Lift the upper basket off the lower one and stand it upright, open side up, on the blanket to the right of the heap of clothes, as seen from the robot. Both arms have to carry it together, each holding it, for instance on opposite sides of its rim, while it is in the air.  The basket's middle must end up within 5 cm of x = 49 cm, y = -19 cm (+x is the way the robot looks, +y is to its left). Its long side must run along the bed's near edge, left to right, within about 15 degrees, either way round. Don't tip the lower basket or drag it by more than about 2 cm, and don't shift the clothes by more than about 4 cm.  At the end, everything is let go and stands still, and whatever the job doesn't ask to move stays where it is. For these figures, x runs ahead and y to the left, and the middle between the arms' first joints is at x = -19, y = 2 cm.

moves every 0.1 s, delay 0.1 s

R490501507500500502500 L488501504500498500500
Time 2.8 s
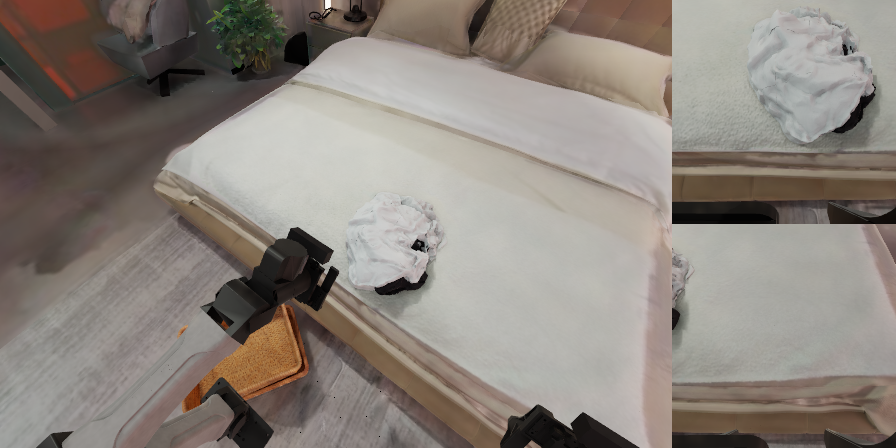C556 R586649235544566561581500441074 L485650309545569557579498439073

R481503514500501504500 L475501508501496500500
R472505519499502506500 L463503510502494500500
R468509521498504508500 L459508507501495501500
R468514521497505510500 L458515504499496502500
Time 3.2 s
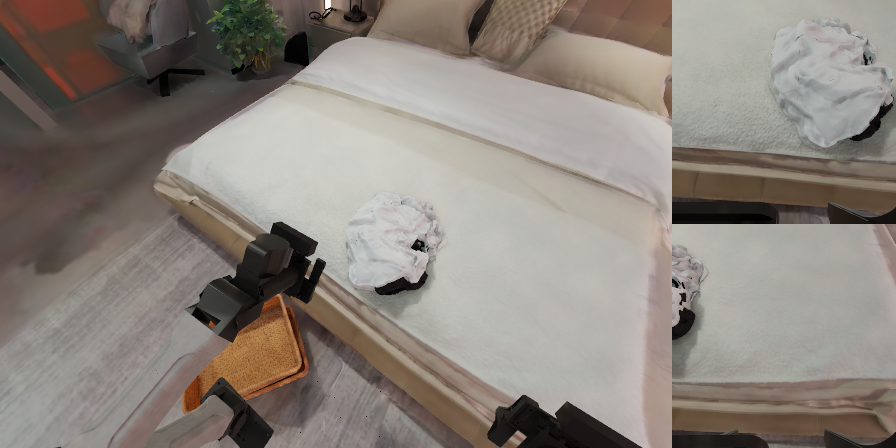C556 R580648240541566563582503443074 L476647313541566563584499446073

R479514514497506508500 L473517501498499502500
R479515512497506508500 L474518499498499502500
R475515513497506508500 L469518499499498501500
R468517517497506509500 L460520500499496501500
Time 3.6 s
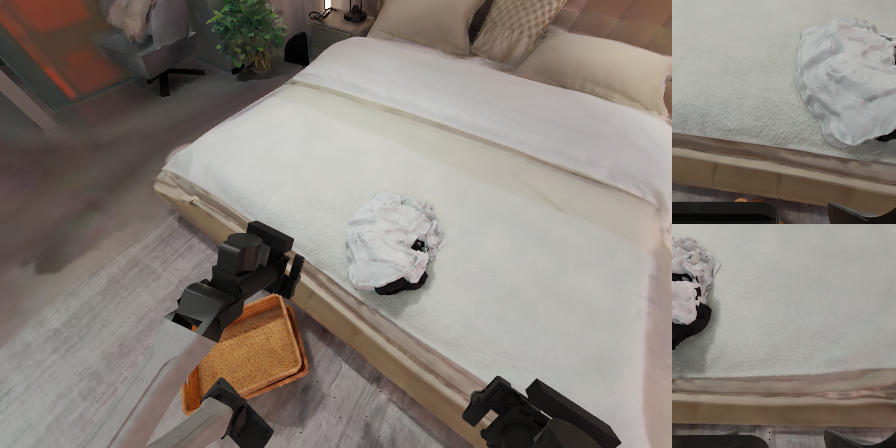C556 R571650246537570561581507442074 L464648315536565567588499453073

R477515512497505508500 L472517498
R477517511497506508500 L474519496498499501500
R475518512497506508500 L471520495498498501500
R467521515497505509500 L462523495499496501500
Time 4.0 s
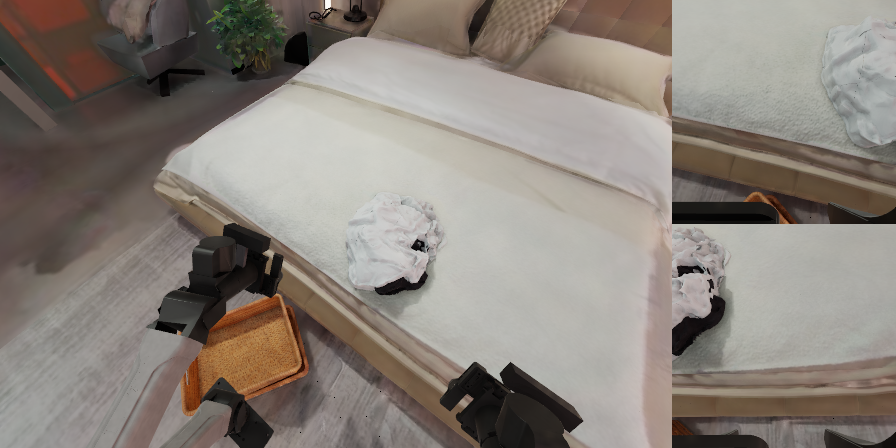C556 R562653250534573560579512440074 L453650316531564571592500460073

R476518510497505508500 L474519495
R476519509497506508500 L476521493498499501500
R473521509497506508500 L473523492498498500500
R466525512496505509500 L464526490499496500500
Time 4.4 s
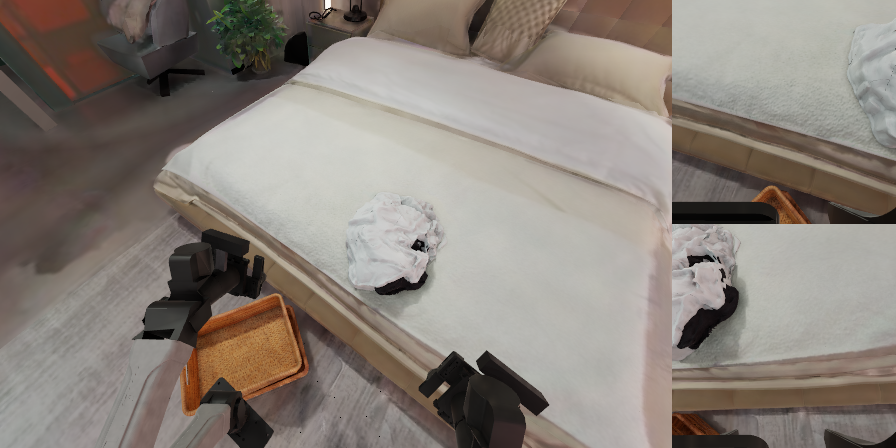C556 R553657254530575559577518438074 L441653316525562574595501467073

R475522508496504508500 L476522491
R476523507497505508500 L478522490498500500500
R473524508497505508500 L474524490499499500500
R466530509496504509500 L466527487499496500500
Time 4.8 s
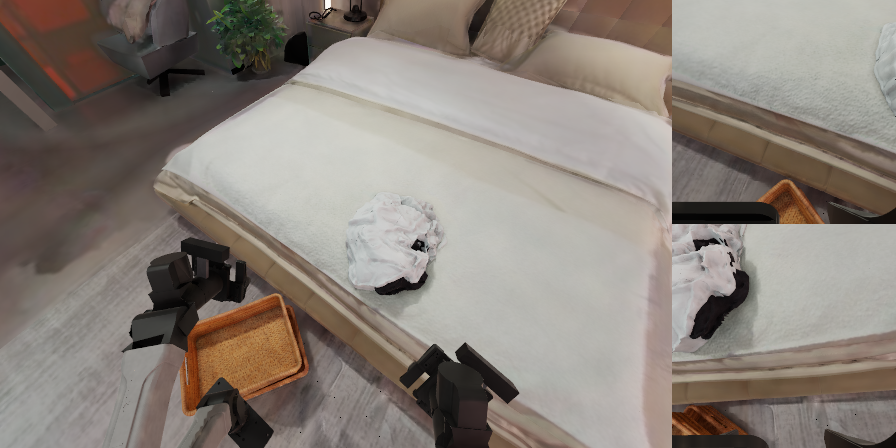C556 R543661258525578558574524437074 L428657314518561577597501476073

R475529505495504507500 L479524489
R476531502495505507500 L481524488499499499500
R473534501495505508500 L477525487500498499500
R466541501494504509500 L470530483499496499500
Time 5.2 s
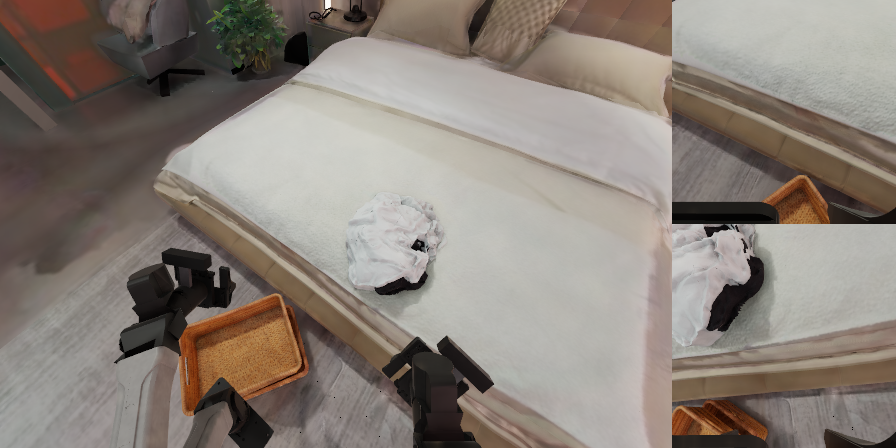C556 R534664262520578559570530436074 L417662311511560580599502485073

R475540496492504507500 L482525486
R475541495492504508500 L484526486499500499500
R473540496493504508500 L480528485500499498500
R467545495492503509500 L474533480499496498500
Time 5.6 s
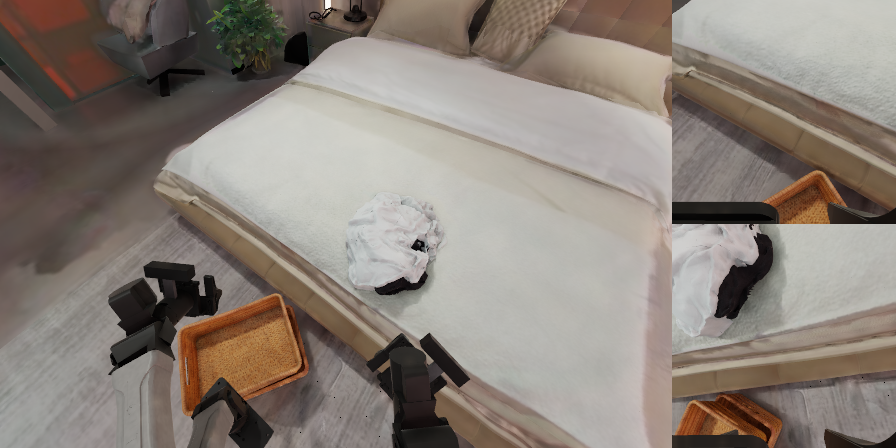C556 R526671265516580558566535434074 L407667307505558581600503492073

R474541492492502507500 L485527485
R475542491492503508500 L487529485499500498500
R472542492492503509500 L483532483499499497500
R466547491492503510500 L477538478499496497500
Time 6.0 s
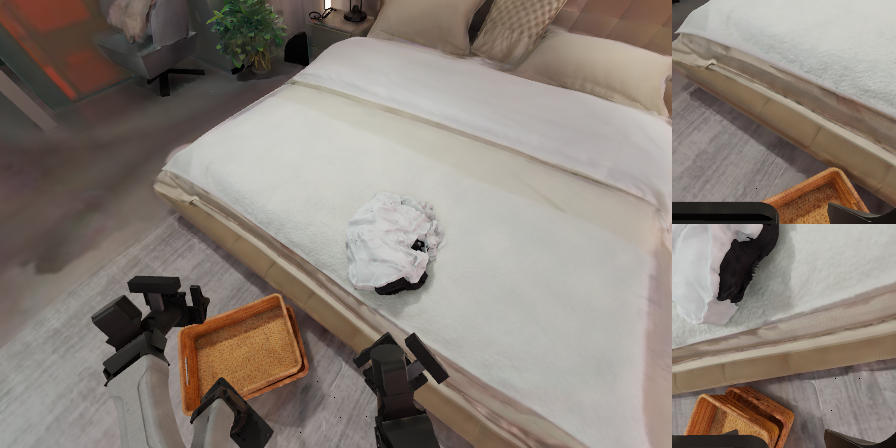C556 R519676266512581557563538433074 L400671303499557582600503498073

R474543488491502508500 L488532484498499497500
R475543486491502507500 L490531483499500497500
R474543488492503508500 L487532481500499497500
R468548488492502509500 L482538476500497496500
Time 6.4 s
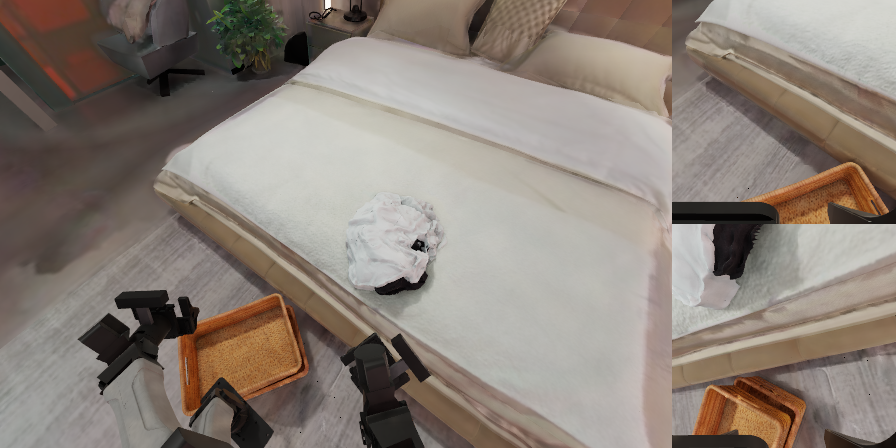C556 R510684268506582557559543432074 L390678297492556583600504507073

R476543484490502507500 L493532483499499496500
R477544483490502507500 L494532483500500496500
R475544485492503507500 L491532481501499497500
R470549484492502508500 L487539475501496496500
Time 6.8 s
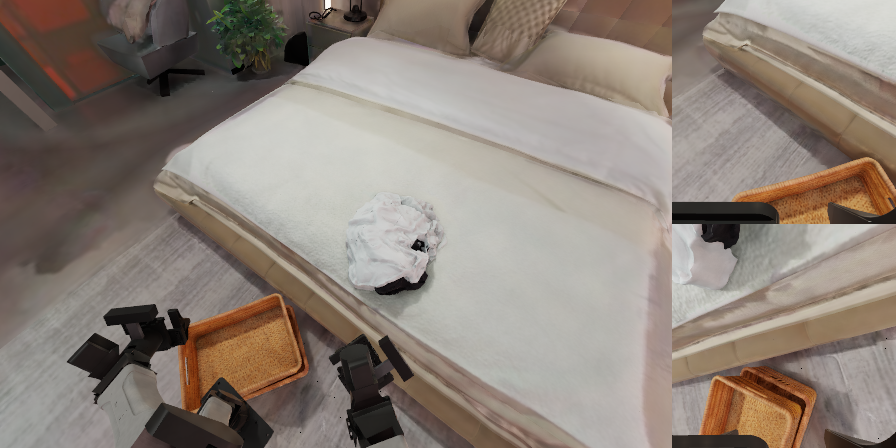C556 R501691269501582557554547431074 L382685291487555583599503513073

R478545480490502506500 L497533482500499496500
R480545480490502506500 L499532482500499496500
R478544483491503507500 L496533480501499497500
R473549481491502508500 L493539475501497497500
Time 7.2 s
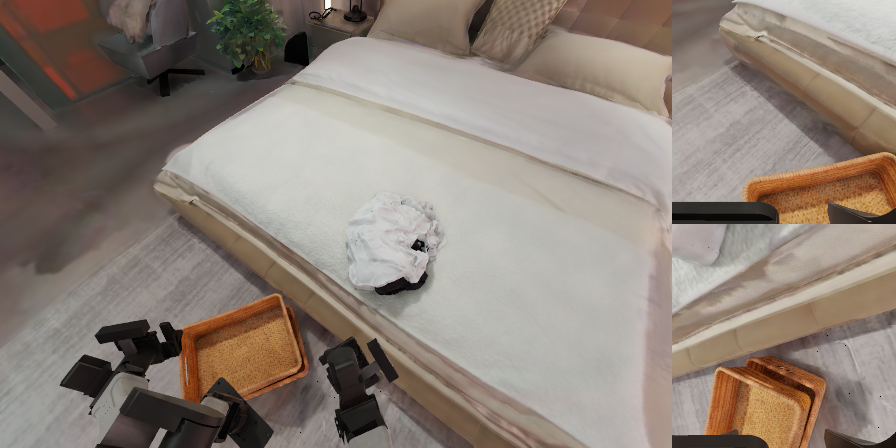C556 R494698269496583556551550429074 L377692285483554582598502519073

R481545478490502505500 L501533482501499496500
R482545477490502505500 L503532483501499496500
R480545480491502506500 L501534481502499497500
R475550479491502507500 L499540475502497497500
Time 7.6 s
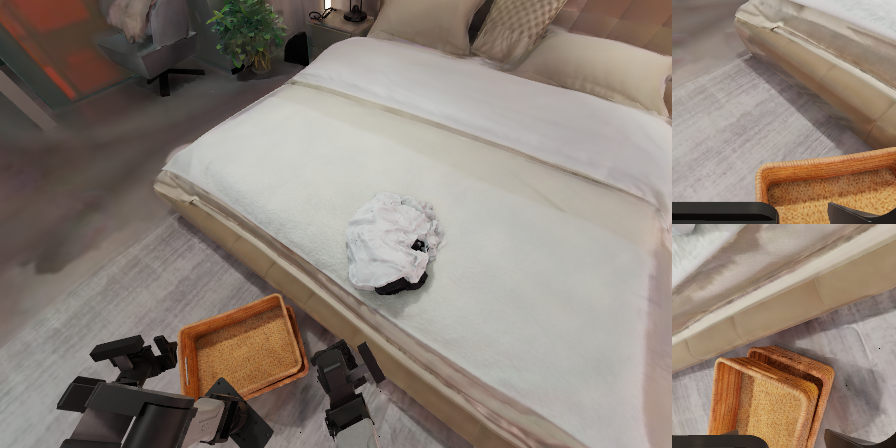C556 R486707269490583556545553429074 L370701277477553582597502526073

R483545475490502505500 L506533483501499496500
R484546474490502505500 L508532484502500497500
R483545477491502506500 L506533483502499498500
R478550477491502506500 L506540477502497497500
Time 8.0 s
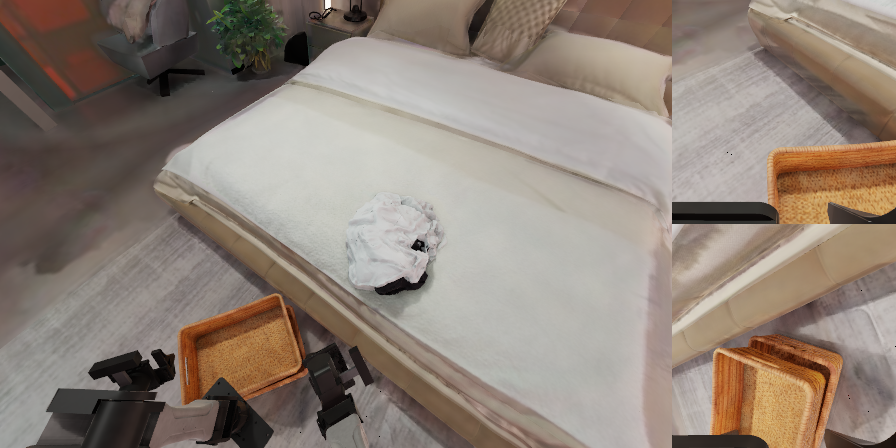C556 R479714268486583555541555427074 L367709271474553581595502530073

R485545474490502504500 L510531485502499496500
R485544474490502504500 L513531486502500497500
R484543478492502505500 L511533485503500499500
R482548477492502506500 L511538481502499498500
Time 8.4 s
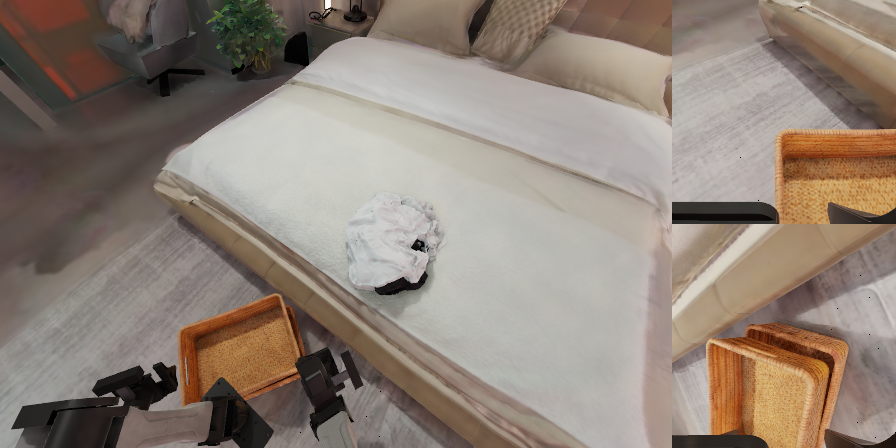C556 R471724266481582554536557426074 L366721263470552580594500535073

R487542476491501504500 L510529487
R489537478492502503500 L507522491502501501500
R489531483493502503500 L505519492502501503500
R489530484494501503500 L509520492
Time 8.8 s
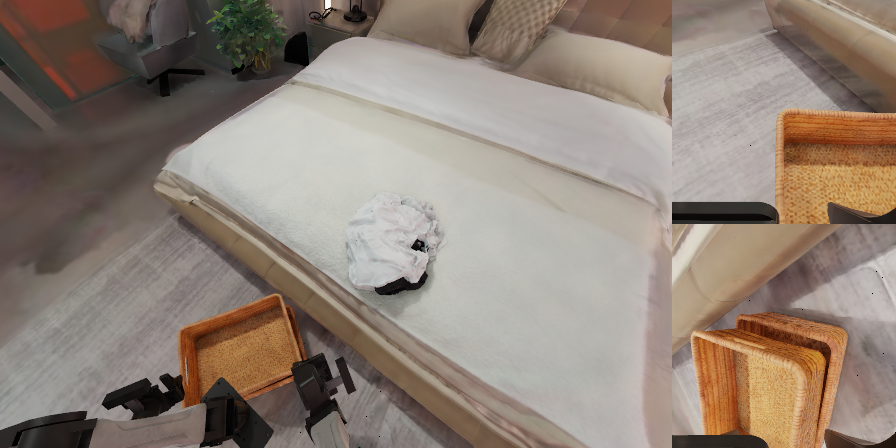C556 R467732263478583552533556424074 L368728259470552580593498537073

R490528485494501503500 L511519495
R492524487495501503500 L508515497
R493521488495501502500 L508512498
R494520488495500502500 L508510499502501501500
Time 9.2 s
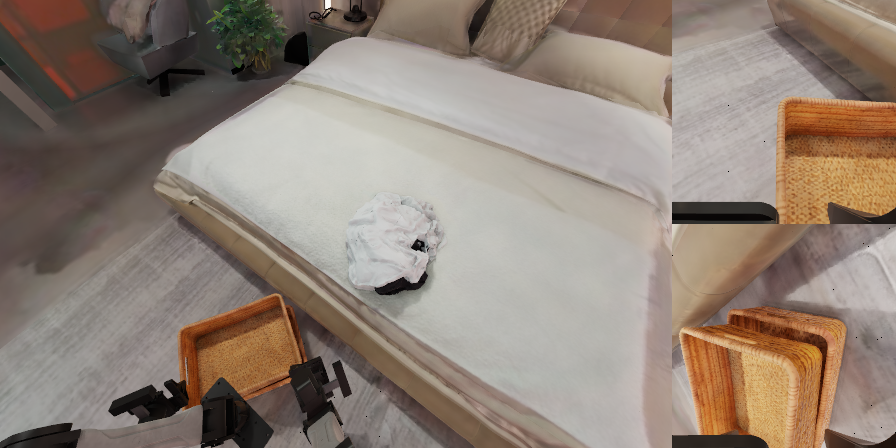C556 R464737262476583551530556423074 L369734256469552580593498537073

R494519488496500502500 L509510499
R494519488496500502500 L511511500
R494520487495500501500 L511511500
R496520487495500501500 L510509501
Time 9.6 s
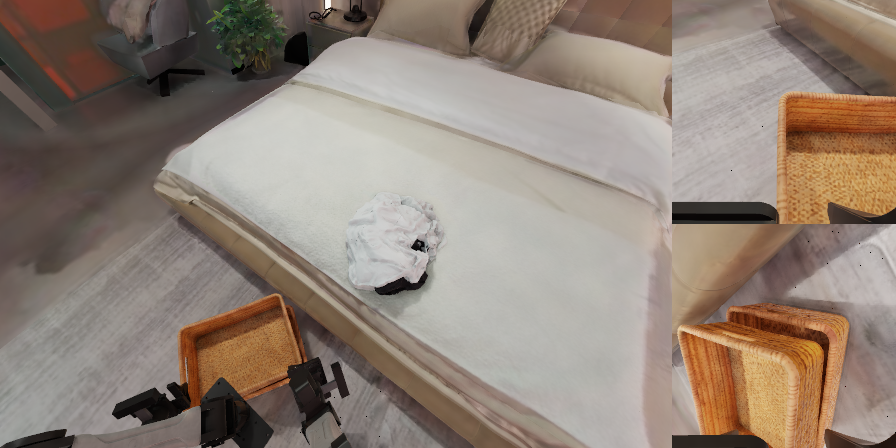C556 R462739262474582551529557423074 L370737254469551580593498538073

R498517488495500500500 L508505501
R500515488495500500500 L507503502
R500514489496500500500 L507503503
R500514488496499500500 L509503504
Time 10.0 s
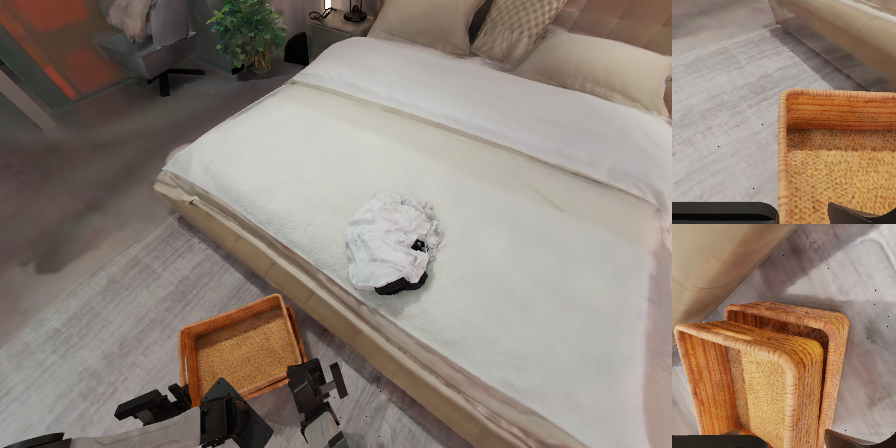C556 R461740262474582551528557423074 L369737254468551580593500537073

R501514488495499499500 L510503504
R501512489496499499500 L508502503
R501508492 L507501503
R501504495 L506501502
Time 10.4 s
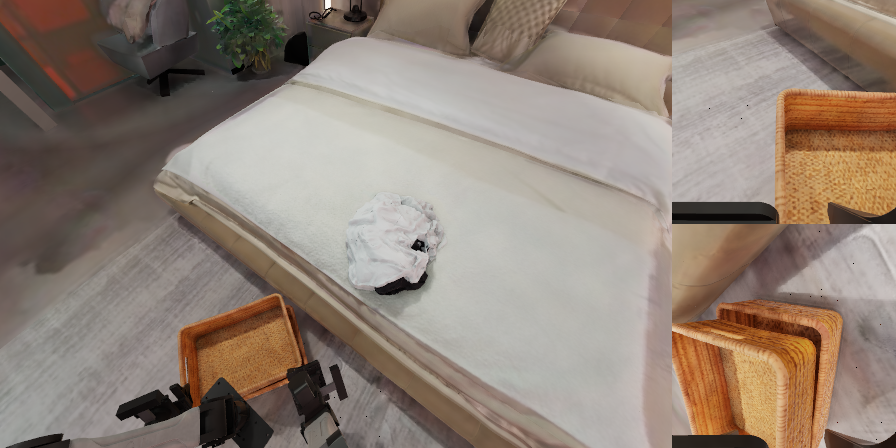C556 R461742260474583549528555421074 L370738254469550580593499537073

R501503497 L504501501
R502502498 L503501501
R502502498 L503501501
R502502498 L502500501
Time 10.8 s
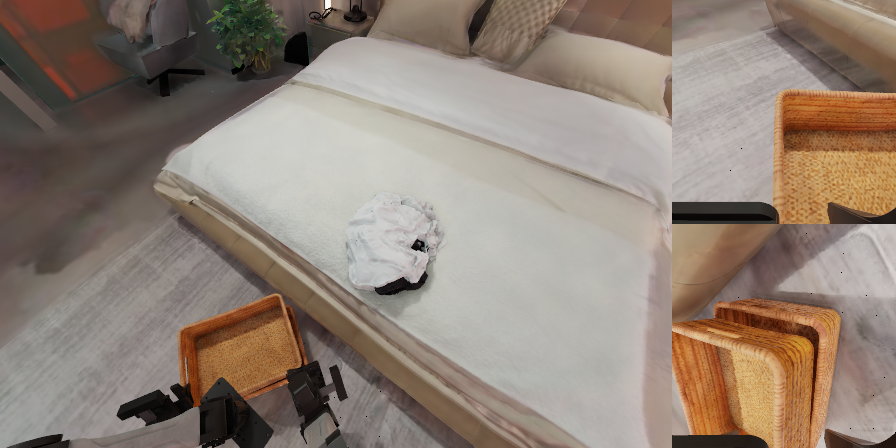C556 R460743259474583548528555421074 L371738254469550581593499537073

R502502498
R502502498
R502502498
R501501498
R502501499
R501501498
R501501498
R501501499
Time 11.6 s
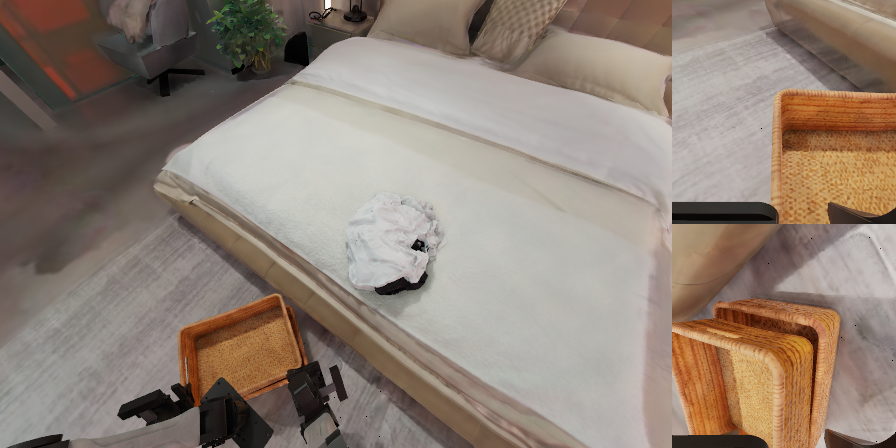C556 R461743259474584548528554421074 L371738255469550581593499537073

hold
hold
R500507500499500499500 L501505500500499499489
R500514501498500499500 L501510500500499499489
R497517506 L502515500
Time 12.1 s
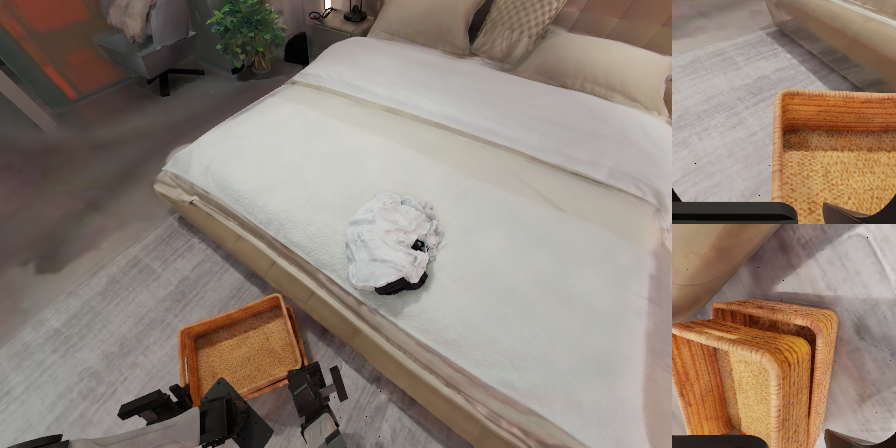C556 R462746258475585546529552420074 L371739255468550581593499537058

R492514513500499500500 L501517500500498498500
R487506521502499502500 L498517499
R485503524503499503500 L497517499
R487504523503498502500 L496518498
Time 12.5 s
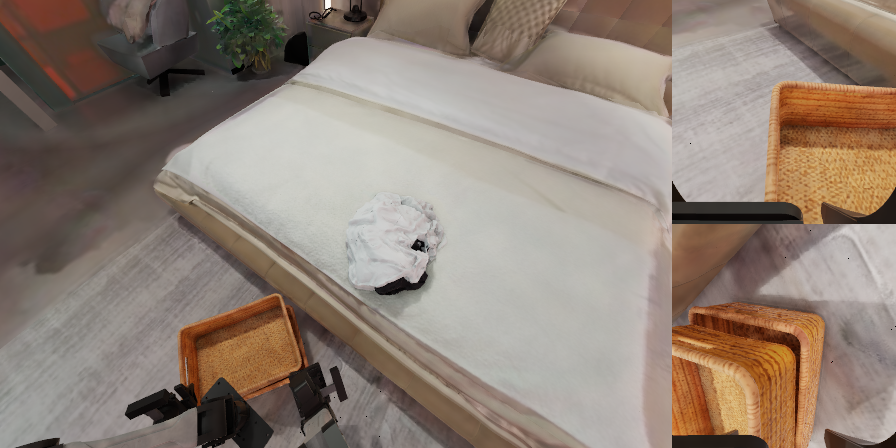C556 R461752259476587544530550419074 L372744255468550581592497538062

R489506520503499502500 L494518498
R490507519503499501500 L493518498
R490507519502499501500 L494518498
R490505521503499502500 L495518499
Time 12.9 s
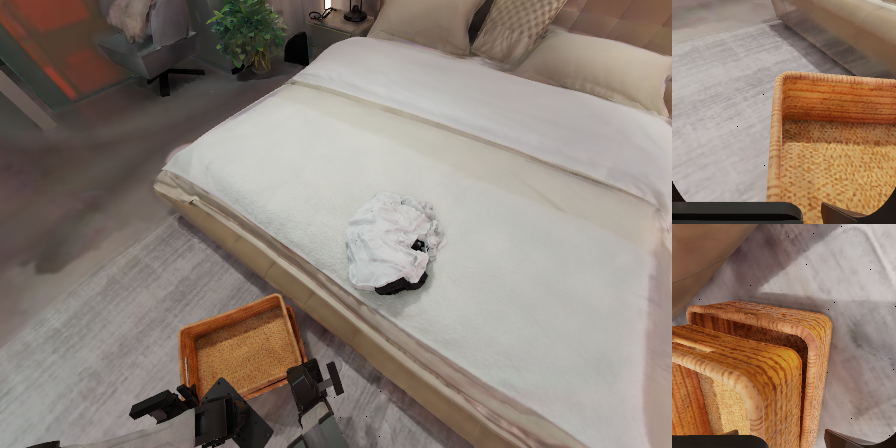C556 R458756262476587544531550419074 L371749255468550580592497539062

R490503521503499502500 L495517500499499500500
R491501518503499502500 L495513500
R491499517503499502500 L496512500
R492498517503499502500 L496511500
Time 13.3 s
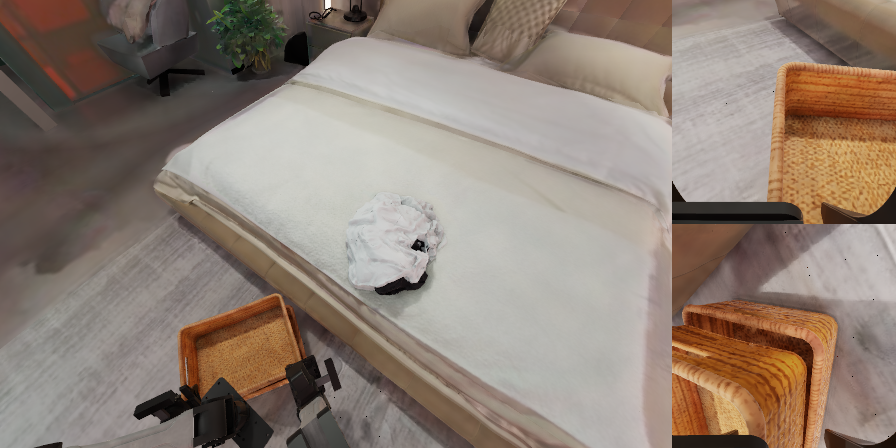C556 R456760265475586544531550419074 L371754255467550580591496541062

R492497517503499502500 L494510500
R492495517504499502500 L494508500498501502500
R492492517504499502500 L493508500498501503500
R493492515504499502500 L494506500
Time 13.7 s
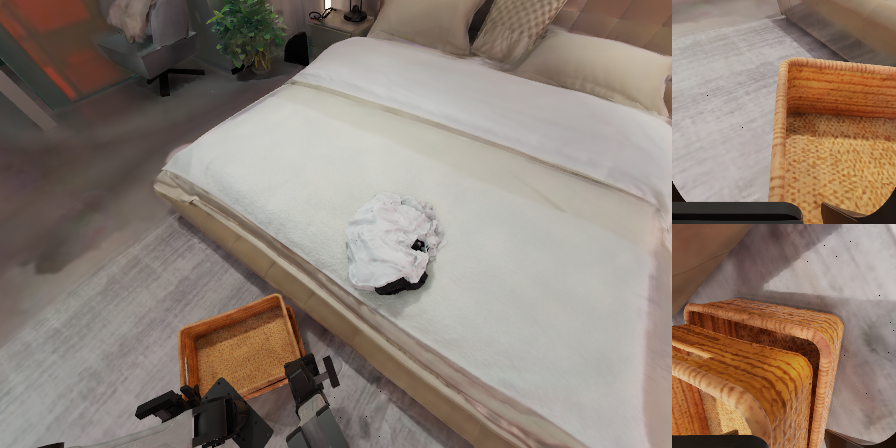C556 R455761266474586545531551420074 L370756254466550580591497541062

R494492514503499502500 L496505500
R495493512503499502500 L496503500
R495494512503499501500 L496503500
R496494512503500501500 L496503500
R496494512503500501500 L496503500
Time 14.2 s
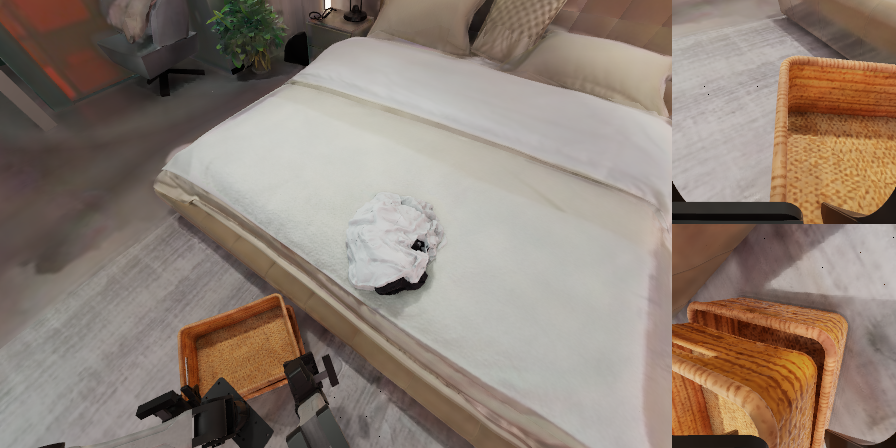C556 R454760267474585545531552420074 L370756254466550580591497541062

R497494510 L497503501
R499497506 L499503500
R501499504 L500502500
R502500502
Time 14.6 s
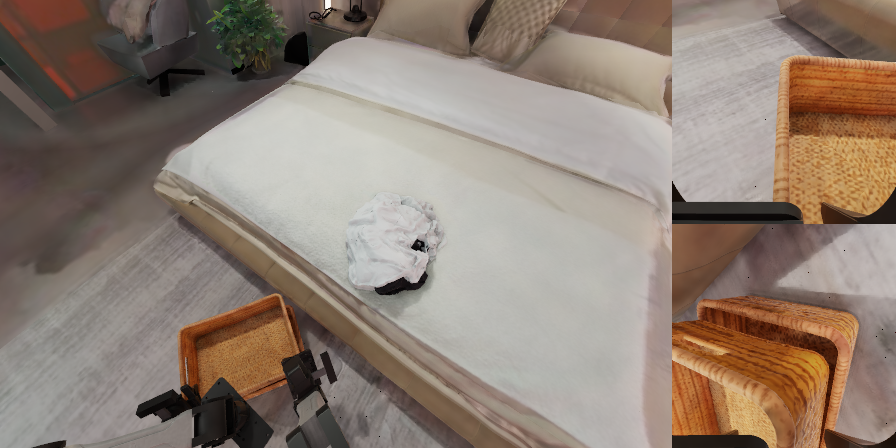C556 R453759269472584547531554422074 L369757255466550580592498540062

R502500502
R502500501
hold
hold
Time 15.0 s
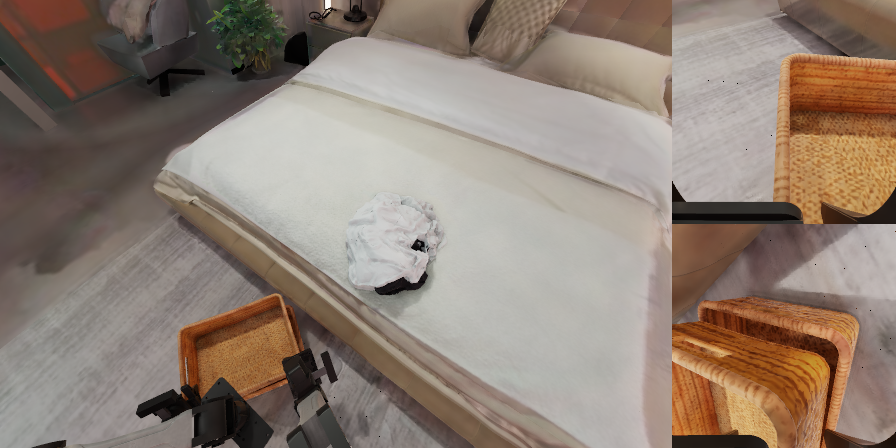C556 R453759270473584547531554422074 L369757255466550579592499540062

hold
R500500500500500500460 L500500500500500500460
R500500500500500500460 L500500500500500500460
R500500500500500500460 L500500500500500500460
R500500500500500500463 L500500500500500500474
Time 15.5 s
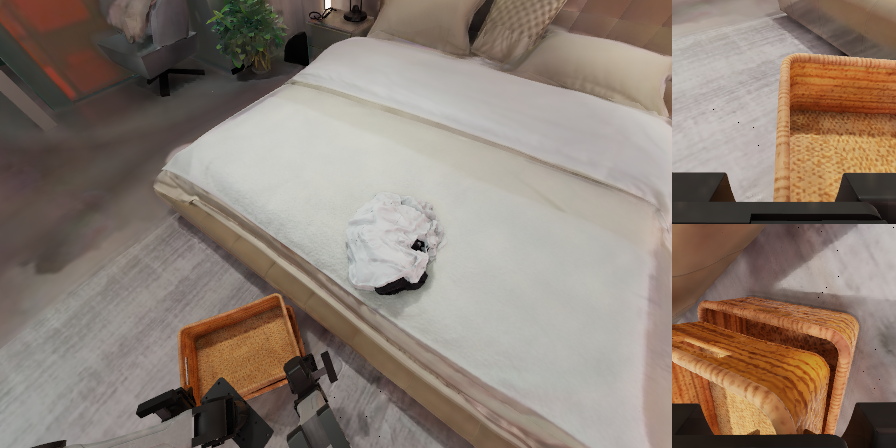C556 R453759269473584547531553421028 L369757255466550579592499540017

R499498502500500501481 L501500500500500499493
R499498501500500501483 L501500500500500499494
R499498502501500501483 L501500500500500499494
R499498501500500501483
R499498501
R499498501
R499493501 L500495500
R499488501 L499489500
R499477500 L499478500
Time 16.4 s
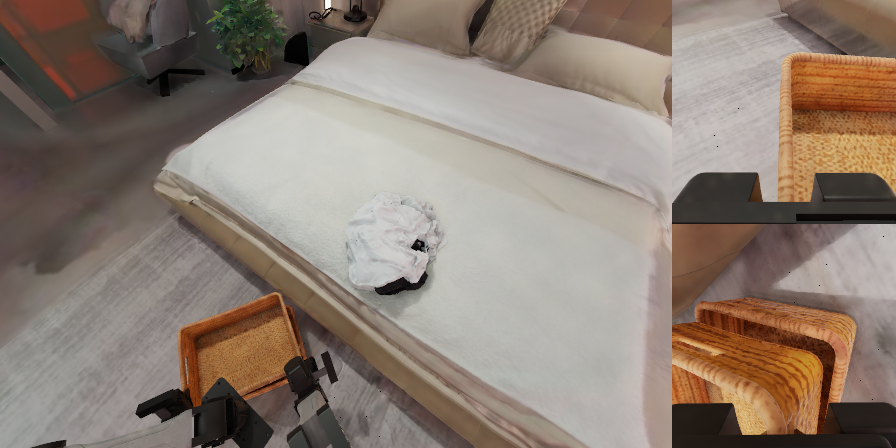C556 R454759269473585546531553421017 L369757254466551579592498540007

R499466501 L499468500
R497451501 L498455502502500503494
R495441503504499501490 L495446504504500503494
R494441506506498501490 L495447506506500503494
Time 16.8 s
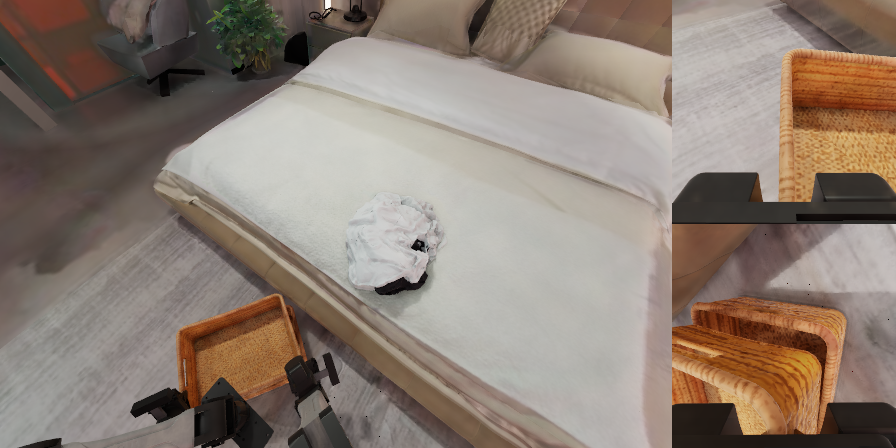C556 R455754267473587542530549418017 L370750253467556576592499540007

R494445507506498500490 L495453507507500504494
R495456505506498500490 L495464507507500504494
R496463505506498500490 L496471507506500504494
R496471505506499500490 L496478507506500503494
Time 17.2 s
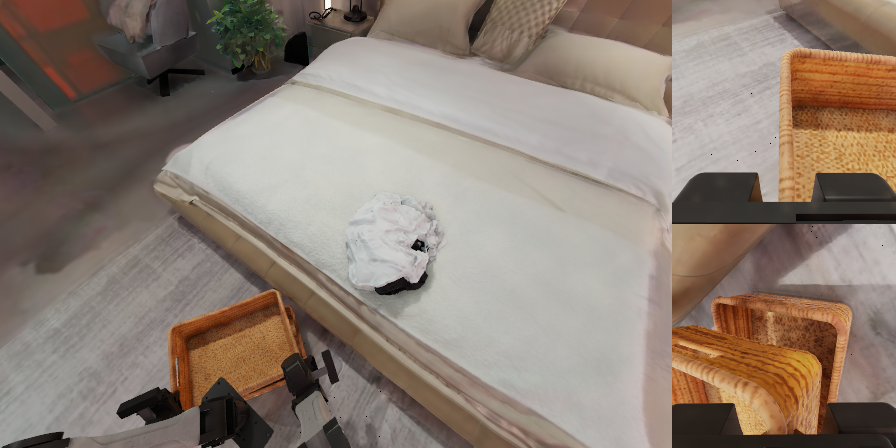C556 R454744268473586543530549418017 L370740253467556576592499540007

R496474505505499500490 L496482507506500503494
R496477505505499500490 L496485507507500503494
R496478505505498500490 L496485507507500503494
R496478505505499500490 L496485507507500503494
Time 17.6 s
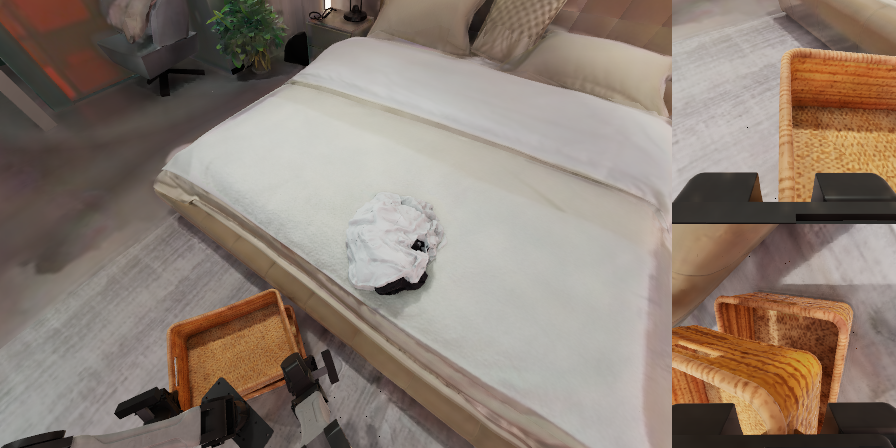C556 R454743268473586543530549418017 L370738253467556576592499540007

R496477505505499500490 L496485507507500503494
R496480505505499500490 L497487507507500503494
R496484505504499500490 L497490507506500502494
R496491503 L498493504504500502494
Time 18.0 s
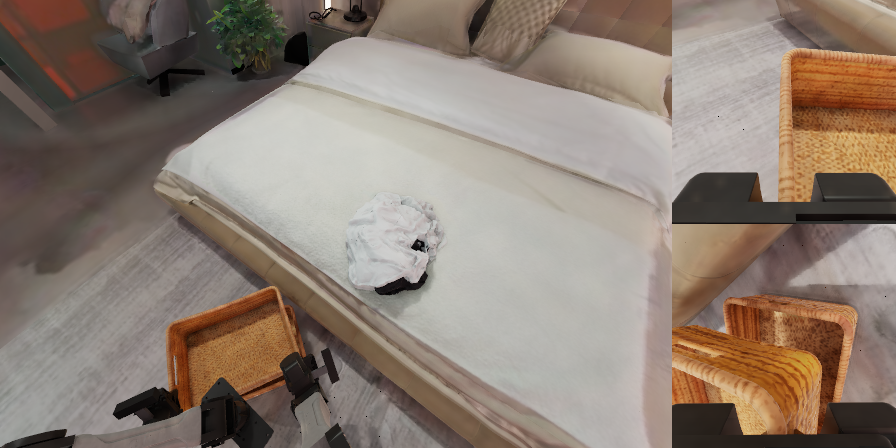C556 R455738270474585546530552420017 L370736254467553578591497540007

R498496501 L497496502
R498499499 L497498500
R498500499 L498499500
R498500499
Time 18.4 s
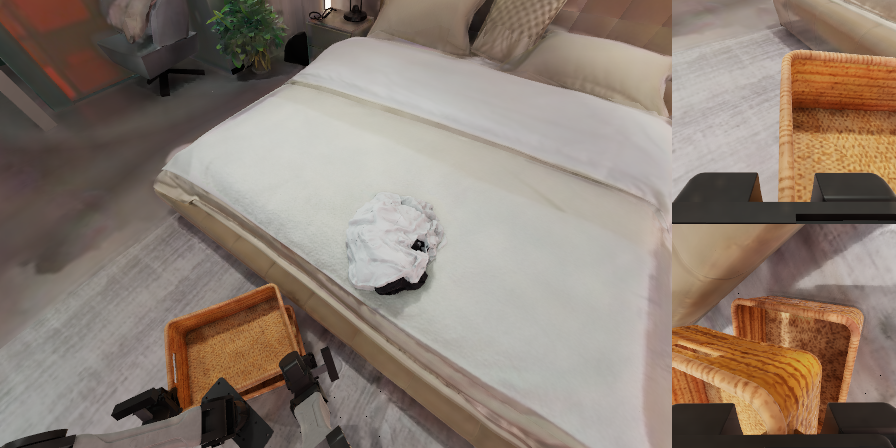C556 R455737270474585547530553421017 L370735255467551579591497541007

R498500499
R498500499
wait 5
R491497506504499503490 L492495506504500502494
R483494513509499504490 L484489512508500504494
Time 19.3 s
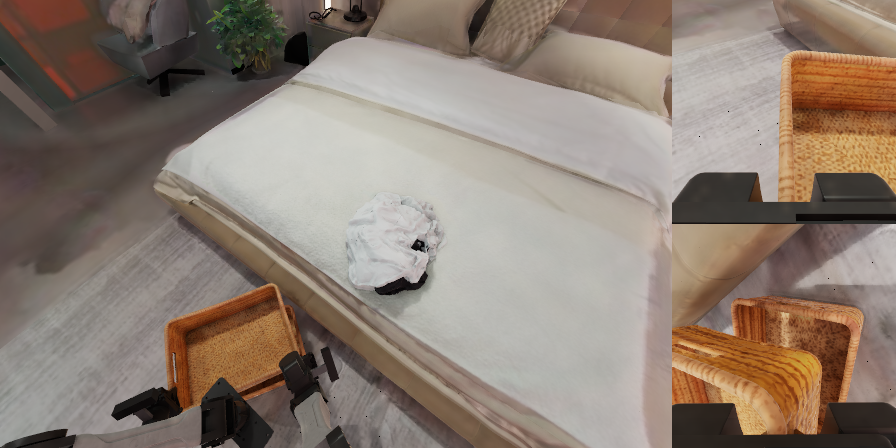C556 R454737270474584547530553421017 L369735255466550579591498541007

R474488521512498505490 L476481518512500504494
R470487526512498505490 L472477520513499503494
R466487528512497506490 L469475519513497502494
R472494521509498505490 L475481514510497500494
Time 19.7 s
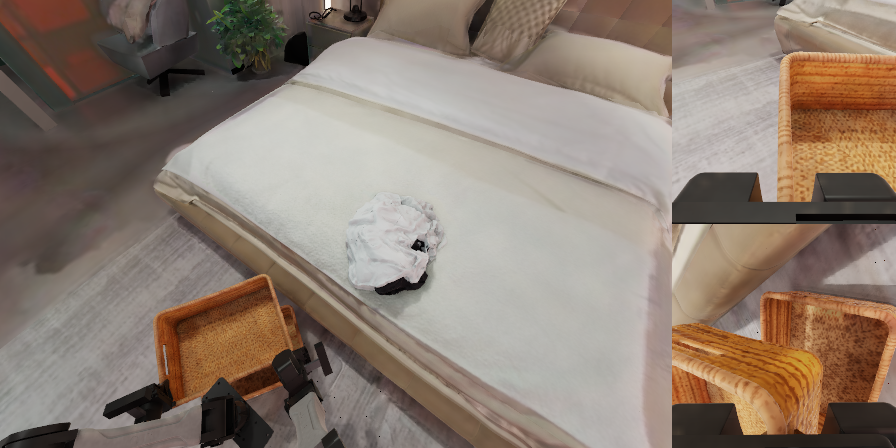C556 R448732276470577557529564429017 L363729261463538585592500540007

R470487525508497504490 L473475515509496499493
R465479532509497505490 L468468518509495499493
R460469537509496505490 L464458520509494500493
R461464537509495504490 L465453519509494499493
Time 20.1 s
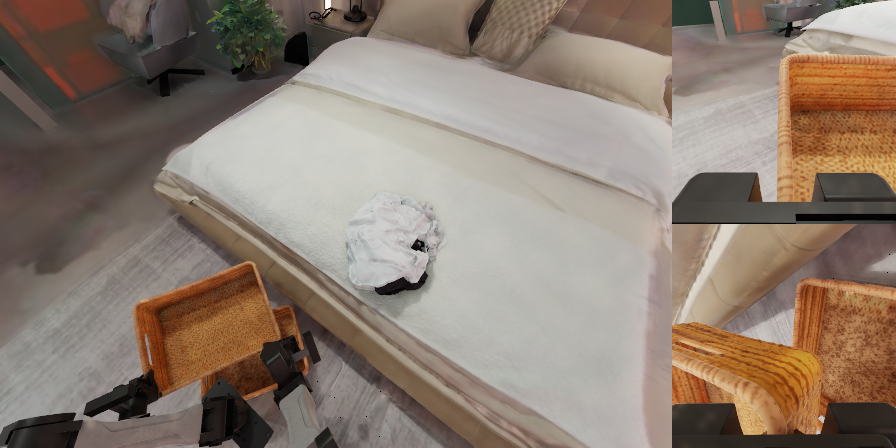C556 R438724285465569563527572436017 L354719267460526588591501542007

R465460533508495503490 L468452516506493497493
R468460529507495503490 L470452515505493497494
R474458527505496503490 L475449516503494498494
R479455526505497502490 L479448517502495498494
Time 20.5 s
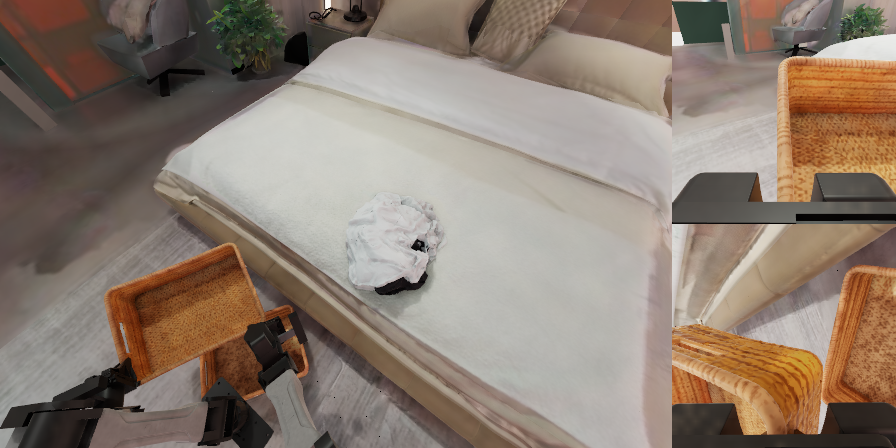C556 R429709295461565565527576441017 L345702272456519588589499545007

R487453523504498502490 L486444517501496499494
R493451522503499502490 L491442518500498499494
R503450517502500501490 L499441519499500499494
R509446514502502501490 L505439520499501500494
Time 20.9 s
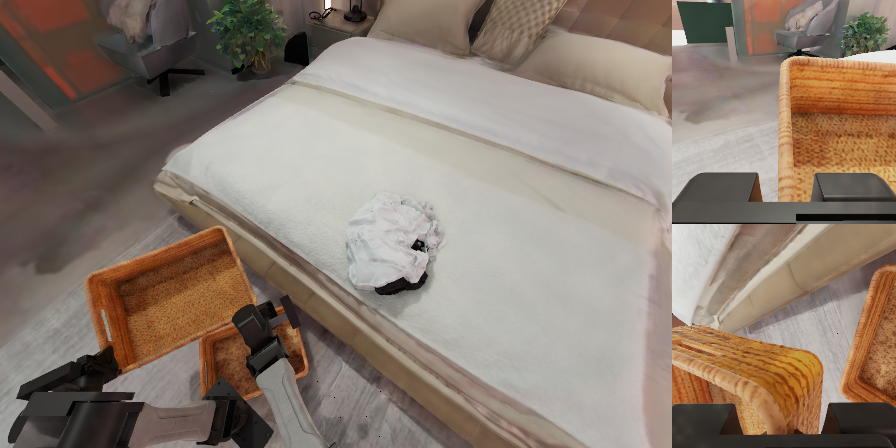C556 R427690301461565565527576440017 L344684278456521587589496546007

R520442508502504500490 L514436521499504501494
R529434504502505500490 L521434522499506501493
R537429501503507500490 L529433523499508502493
R542429498504508500490 L534433523499510503493
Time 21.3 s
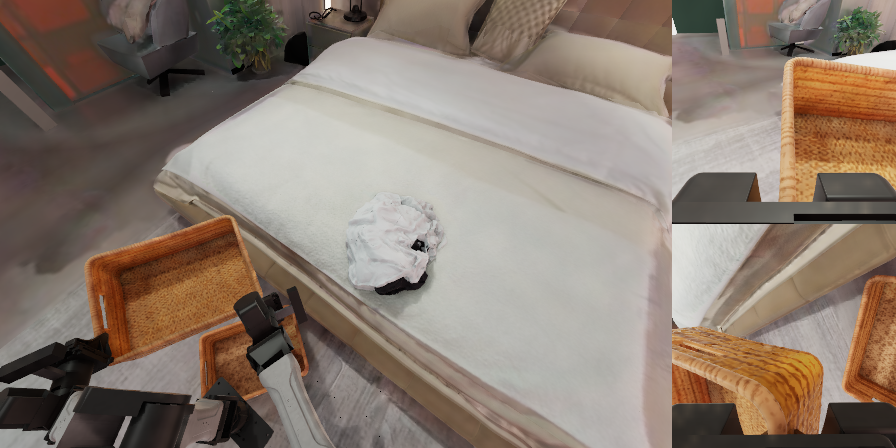C556 R436675301466569564524572435016 L352667283461526588591494542008

R547437493503509500490 L539439522499511504493
R550445489501510500490 L542446520499511503493
R545458488500509501490 L539457517499510503493
R538467489500507502490 L534463515499509503493
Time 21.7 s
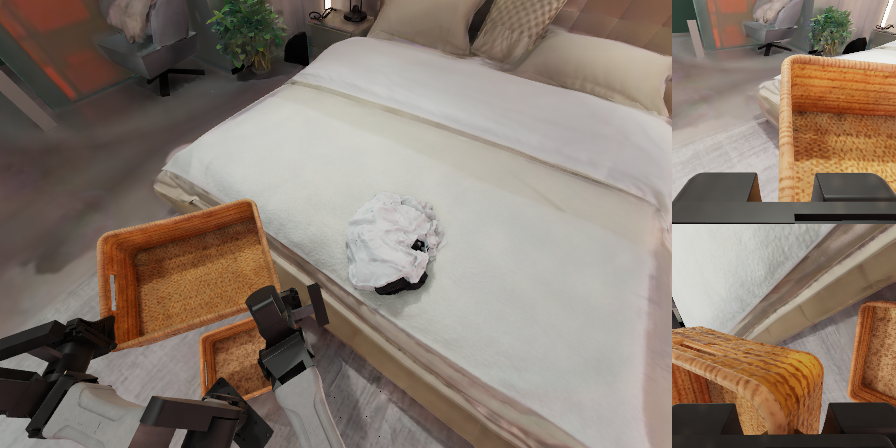C556 R452658299474569567520572434016 L366653289471528591594494532008

R533473489500507503490 L530466513499508503493
R522480492500505503490 L519474510499505503493
R524480492500505502490 L521475509499505503493
R528479491500505502490 L526475509499506503493
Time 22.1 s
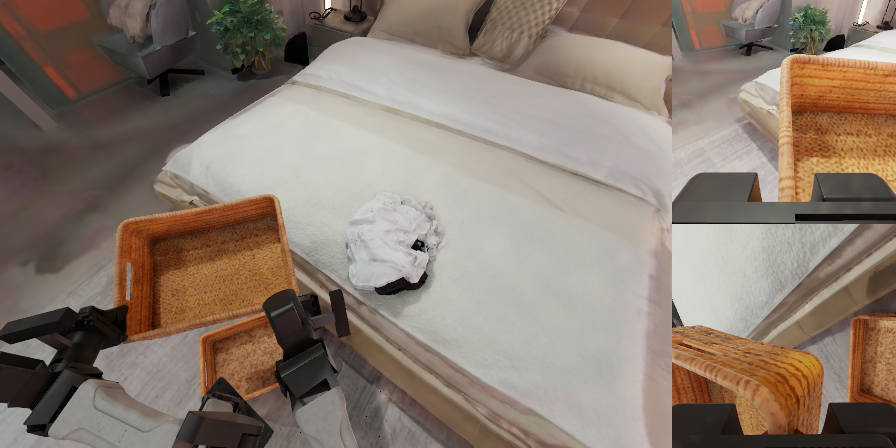C556 R463650295480570568515571431016 L377645292478530593597495524007

R535477489499507502490 L533473510499507502493
R526478493501505503490 L525474509500505503493
R526479493501505503490 L525474509500505503493
R528481491501506503490 L528475508500505502493
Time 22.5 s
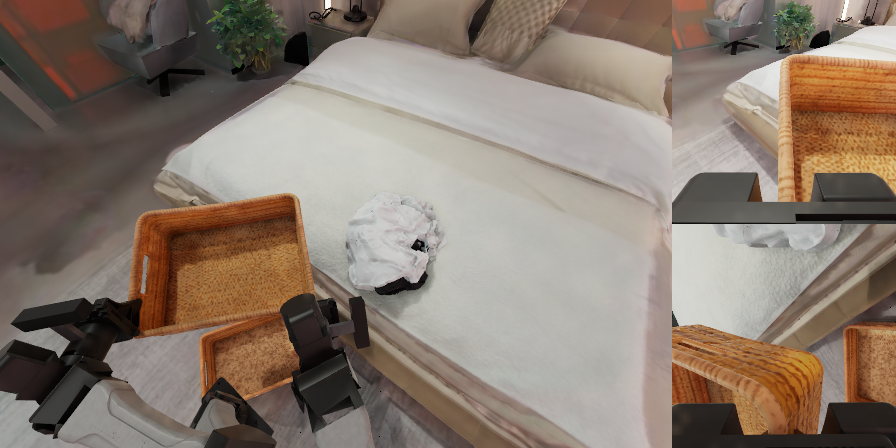C556 R473645291484572568512570429016 L386641294485531594598496517007

R535480489500507503490 L535475509499506501493
R526481492501505503490 L526477507500505501493
R526481493501505503490 L527477507500504502493
R529483492501506503490 L530478507500505502493
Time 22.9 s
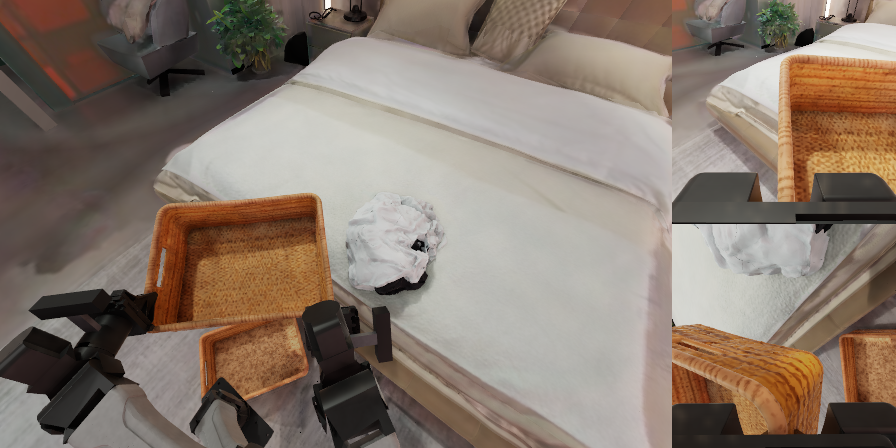C556 R483641287489573568507569428016 L397636297491532594599497510007

R531484490500506503490 L532480507499505501493
R533482490501506503490 L534478507500505501493
R534482491501506503490 L536477507500505501493
R522487494501504503490 L524482505
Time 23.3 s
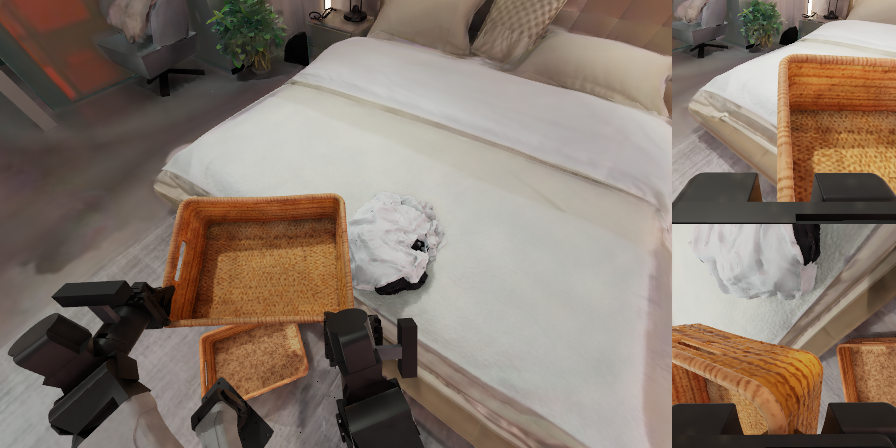C556 R496636282495574567501568426016 L411632299500534594600498501007

R519488495501503503490 L522483504500501500493
R522489496501504503490 L523484505499501500493
R525489493501504503490 L528485505499502500493
R525487493501504503490 L528482504500502500493
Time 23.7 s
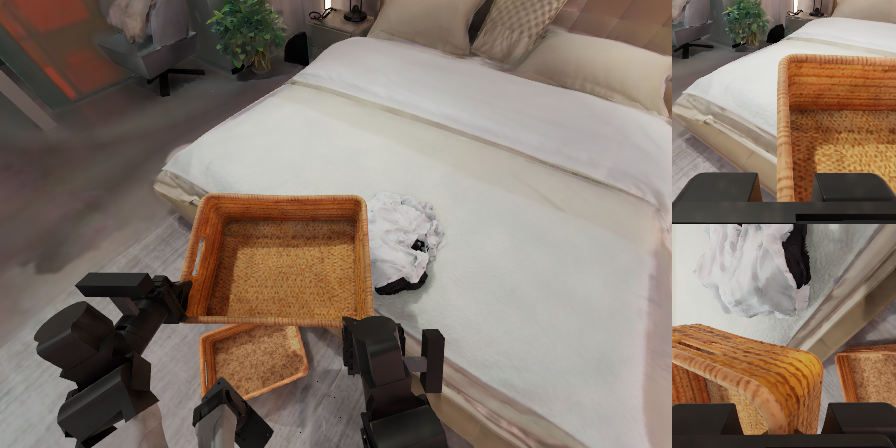C556 R503634280498574567497567426016 L419630301504535594600498496007

R523487494502504503490 L526482503500501500493
R521488495502503503490 L524483504500501500493
R520490496502503503490 L523484503500500501493
R520490496502502503490 L523485503500500501493
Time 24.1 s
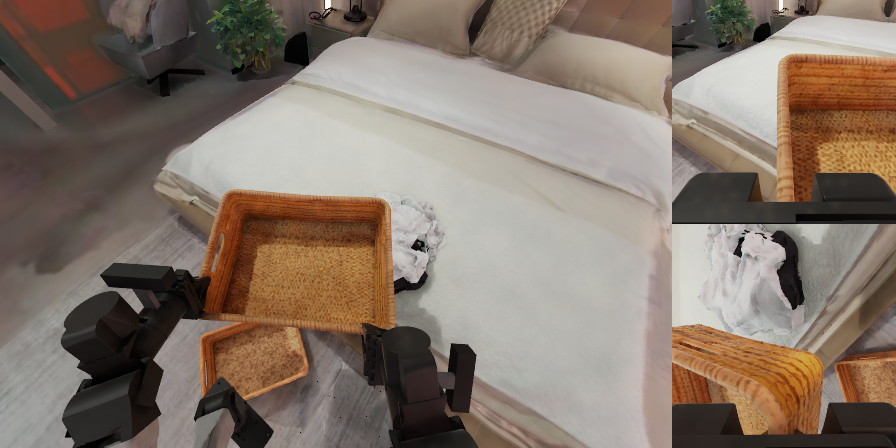C556 R513631276503575566492566426016 L431627302510536593599498490007

R520490496502502503490 L523486503500500501493
R520490496502502503490 L522486504501500500493
R520491496502502503490 L523486505500501500493
R520491495502502504490 L524486506500501500493
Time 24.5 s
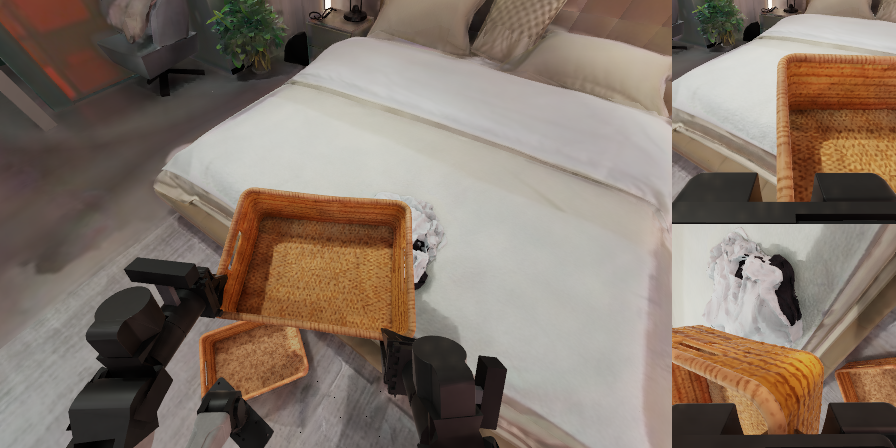C556 R521629273506575566489566426016 L439626302514537592599498486007

R521491495502502504490 L527485507500501501493
R523490495502502504490 L529486506500501501493
R525490494502503503490 L531486506501501501493
R526489494502503503490 L533486506501501500493
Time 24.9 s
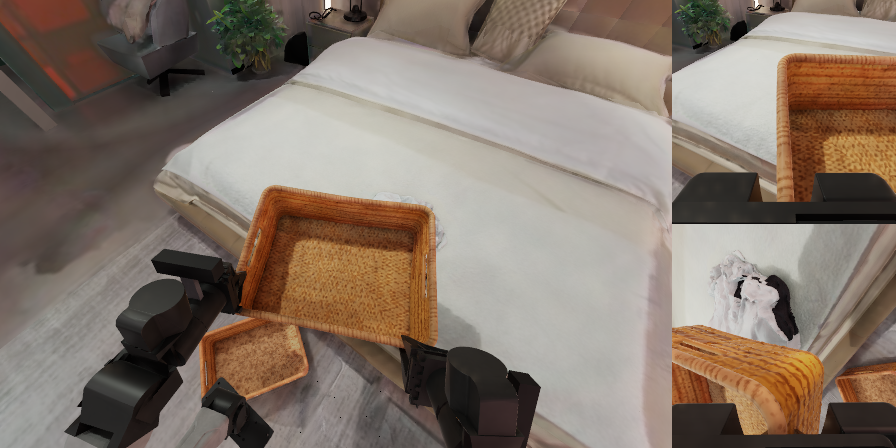C556 R530628270509576565485565426016 L450624304519538591598499480007

R529489494502503503490 L536486507501502500493
R531489494503503503490 L539485508501502500493
R524488497504502503490 L531484508
R525487497504502503490 L532483507503501500493
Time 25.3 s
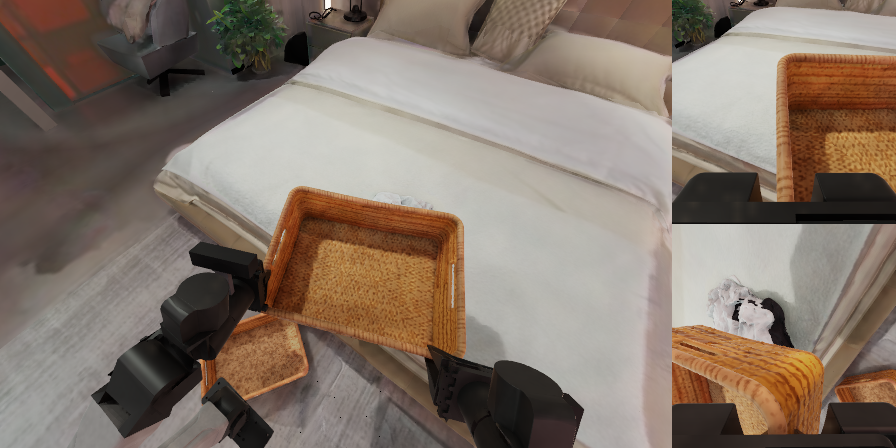C556 R540627266513577562480563425016 L463624305524540588597499474007

R527487496504502503490 L534484507503501500493
R531487495504503503490 L540484508503502500493
R522487498504502502490 L529485508503501500493
R522486499505502502490 L529484507504500499493
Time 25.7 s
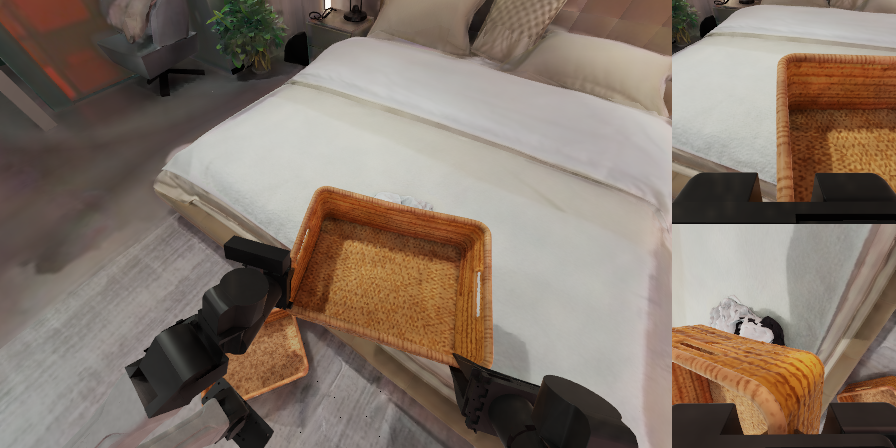C556 R551627262515578560474562426016 L476624306529542586595499468007

R526484498505502502490 L533482507504501499493
R533483496505503502490 L542482508504502499493
R526484499505502501490 L533485508504501499493
R526486501505501501490 L531487507504500500493
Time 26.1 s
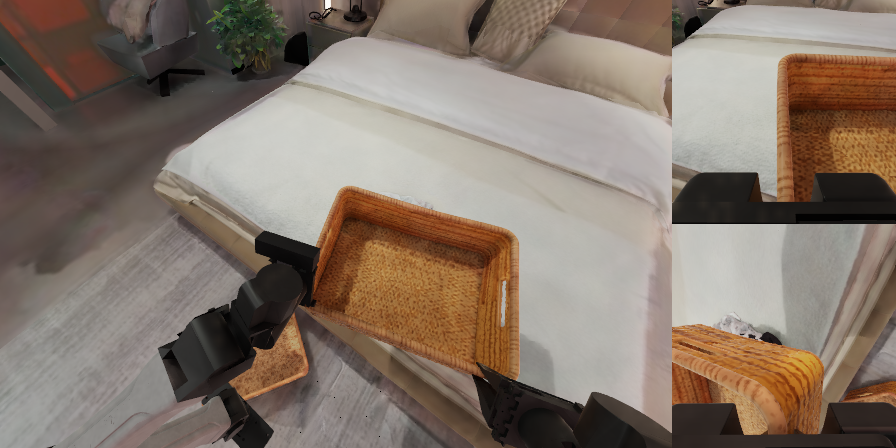C556 R559626259518579559470562427016 L487623306534542585593499464007

R528487502505501501490 L533487507503500501493
R534488501505502502490 L541487508503500501493
R527490505505501502490 L531490508503499500493
R527493506504500502490 L531493509503499501493
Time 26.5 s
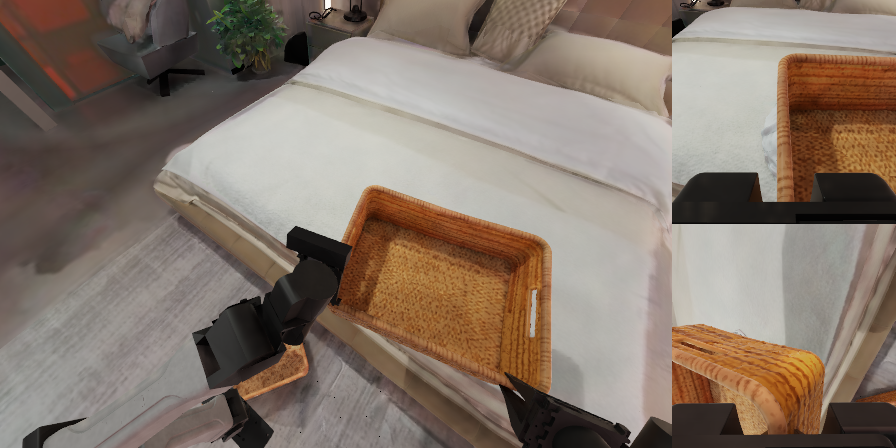C556 R569625255522578559467562429016 L499622307538542582591498458007

R530494506504500502490 L533493508503499501493
R536494504504501502490 L542493508503500501493
R528494505504500502490 L532494508503499501493
R529496506504500502490 L532496508503499501493
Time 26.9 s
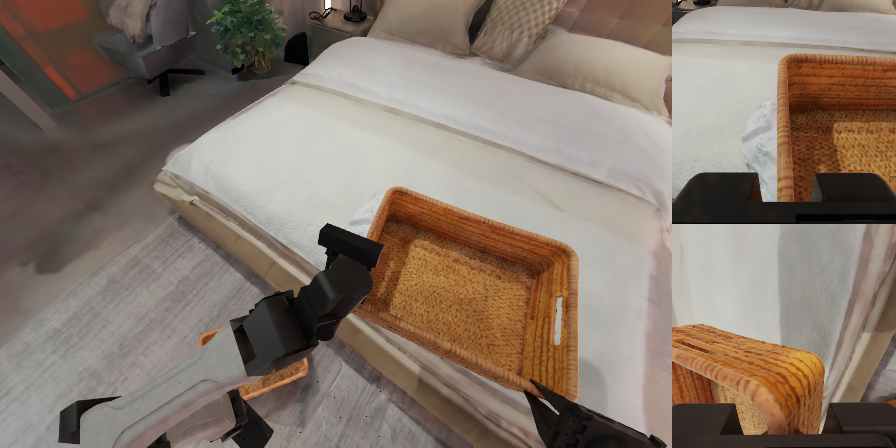C556 R578625253524578557463562430016 L510623307542542580589498455007

R531496506505500502490 L535495508504499501493
R537497504505500502490 L542496508504500501493
R530497505505499502490 L533497508504499501493
R529499507505499502490 L533499508503498501493
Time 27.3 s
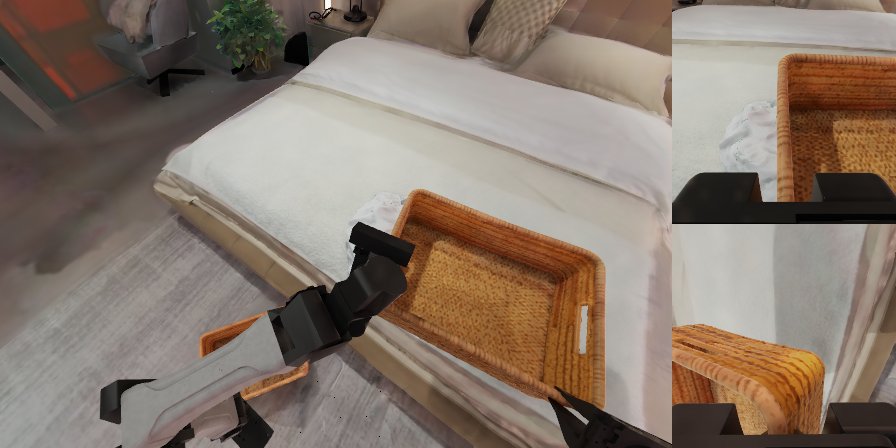C556 R589627250526579555460561432016 L524624308546543578587498450007

R531500507505499502490 L535499509504498501493
R537501506505500502490 L542501509504499501493
R530500508505499502490 L532502508503498501493
R530503509505498502490 L532504508503498501494
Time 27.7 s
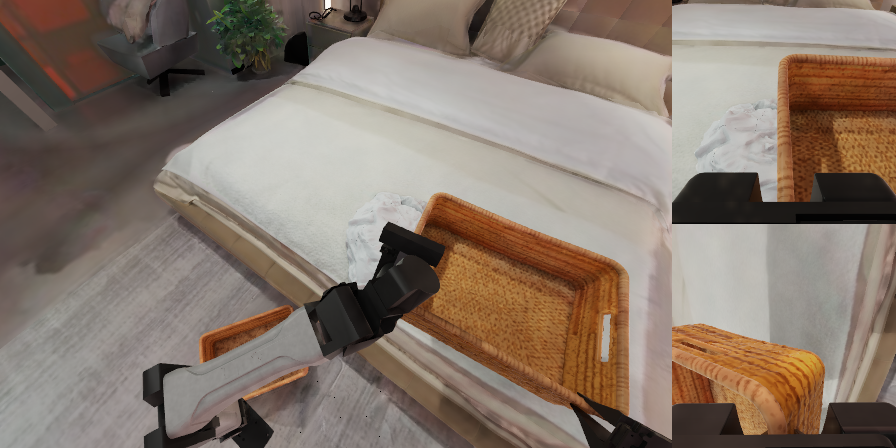C556 R597629249528580554457560433016 L534626308548544576585498448007

R533504510505499502490 L534504509504498501493
R538506509505499502490 L540507509504498501493
R531505509505498502490 L531506508504498501493
R530510510505498502490 L531510509503498501494
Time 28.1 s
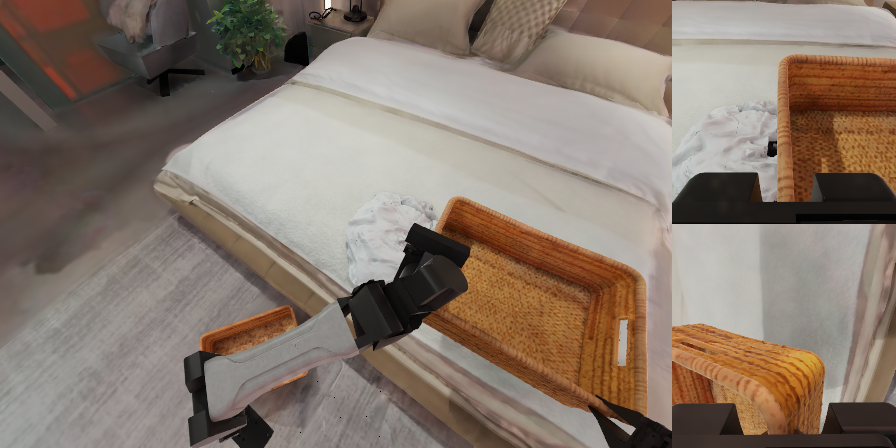C556 R608633248528581552455559433016 L546631309550545574584498445007

R531512511506498502490 L532512511503498501494
R536514512506499502490 L538515512503498501494
R529511510505498502490 L529513509503497502494
R528516512504498502490 L526518510503497502494
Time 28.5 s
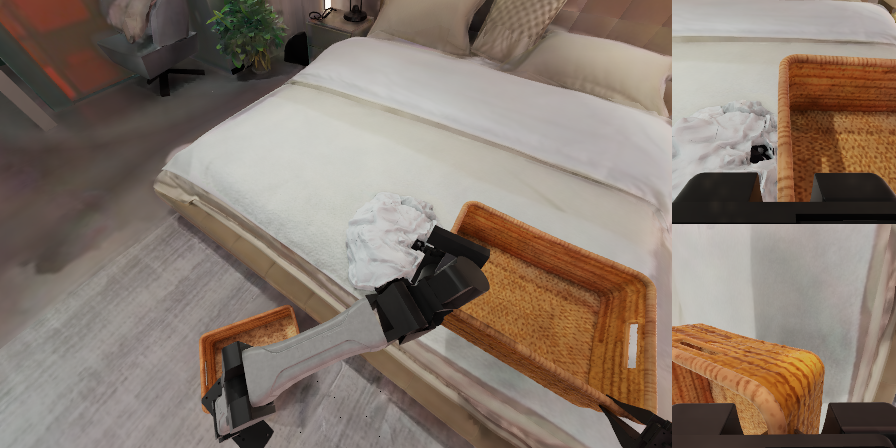C556 R615637248529581551453558434016 L555635311551545573583498444007

R528519515505497501490 L525521512503497502494
R531523517505497501490 L529526514503496501494
R525519514505497502490 L523522512503496501494
R523524515504497502490 L520527513502496502494
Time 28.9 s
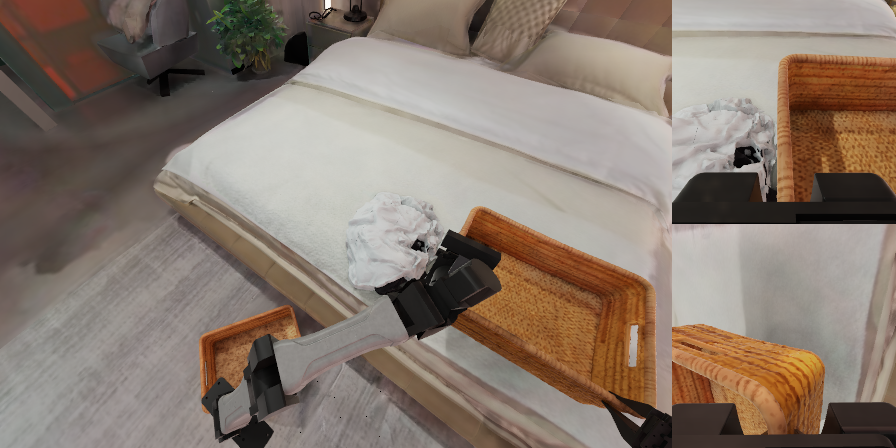C556 R623645250529582550452557434016 L563643313551547572582498443007

R522526518505497502490 L520528515503496501494
R524531520505497502490 L522532518503496501494
R517529516504497504490 L515529515503496502494
R514535517503497505490 L511533517502496503494
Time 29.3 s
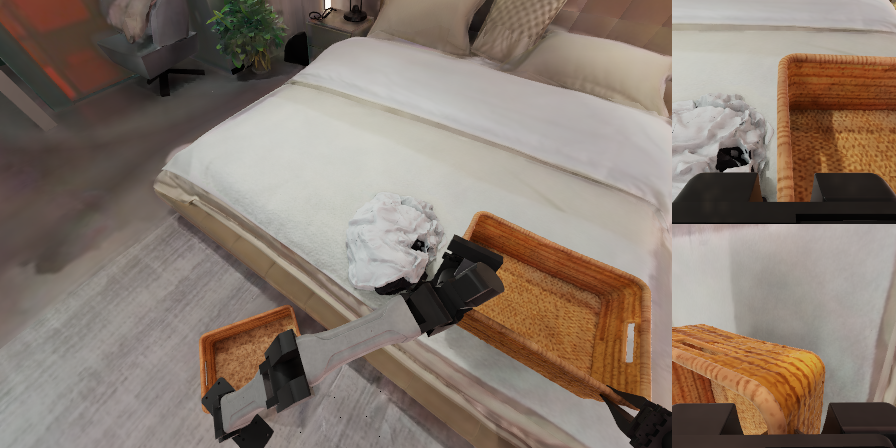C556 R630654253530582550453558433016 L570653316551547572582497443007

R512534518503497505490 L510533519503496503494
R512535518504498505490 L509533520502496503494
R507531514503498505490 L504529516502497504494
R504530514503498506490 L503526515502497504494
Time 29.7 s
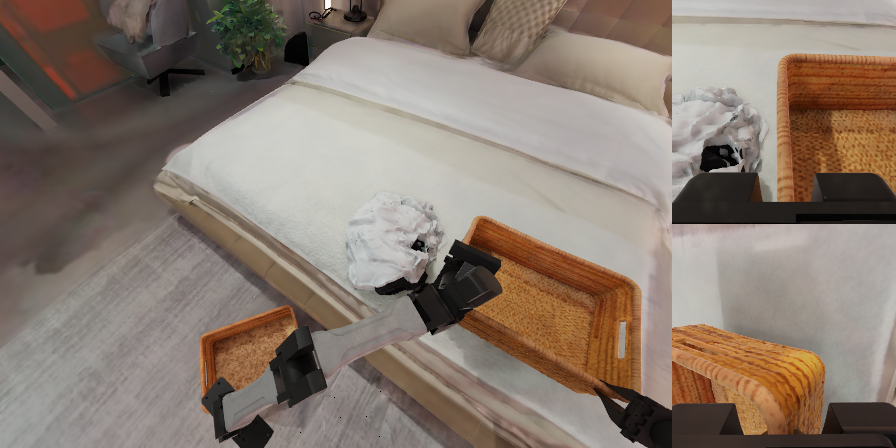C556 R634660255530581550454558433016 L574660317551547572583497444007

R503525514503498505490 L503522515503497503494
R503526515503498505490 L502523516503497503494
R502528515503498506490 L500524515502497504494
R500529514502498507490 L499525514502497505494
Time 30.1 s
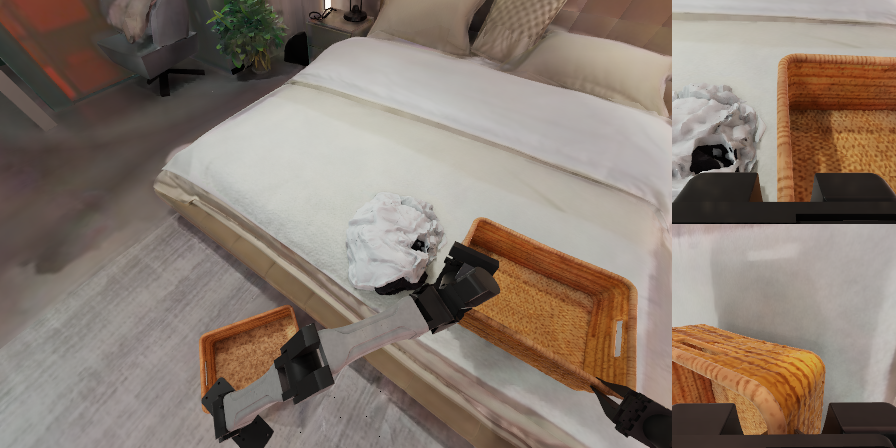C556 R636663256531581550454559433016 L576663319551546572583496444007

R500528513502498507490 L499525513502497505494
R501526512503498506490 L499524513502498505494
R501525512503498505490 L499522513502498505494
R500524512503499506490 L499522513502498505494
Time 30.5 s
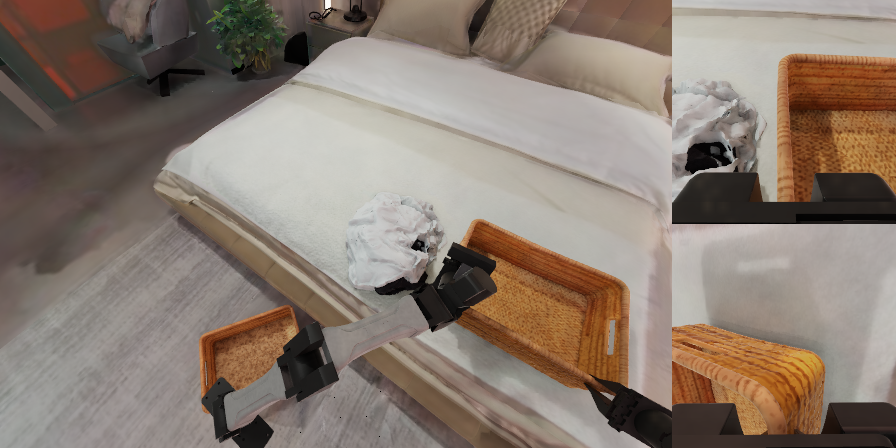C556 R636667258530582550454558433016 L576666320551547572583496444007

R499522511503498506490 L498519512502498505494
R499520511503498505490 L498516512502498504494
R499517509503499505490 L498515511502498504494
R499517509503499505490 L498515510502498504494
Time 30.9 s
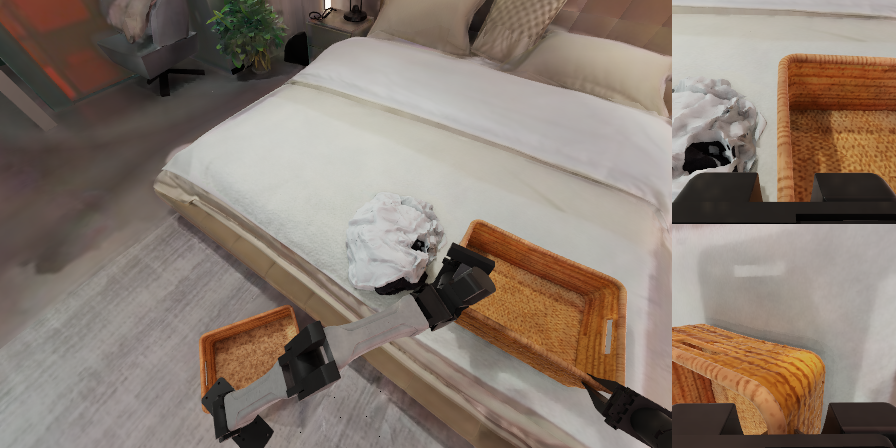C556 R636669258529582550454558433016 L576668321551547572583496444007

R499517509502498505490 L498515510502498504494
R499516508502498505490 L498515509502498504494
R499515507502499505490 L497514508502498504494
R499510505501499504490 L497513506501498504494
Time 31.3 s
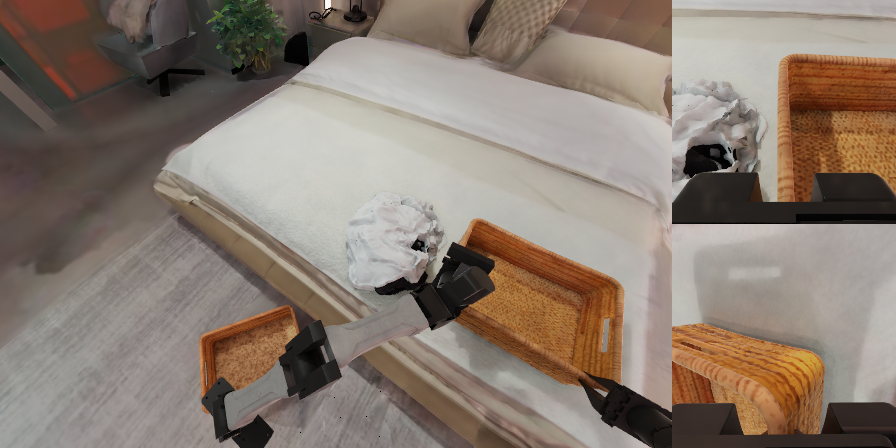C556 R636671260527581551453558433016 L577668322550546573583498444007

R499505503 L497513504500498504494
R499503502 L497513503499498503494
R500501501 L497513501499498503494
R500500501 L497511501
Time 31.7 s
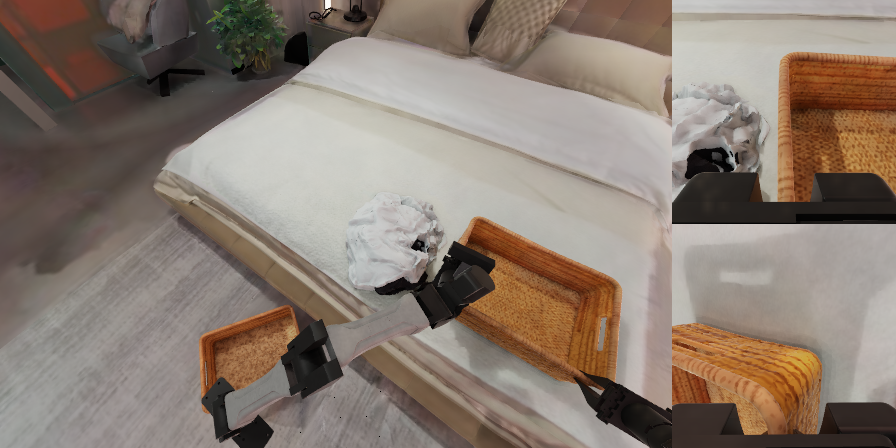C556 R636673261525582552452557434016 L577668323550546574583499444007

L497511500
L498511500
L498511500
L498510500
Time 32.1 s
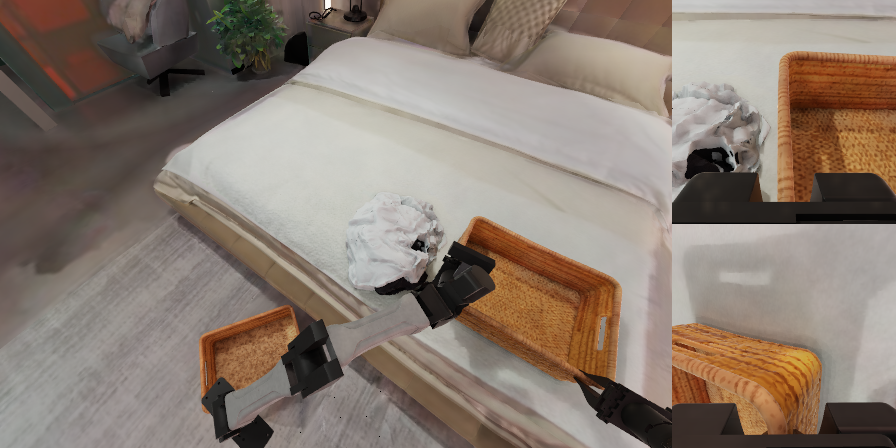C556 R636673261525582552452557434016 L577668323550546574583499444007

L498510500
L498509500
L498509500
L498509499
L498509499
L498509500
L498508499
L498508499
L498508499
L498508499
L498508500
L498508499
R500500500500500500540 L498508499499500501534
R500500500500500500540 L498508499499500502534
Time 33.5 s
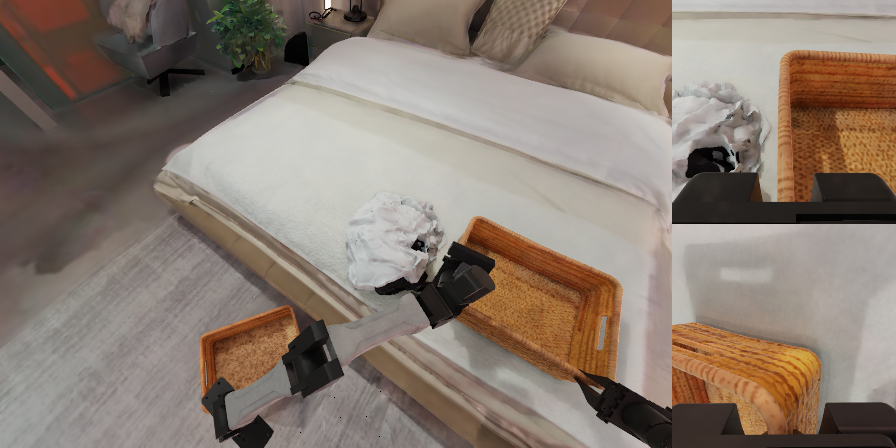C556 R636672261525582552452557434020 L577669323549546574584499445012

R500500499500500500540 L498507499499500501528
R503504496498502499532 L500492500501500498507
R504505494498502499513 L503482499502501496500
R504505494498503499506 L502483499501501497500
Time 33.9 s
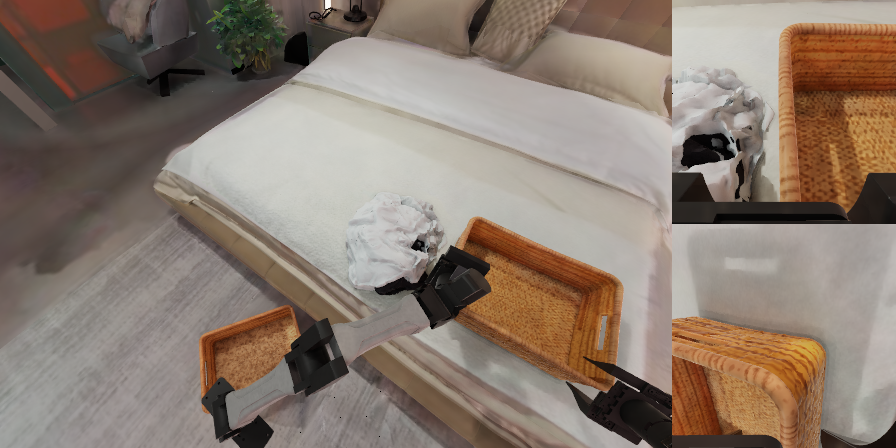C556 R635671262523580555453559434071 L576675323546550573584502446041

R503505493497502500500 L501484499501501497500
R502506493497502500500 L502484499501501497500
R501505494 L502484498501501497500
R498495493 L501479499503501496500
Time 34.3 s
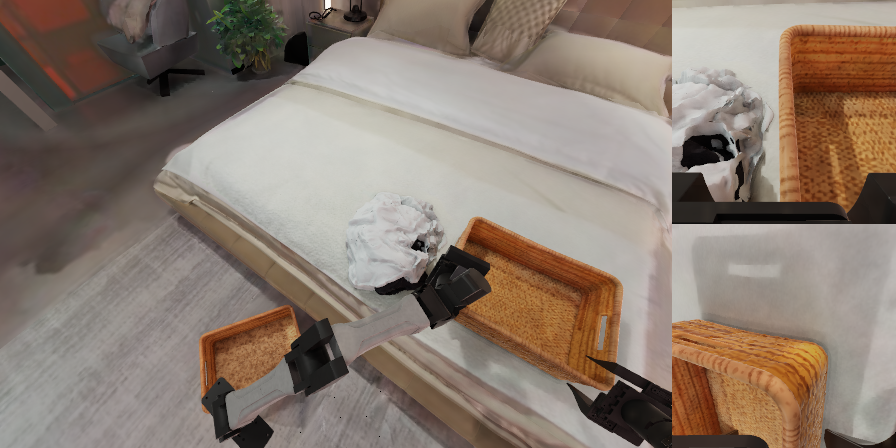C556 R636671262525580554453559434074 L576675323546550573584502446041

R495484492500501500500 L501474500505501495500
R494468489 L500461499509501493500
R494452486 L498449499513500492500
R496440484502500497500 L496440498515500492500
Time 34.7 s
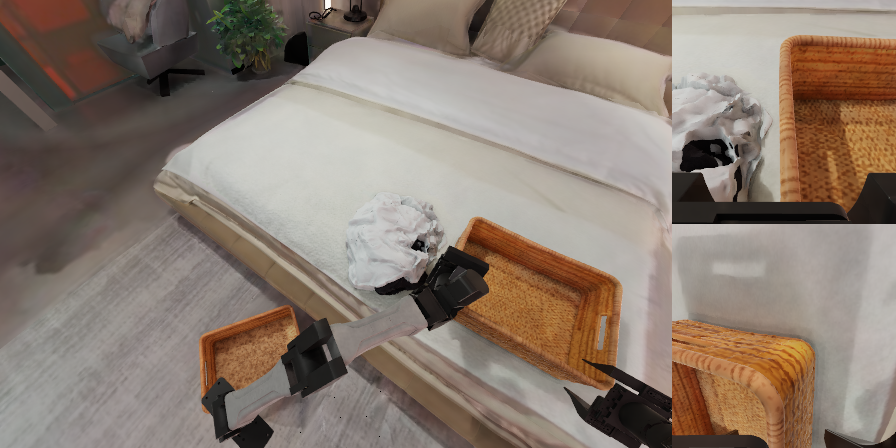C556 R632671259520585549449552431074 L576673324550543575584499445041

R501430486504500494500 L494433496515499492500
R502430489506499492500 L495434492514499493500
R500436490506499492500 L495439490512499493500
R500453494505498494500 L496454492509499495500
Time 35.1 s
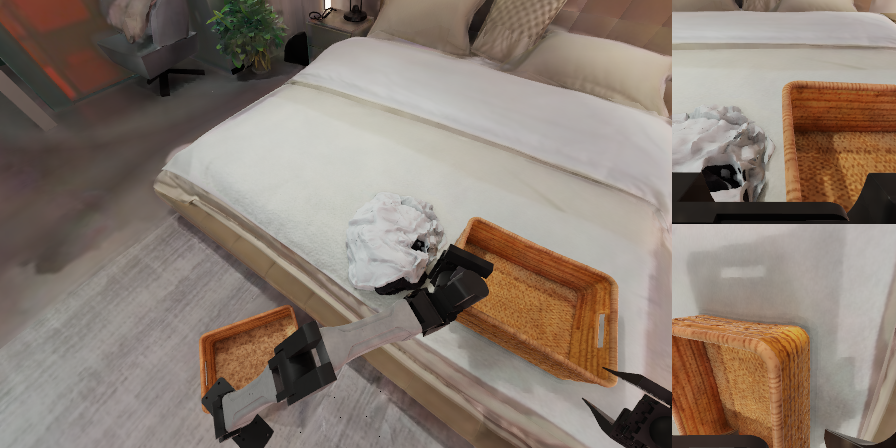C556 R632656254521585549449552432074 L575659323553531579583500445041

R501467498505498494500 L496467496506499497500
R501478500504498495500 L497475498504499498500
R500485499503498497500 L498477498504499498500
R500485499503498497500 L498476498504498498500
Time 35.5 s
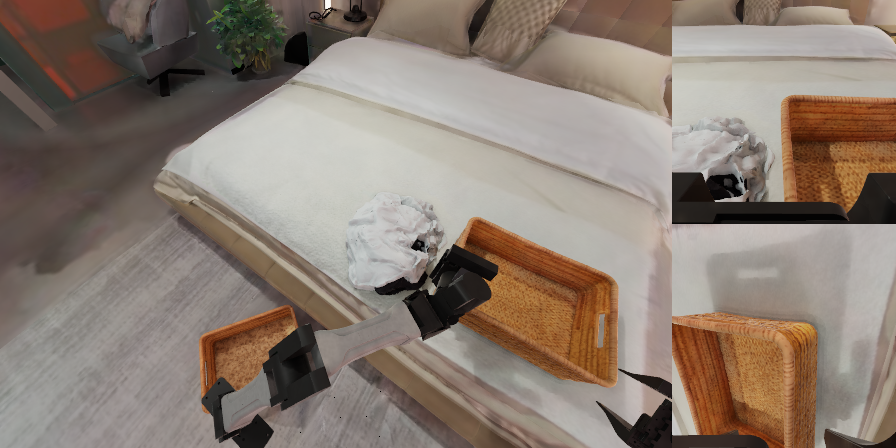C556 R632651254523583550450555433074 L575657322553529580583501444041

R500485500503499497500 L498477498504498498500
R500486500503499498500 L499477498503499497500
R500489500503499498500 L500479497502500497500
R500491500 L500483499502500497500
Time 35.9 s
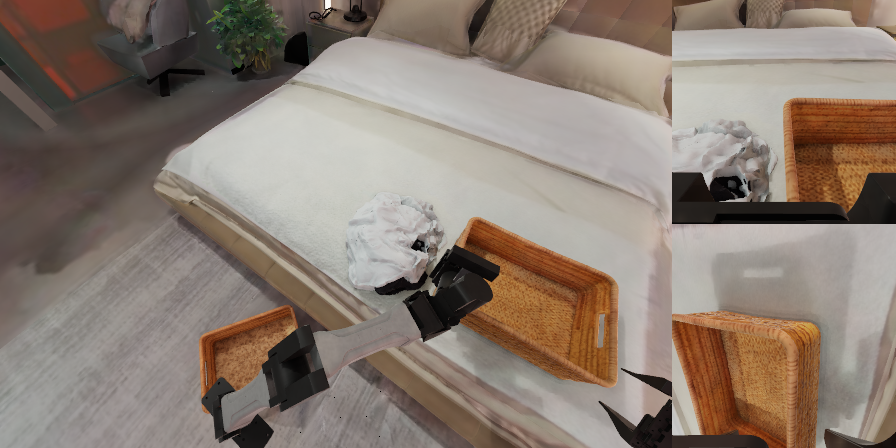C556 R632649254524582552452557433074 L574654322552527581584502445041

R499495499 L501489500
R499497500 L502495501
R500498500 L503498500
L502500500
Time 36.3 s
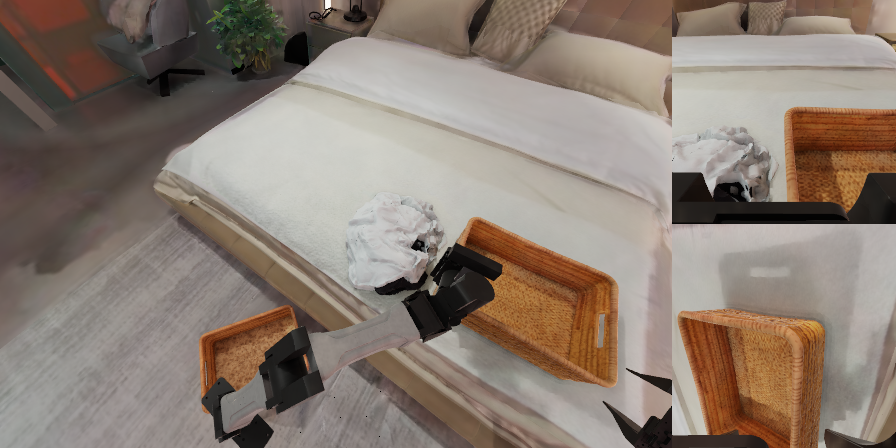C556 R632647254525581553453558434074 L574651322552525581584501446041

R500504500 L502502500
R500505500 L501503500
R500505500 L501503500
R500505500 L501503500
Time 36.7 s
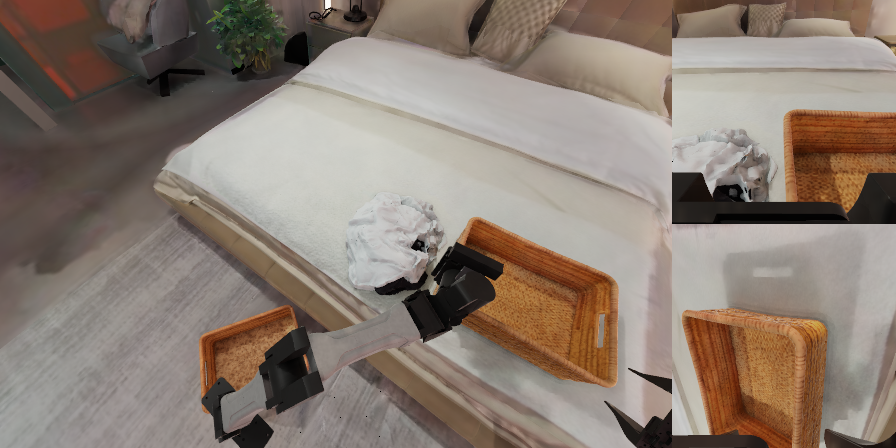C556 R632647254525580554453559434074 L574650322553525581584501446041

R499504499 L501503500
R500503500 L501503500
R500503500 L501503500
L501503500
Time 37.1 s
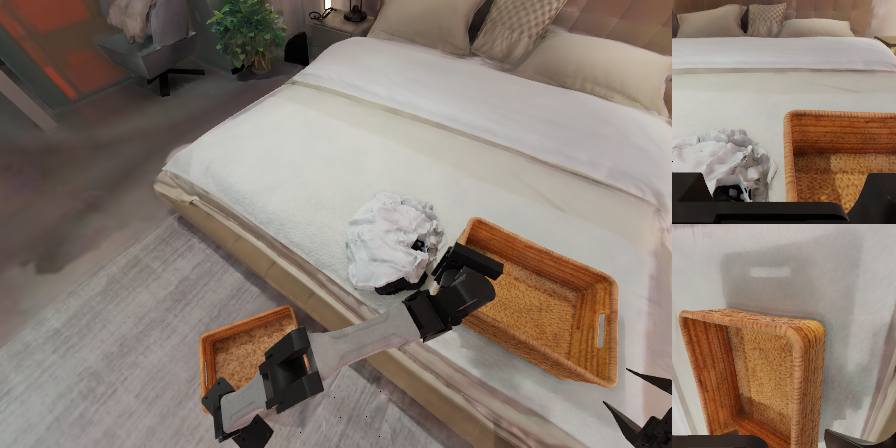C556 R632647254525581553453558434074 L574650322553525581584501446041

L501503500
L501503500
L501503500
L501503500
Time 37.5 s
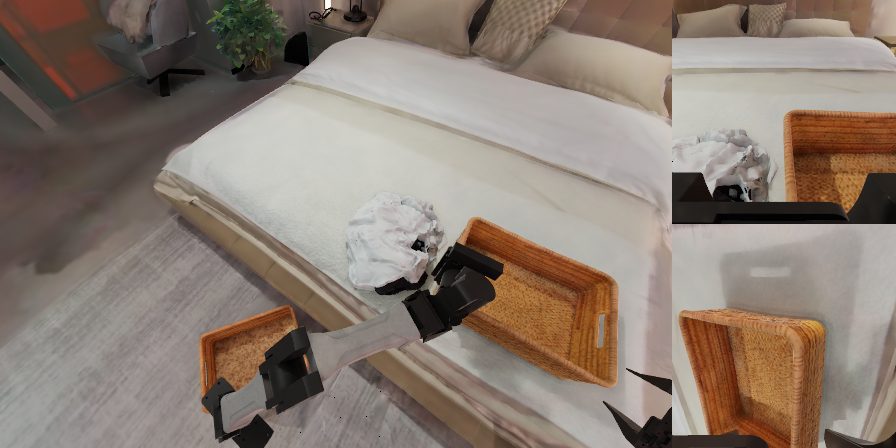C556 R632647254525581553453558434074 L574650322553525581584501446041

L501503500
L501503500
L501503500
L501503500
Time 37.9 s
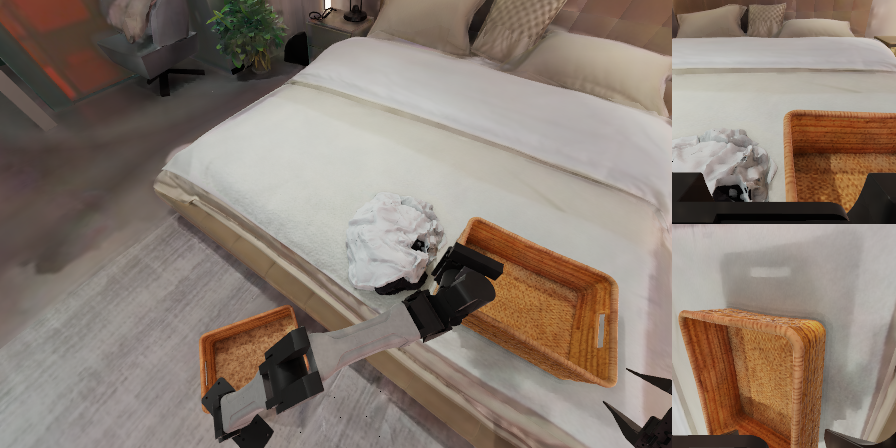C556 R632647254525581553453558434074 L574650322553525581584501446041

L501503500
L501503500
L501503500
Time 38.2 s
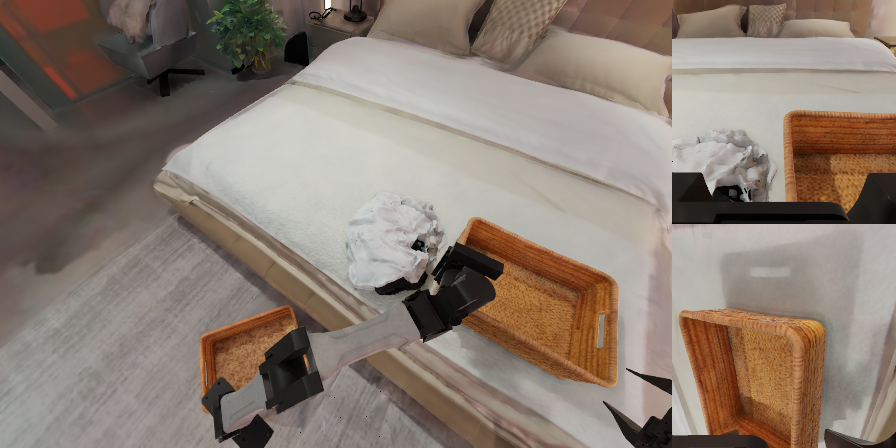C556 R632647254525581553453558434074 L574650322553525581584501446041

done
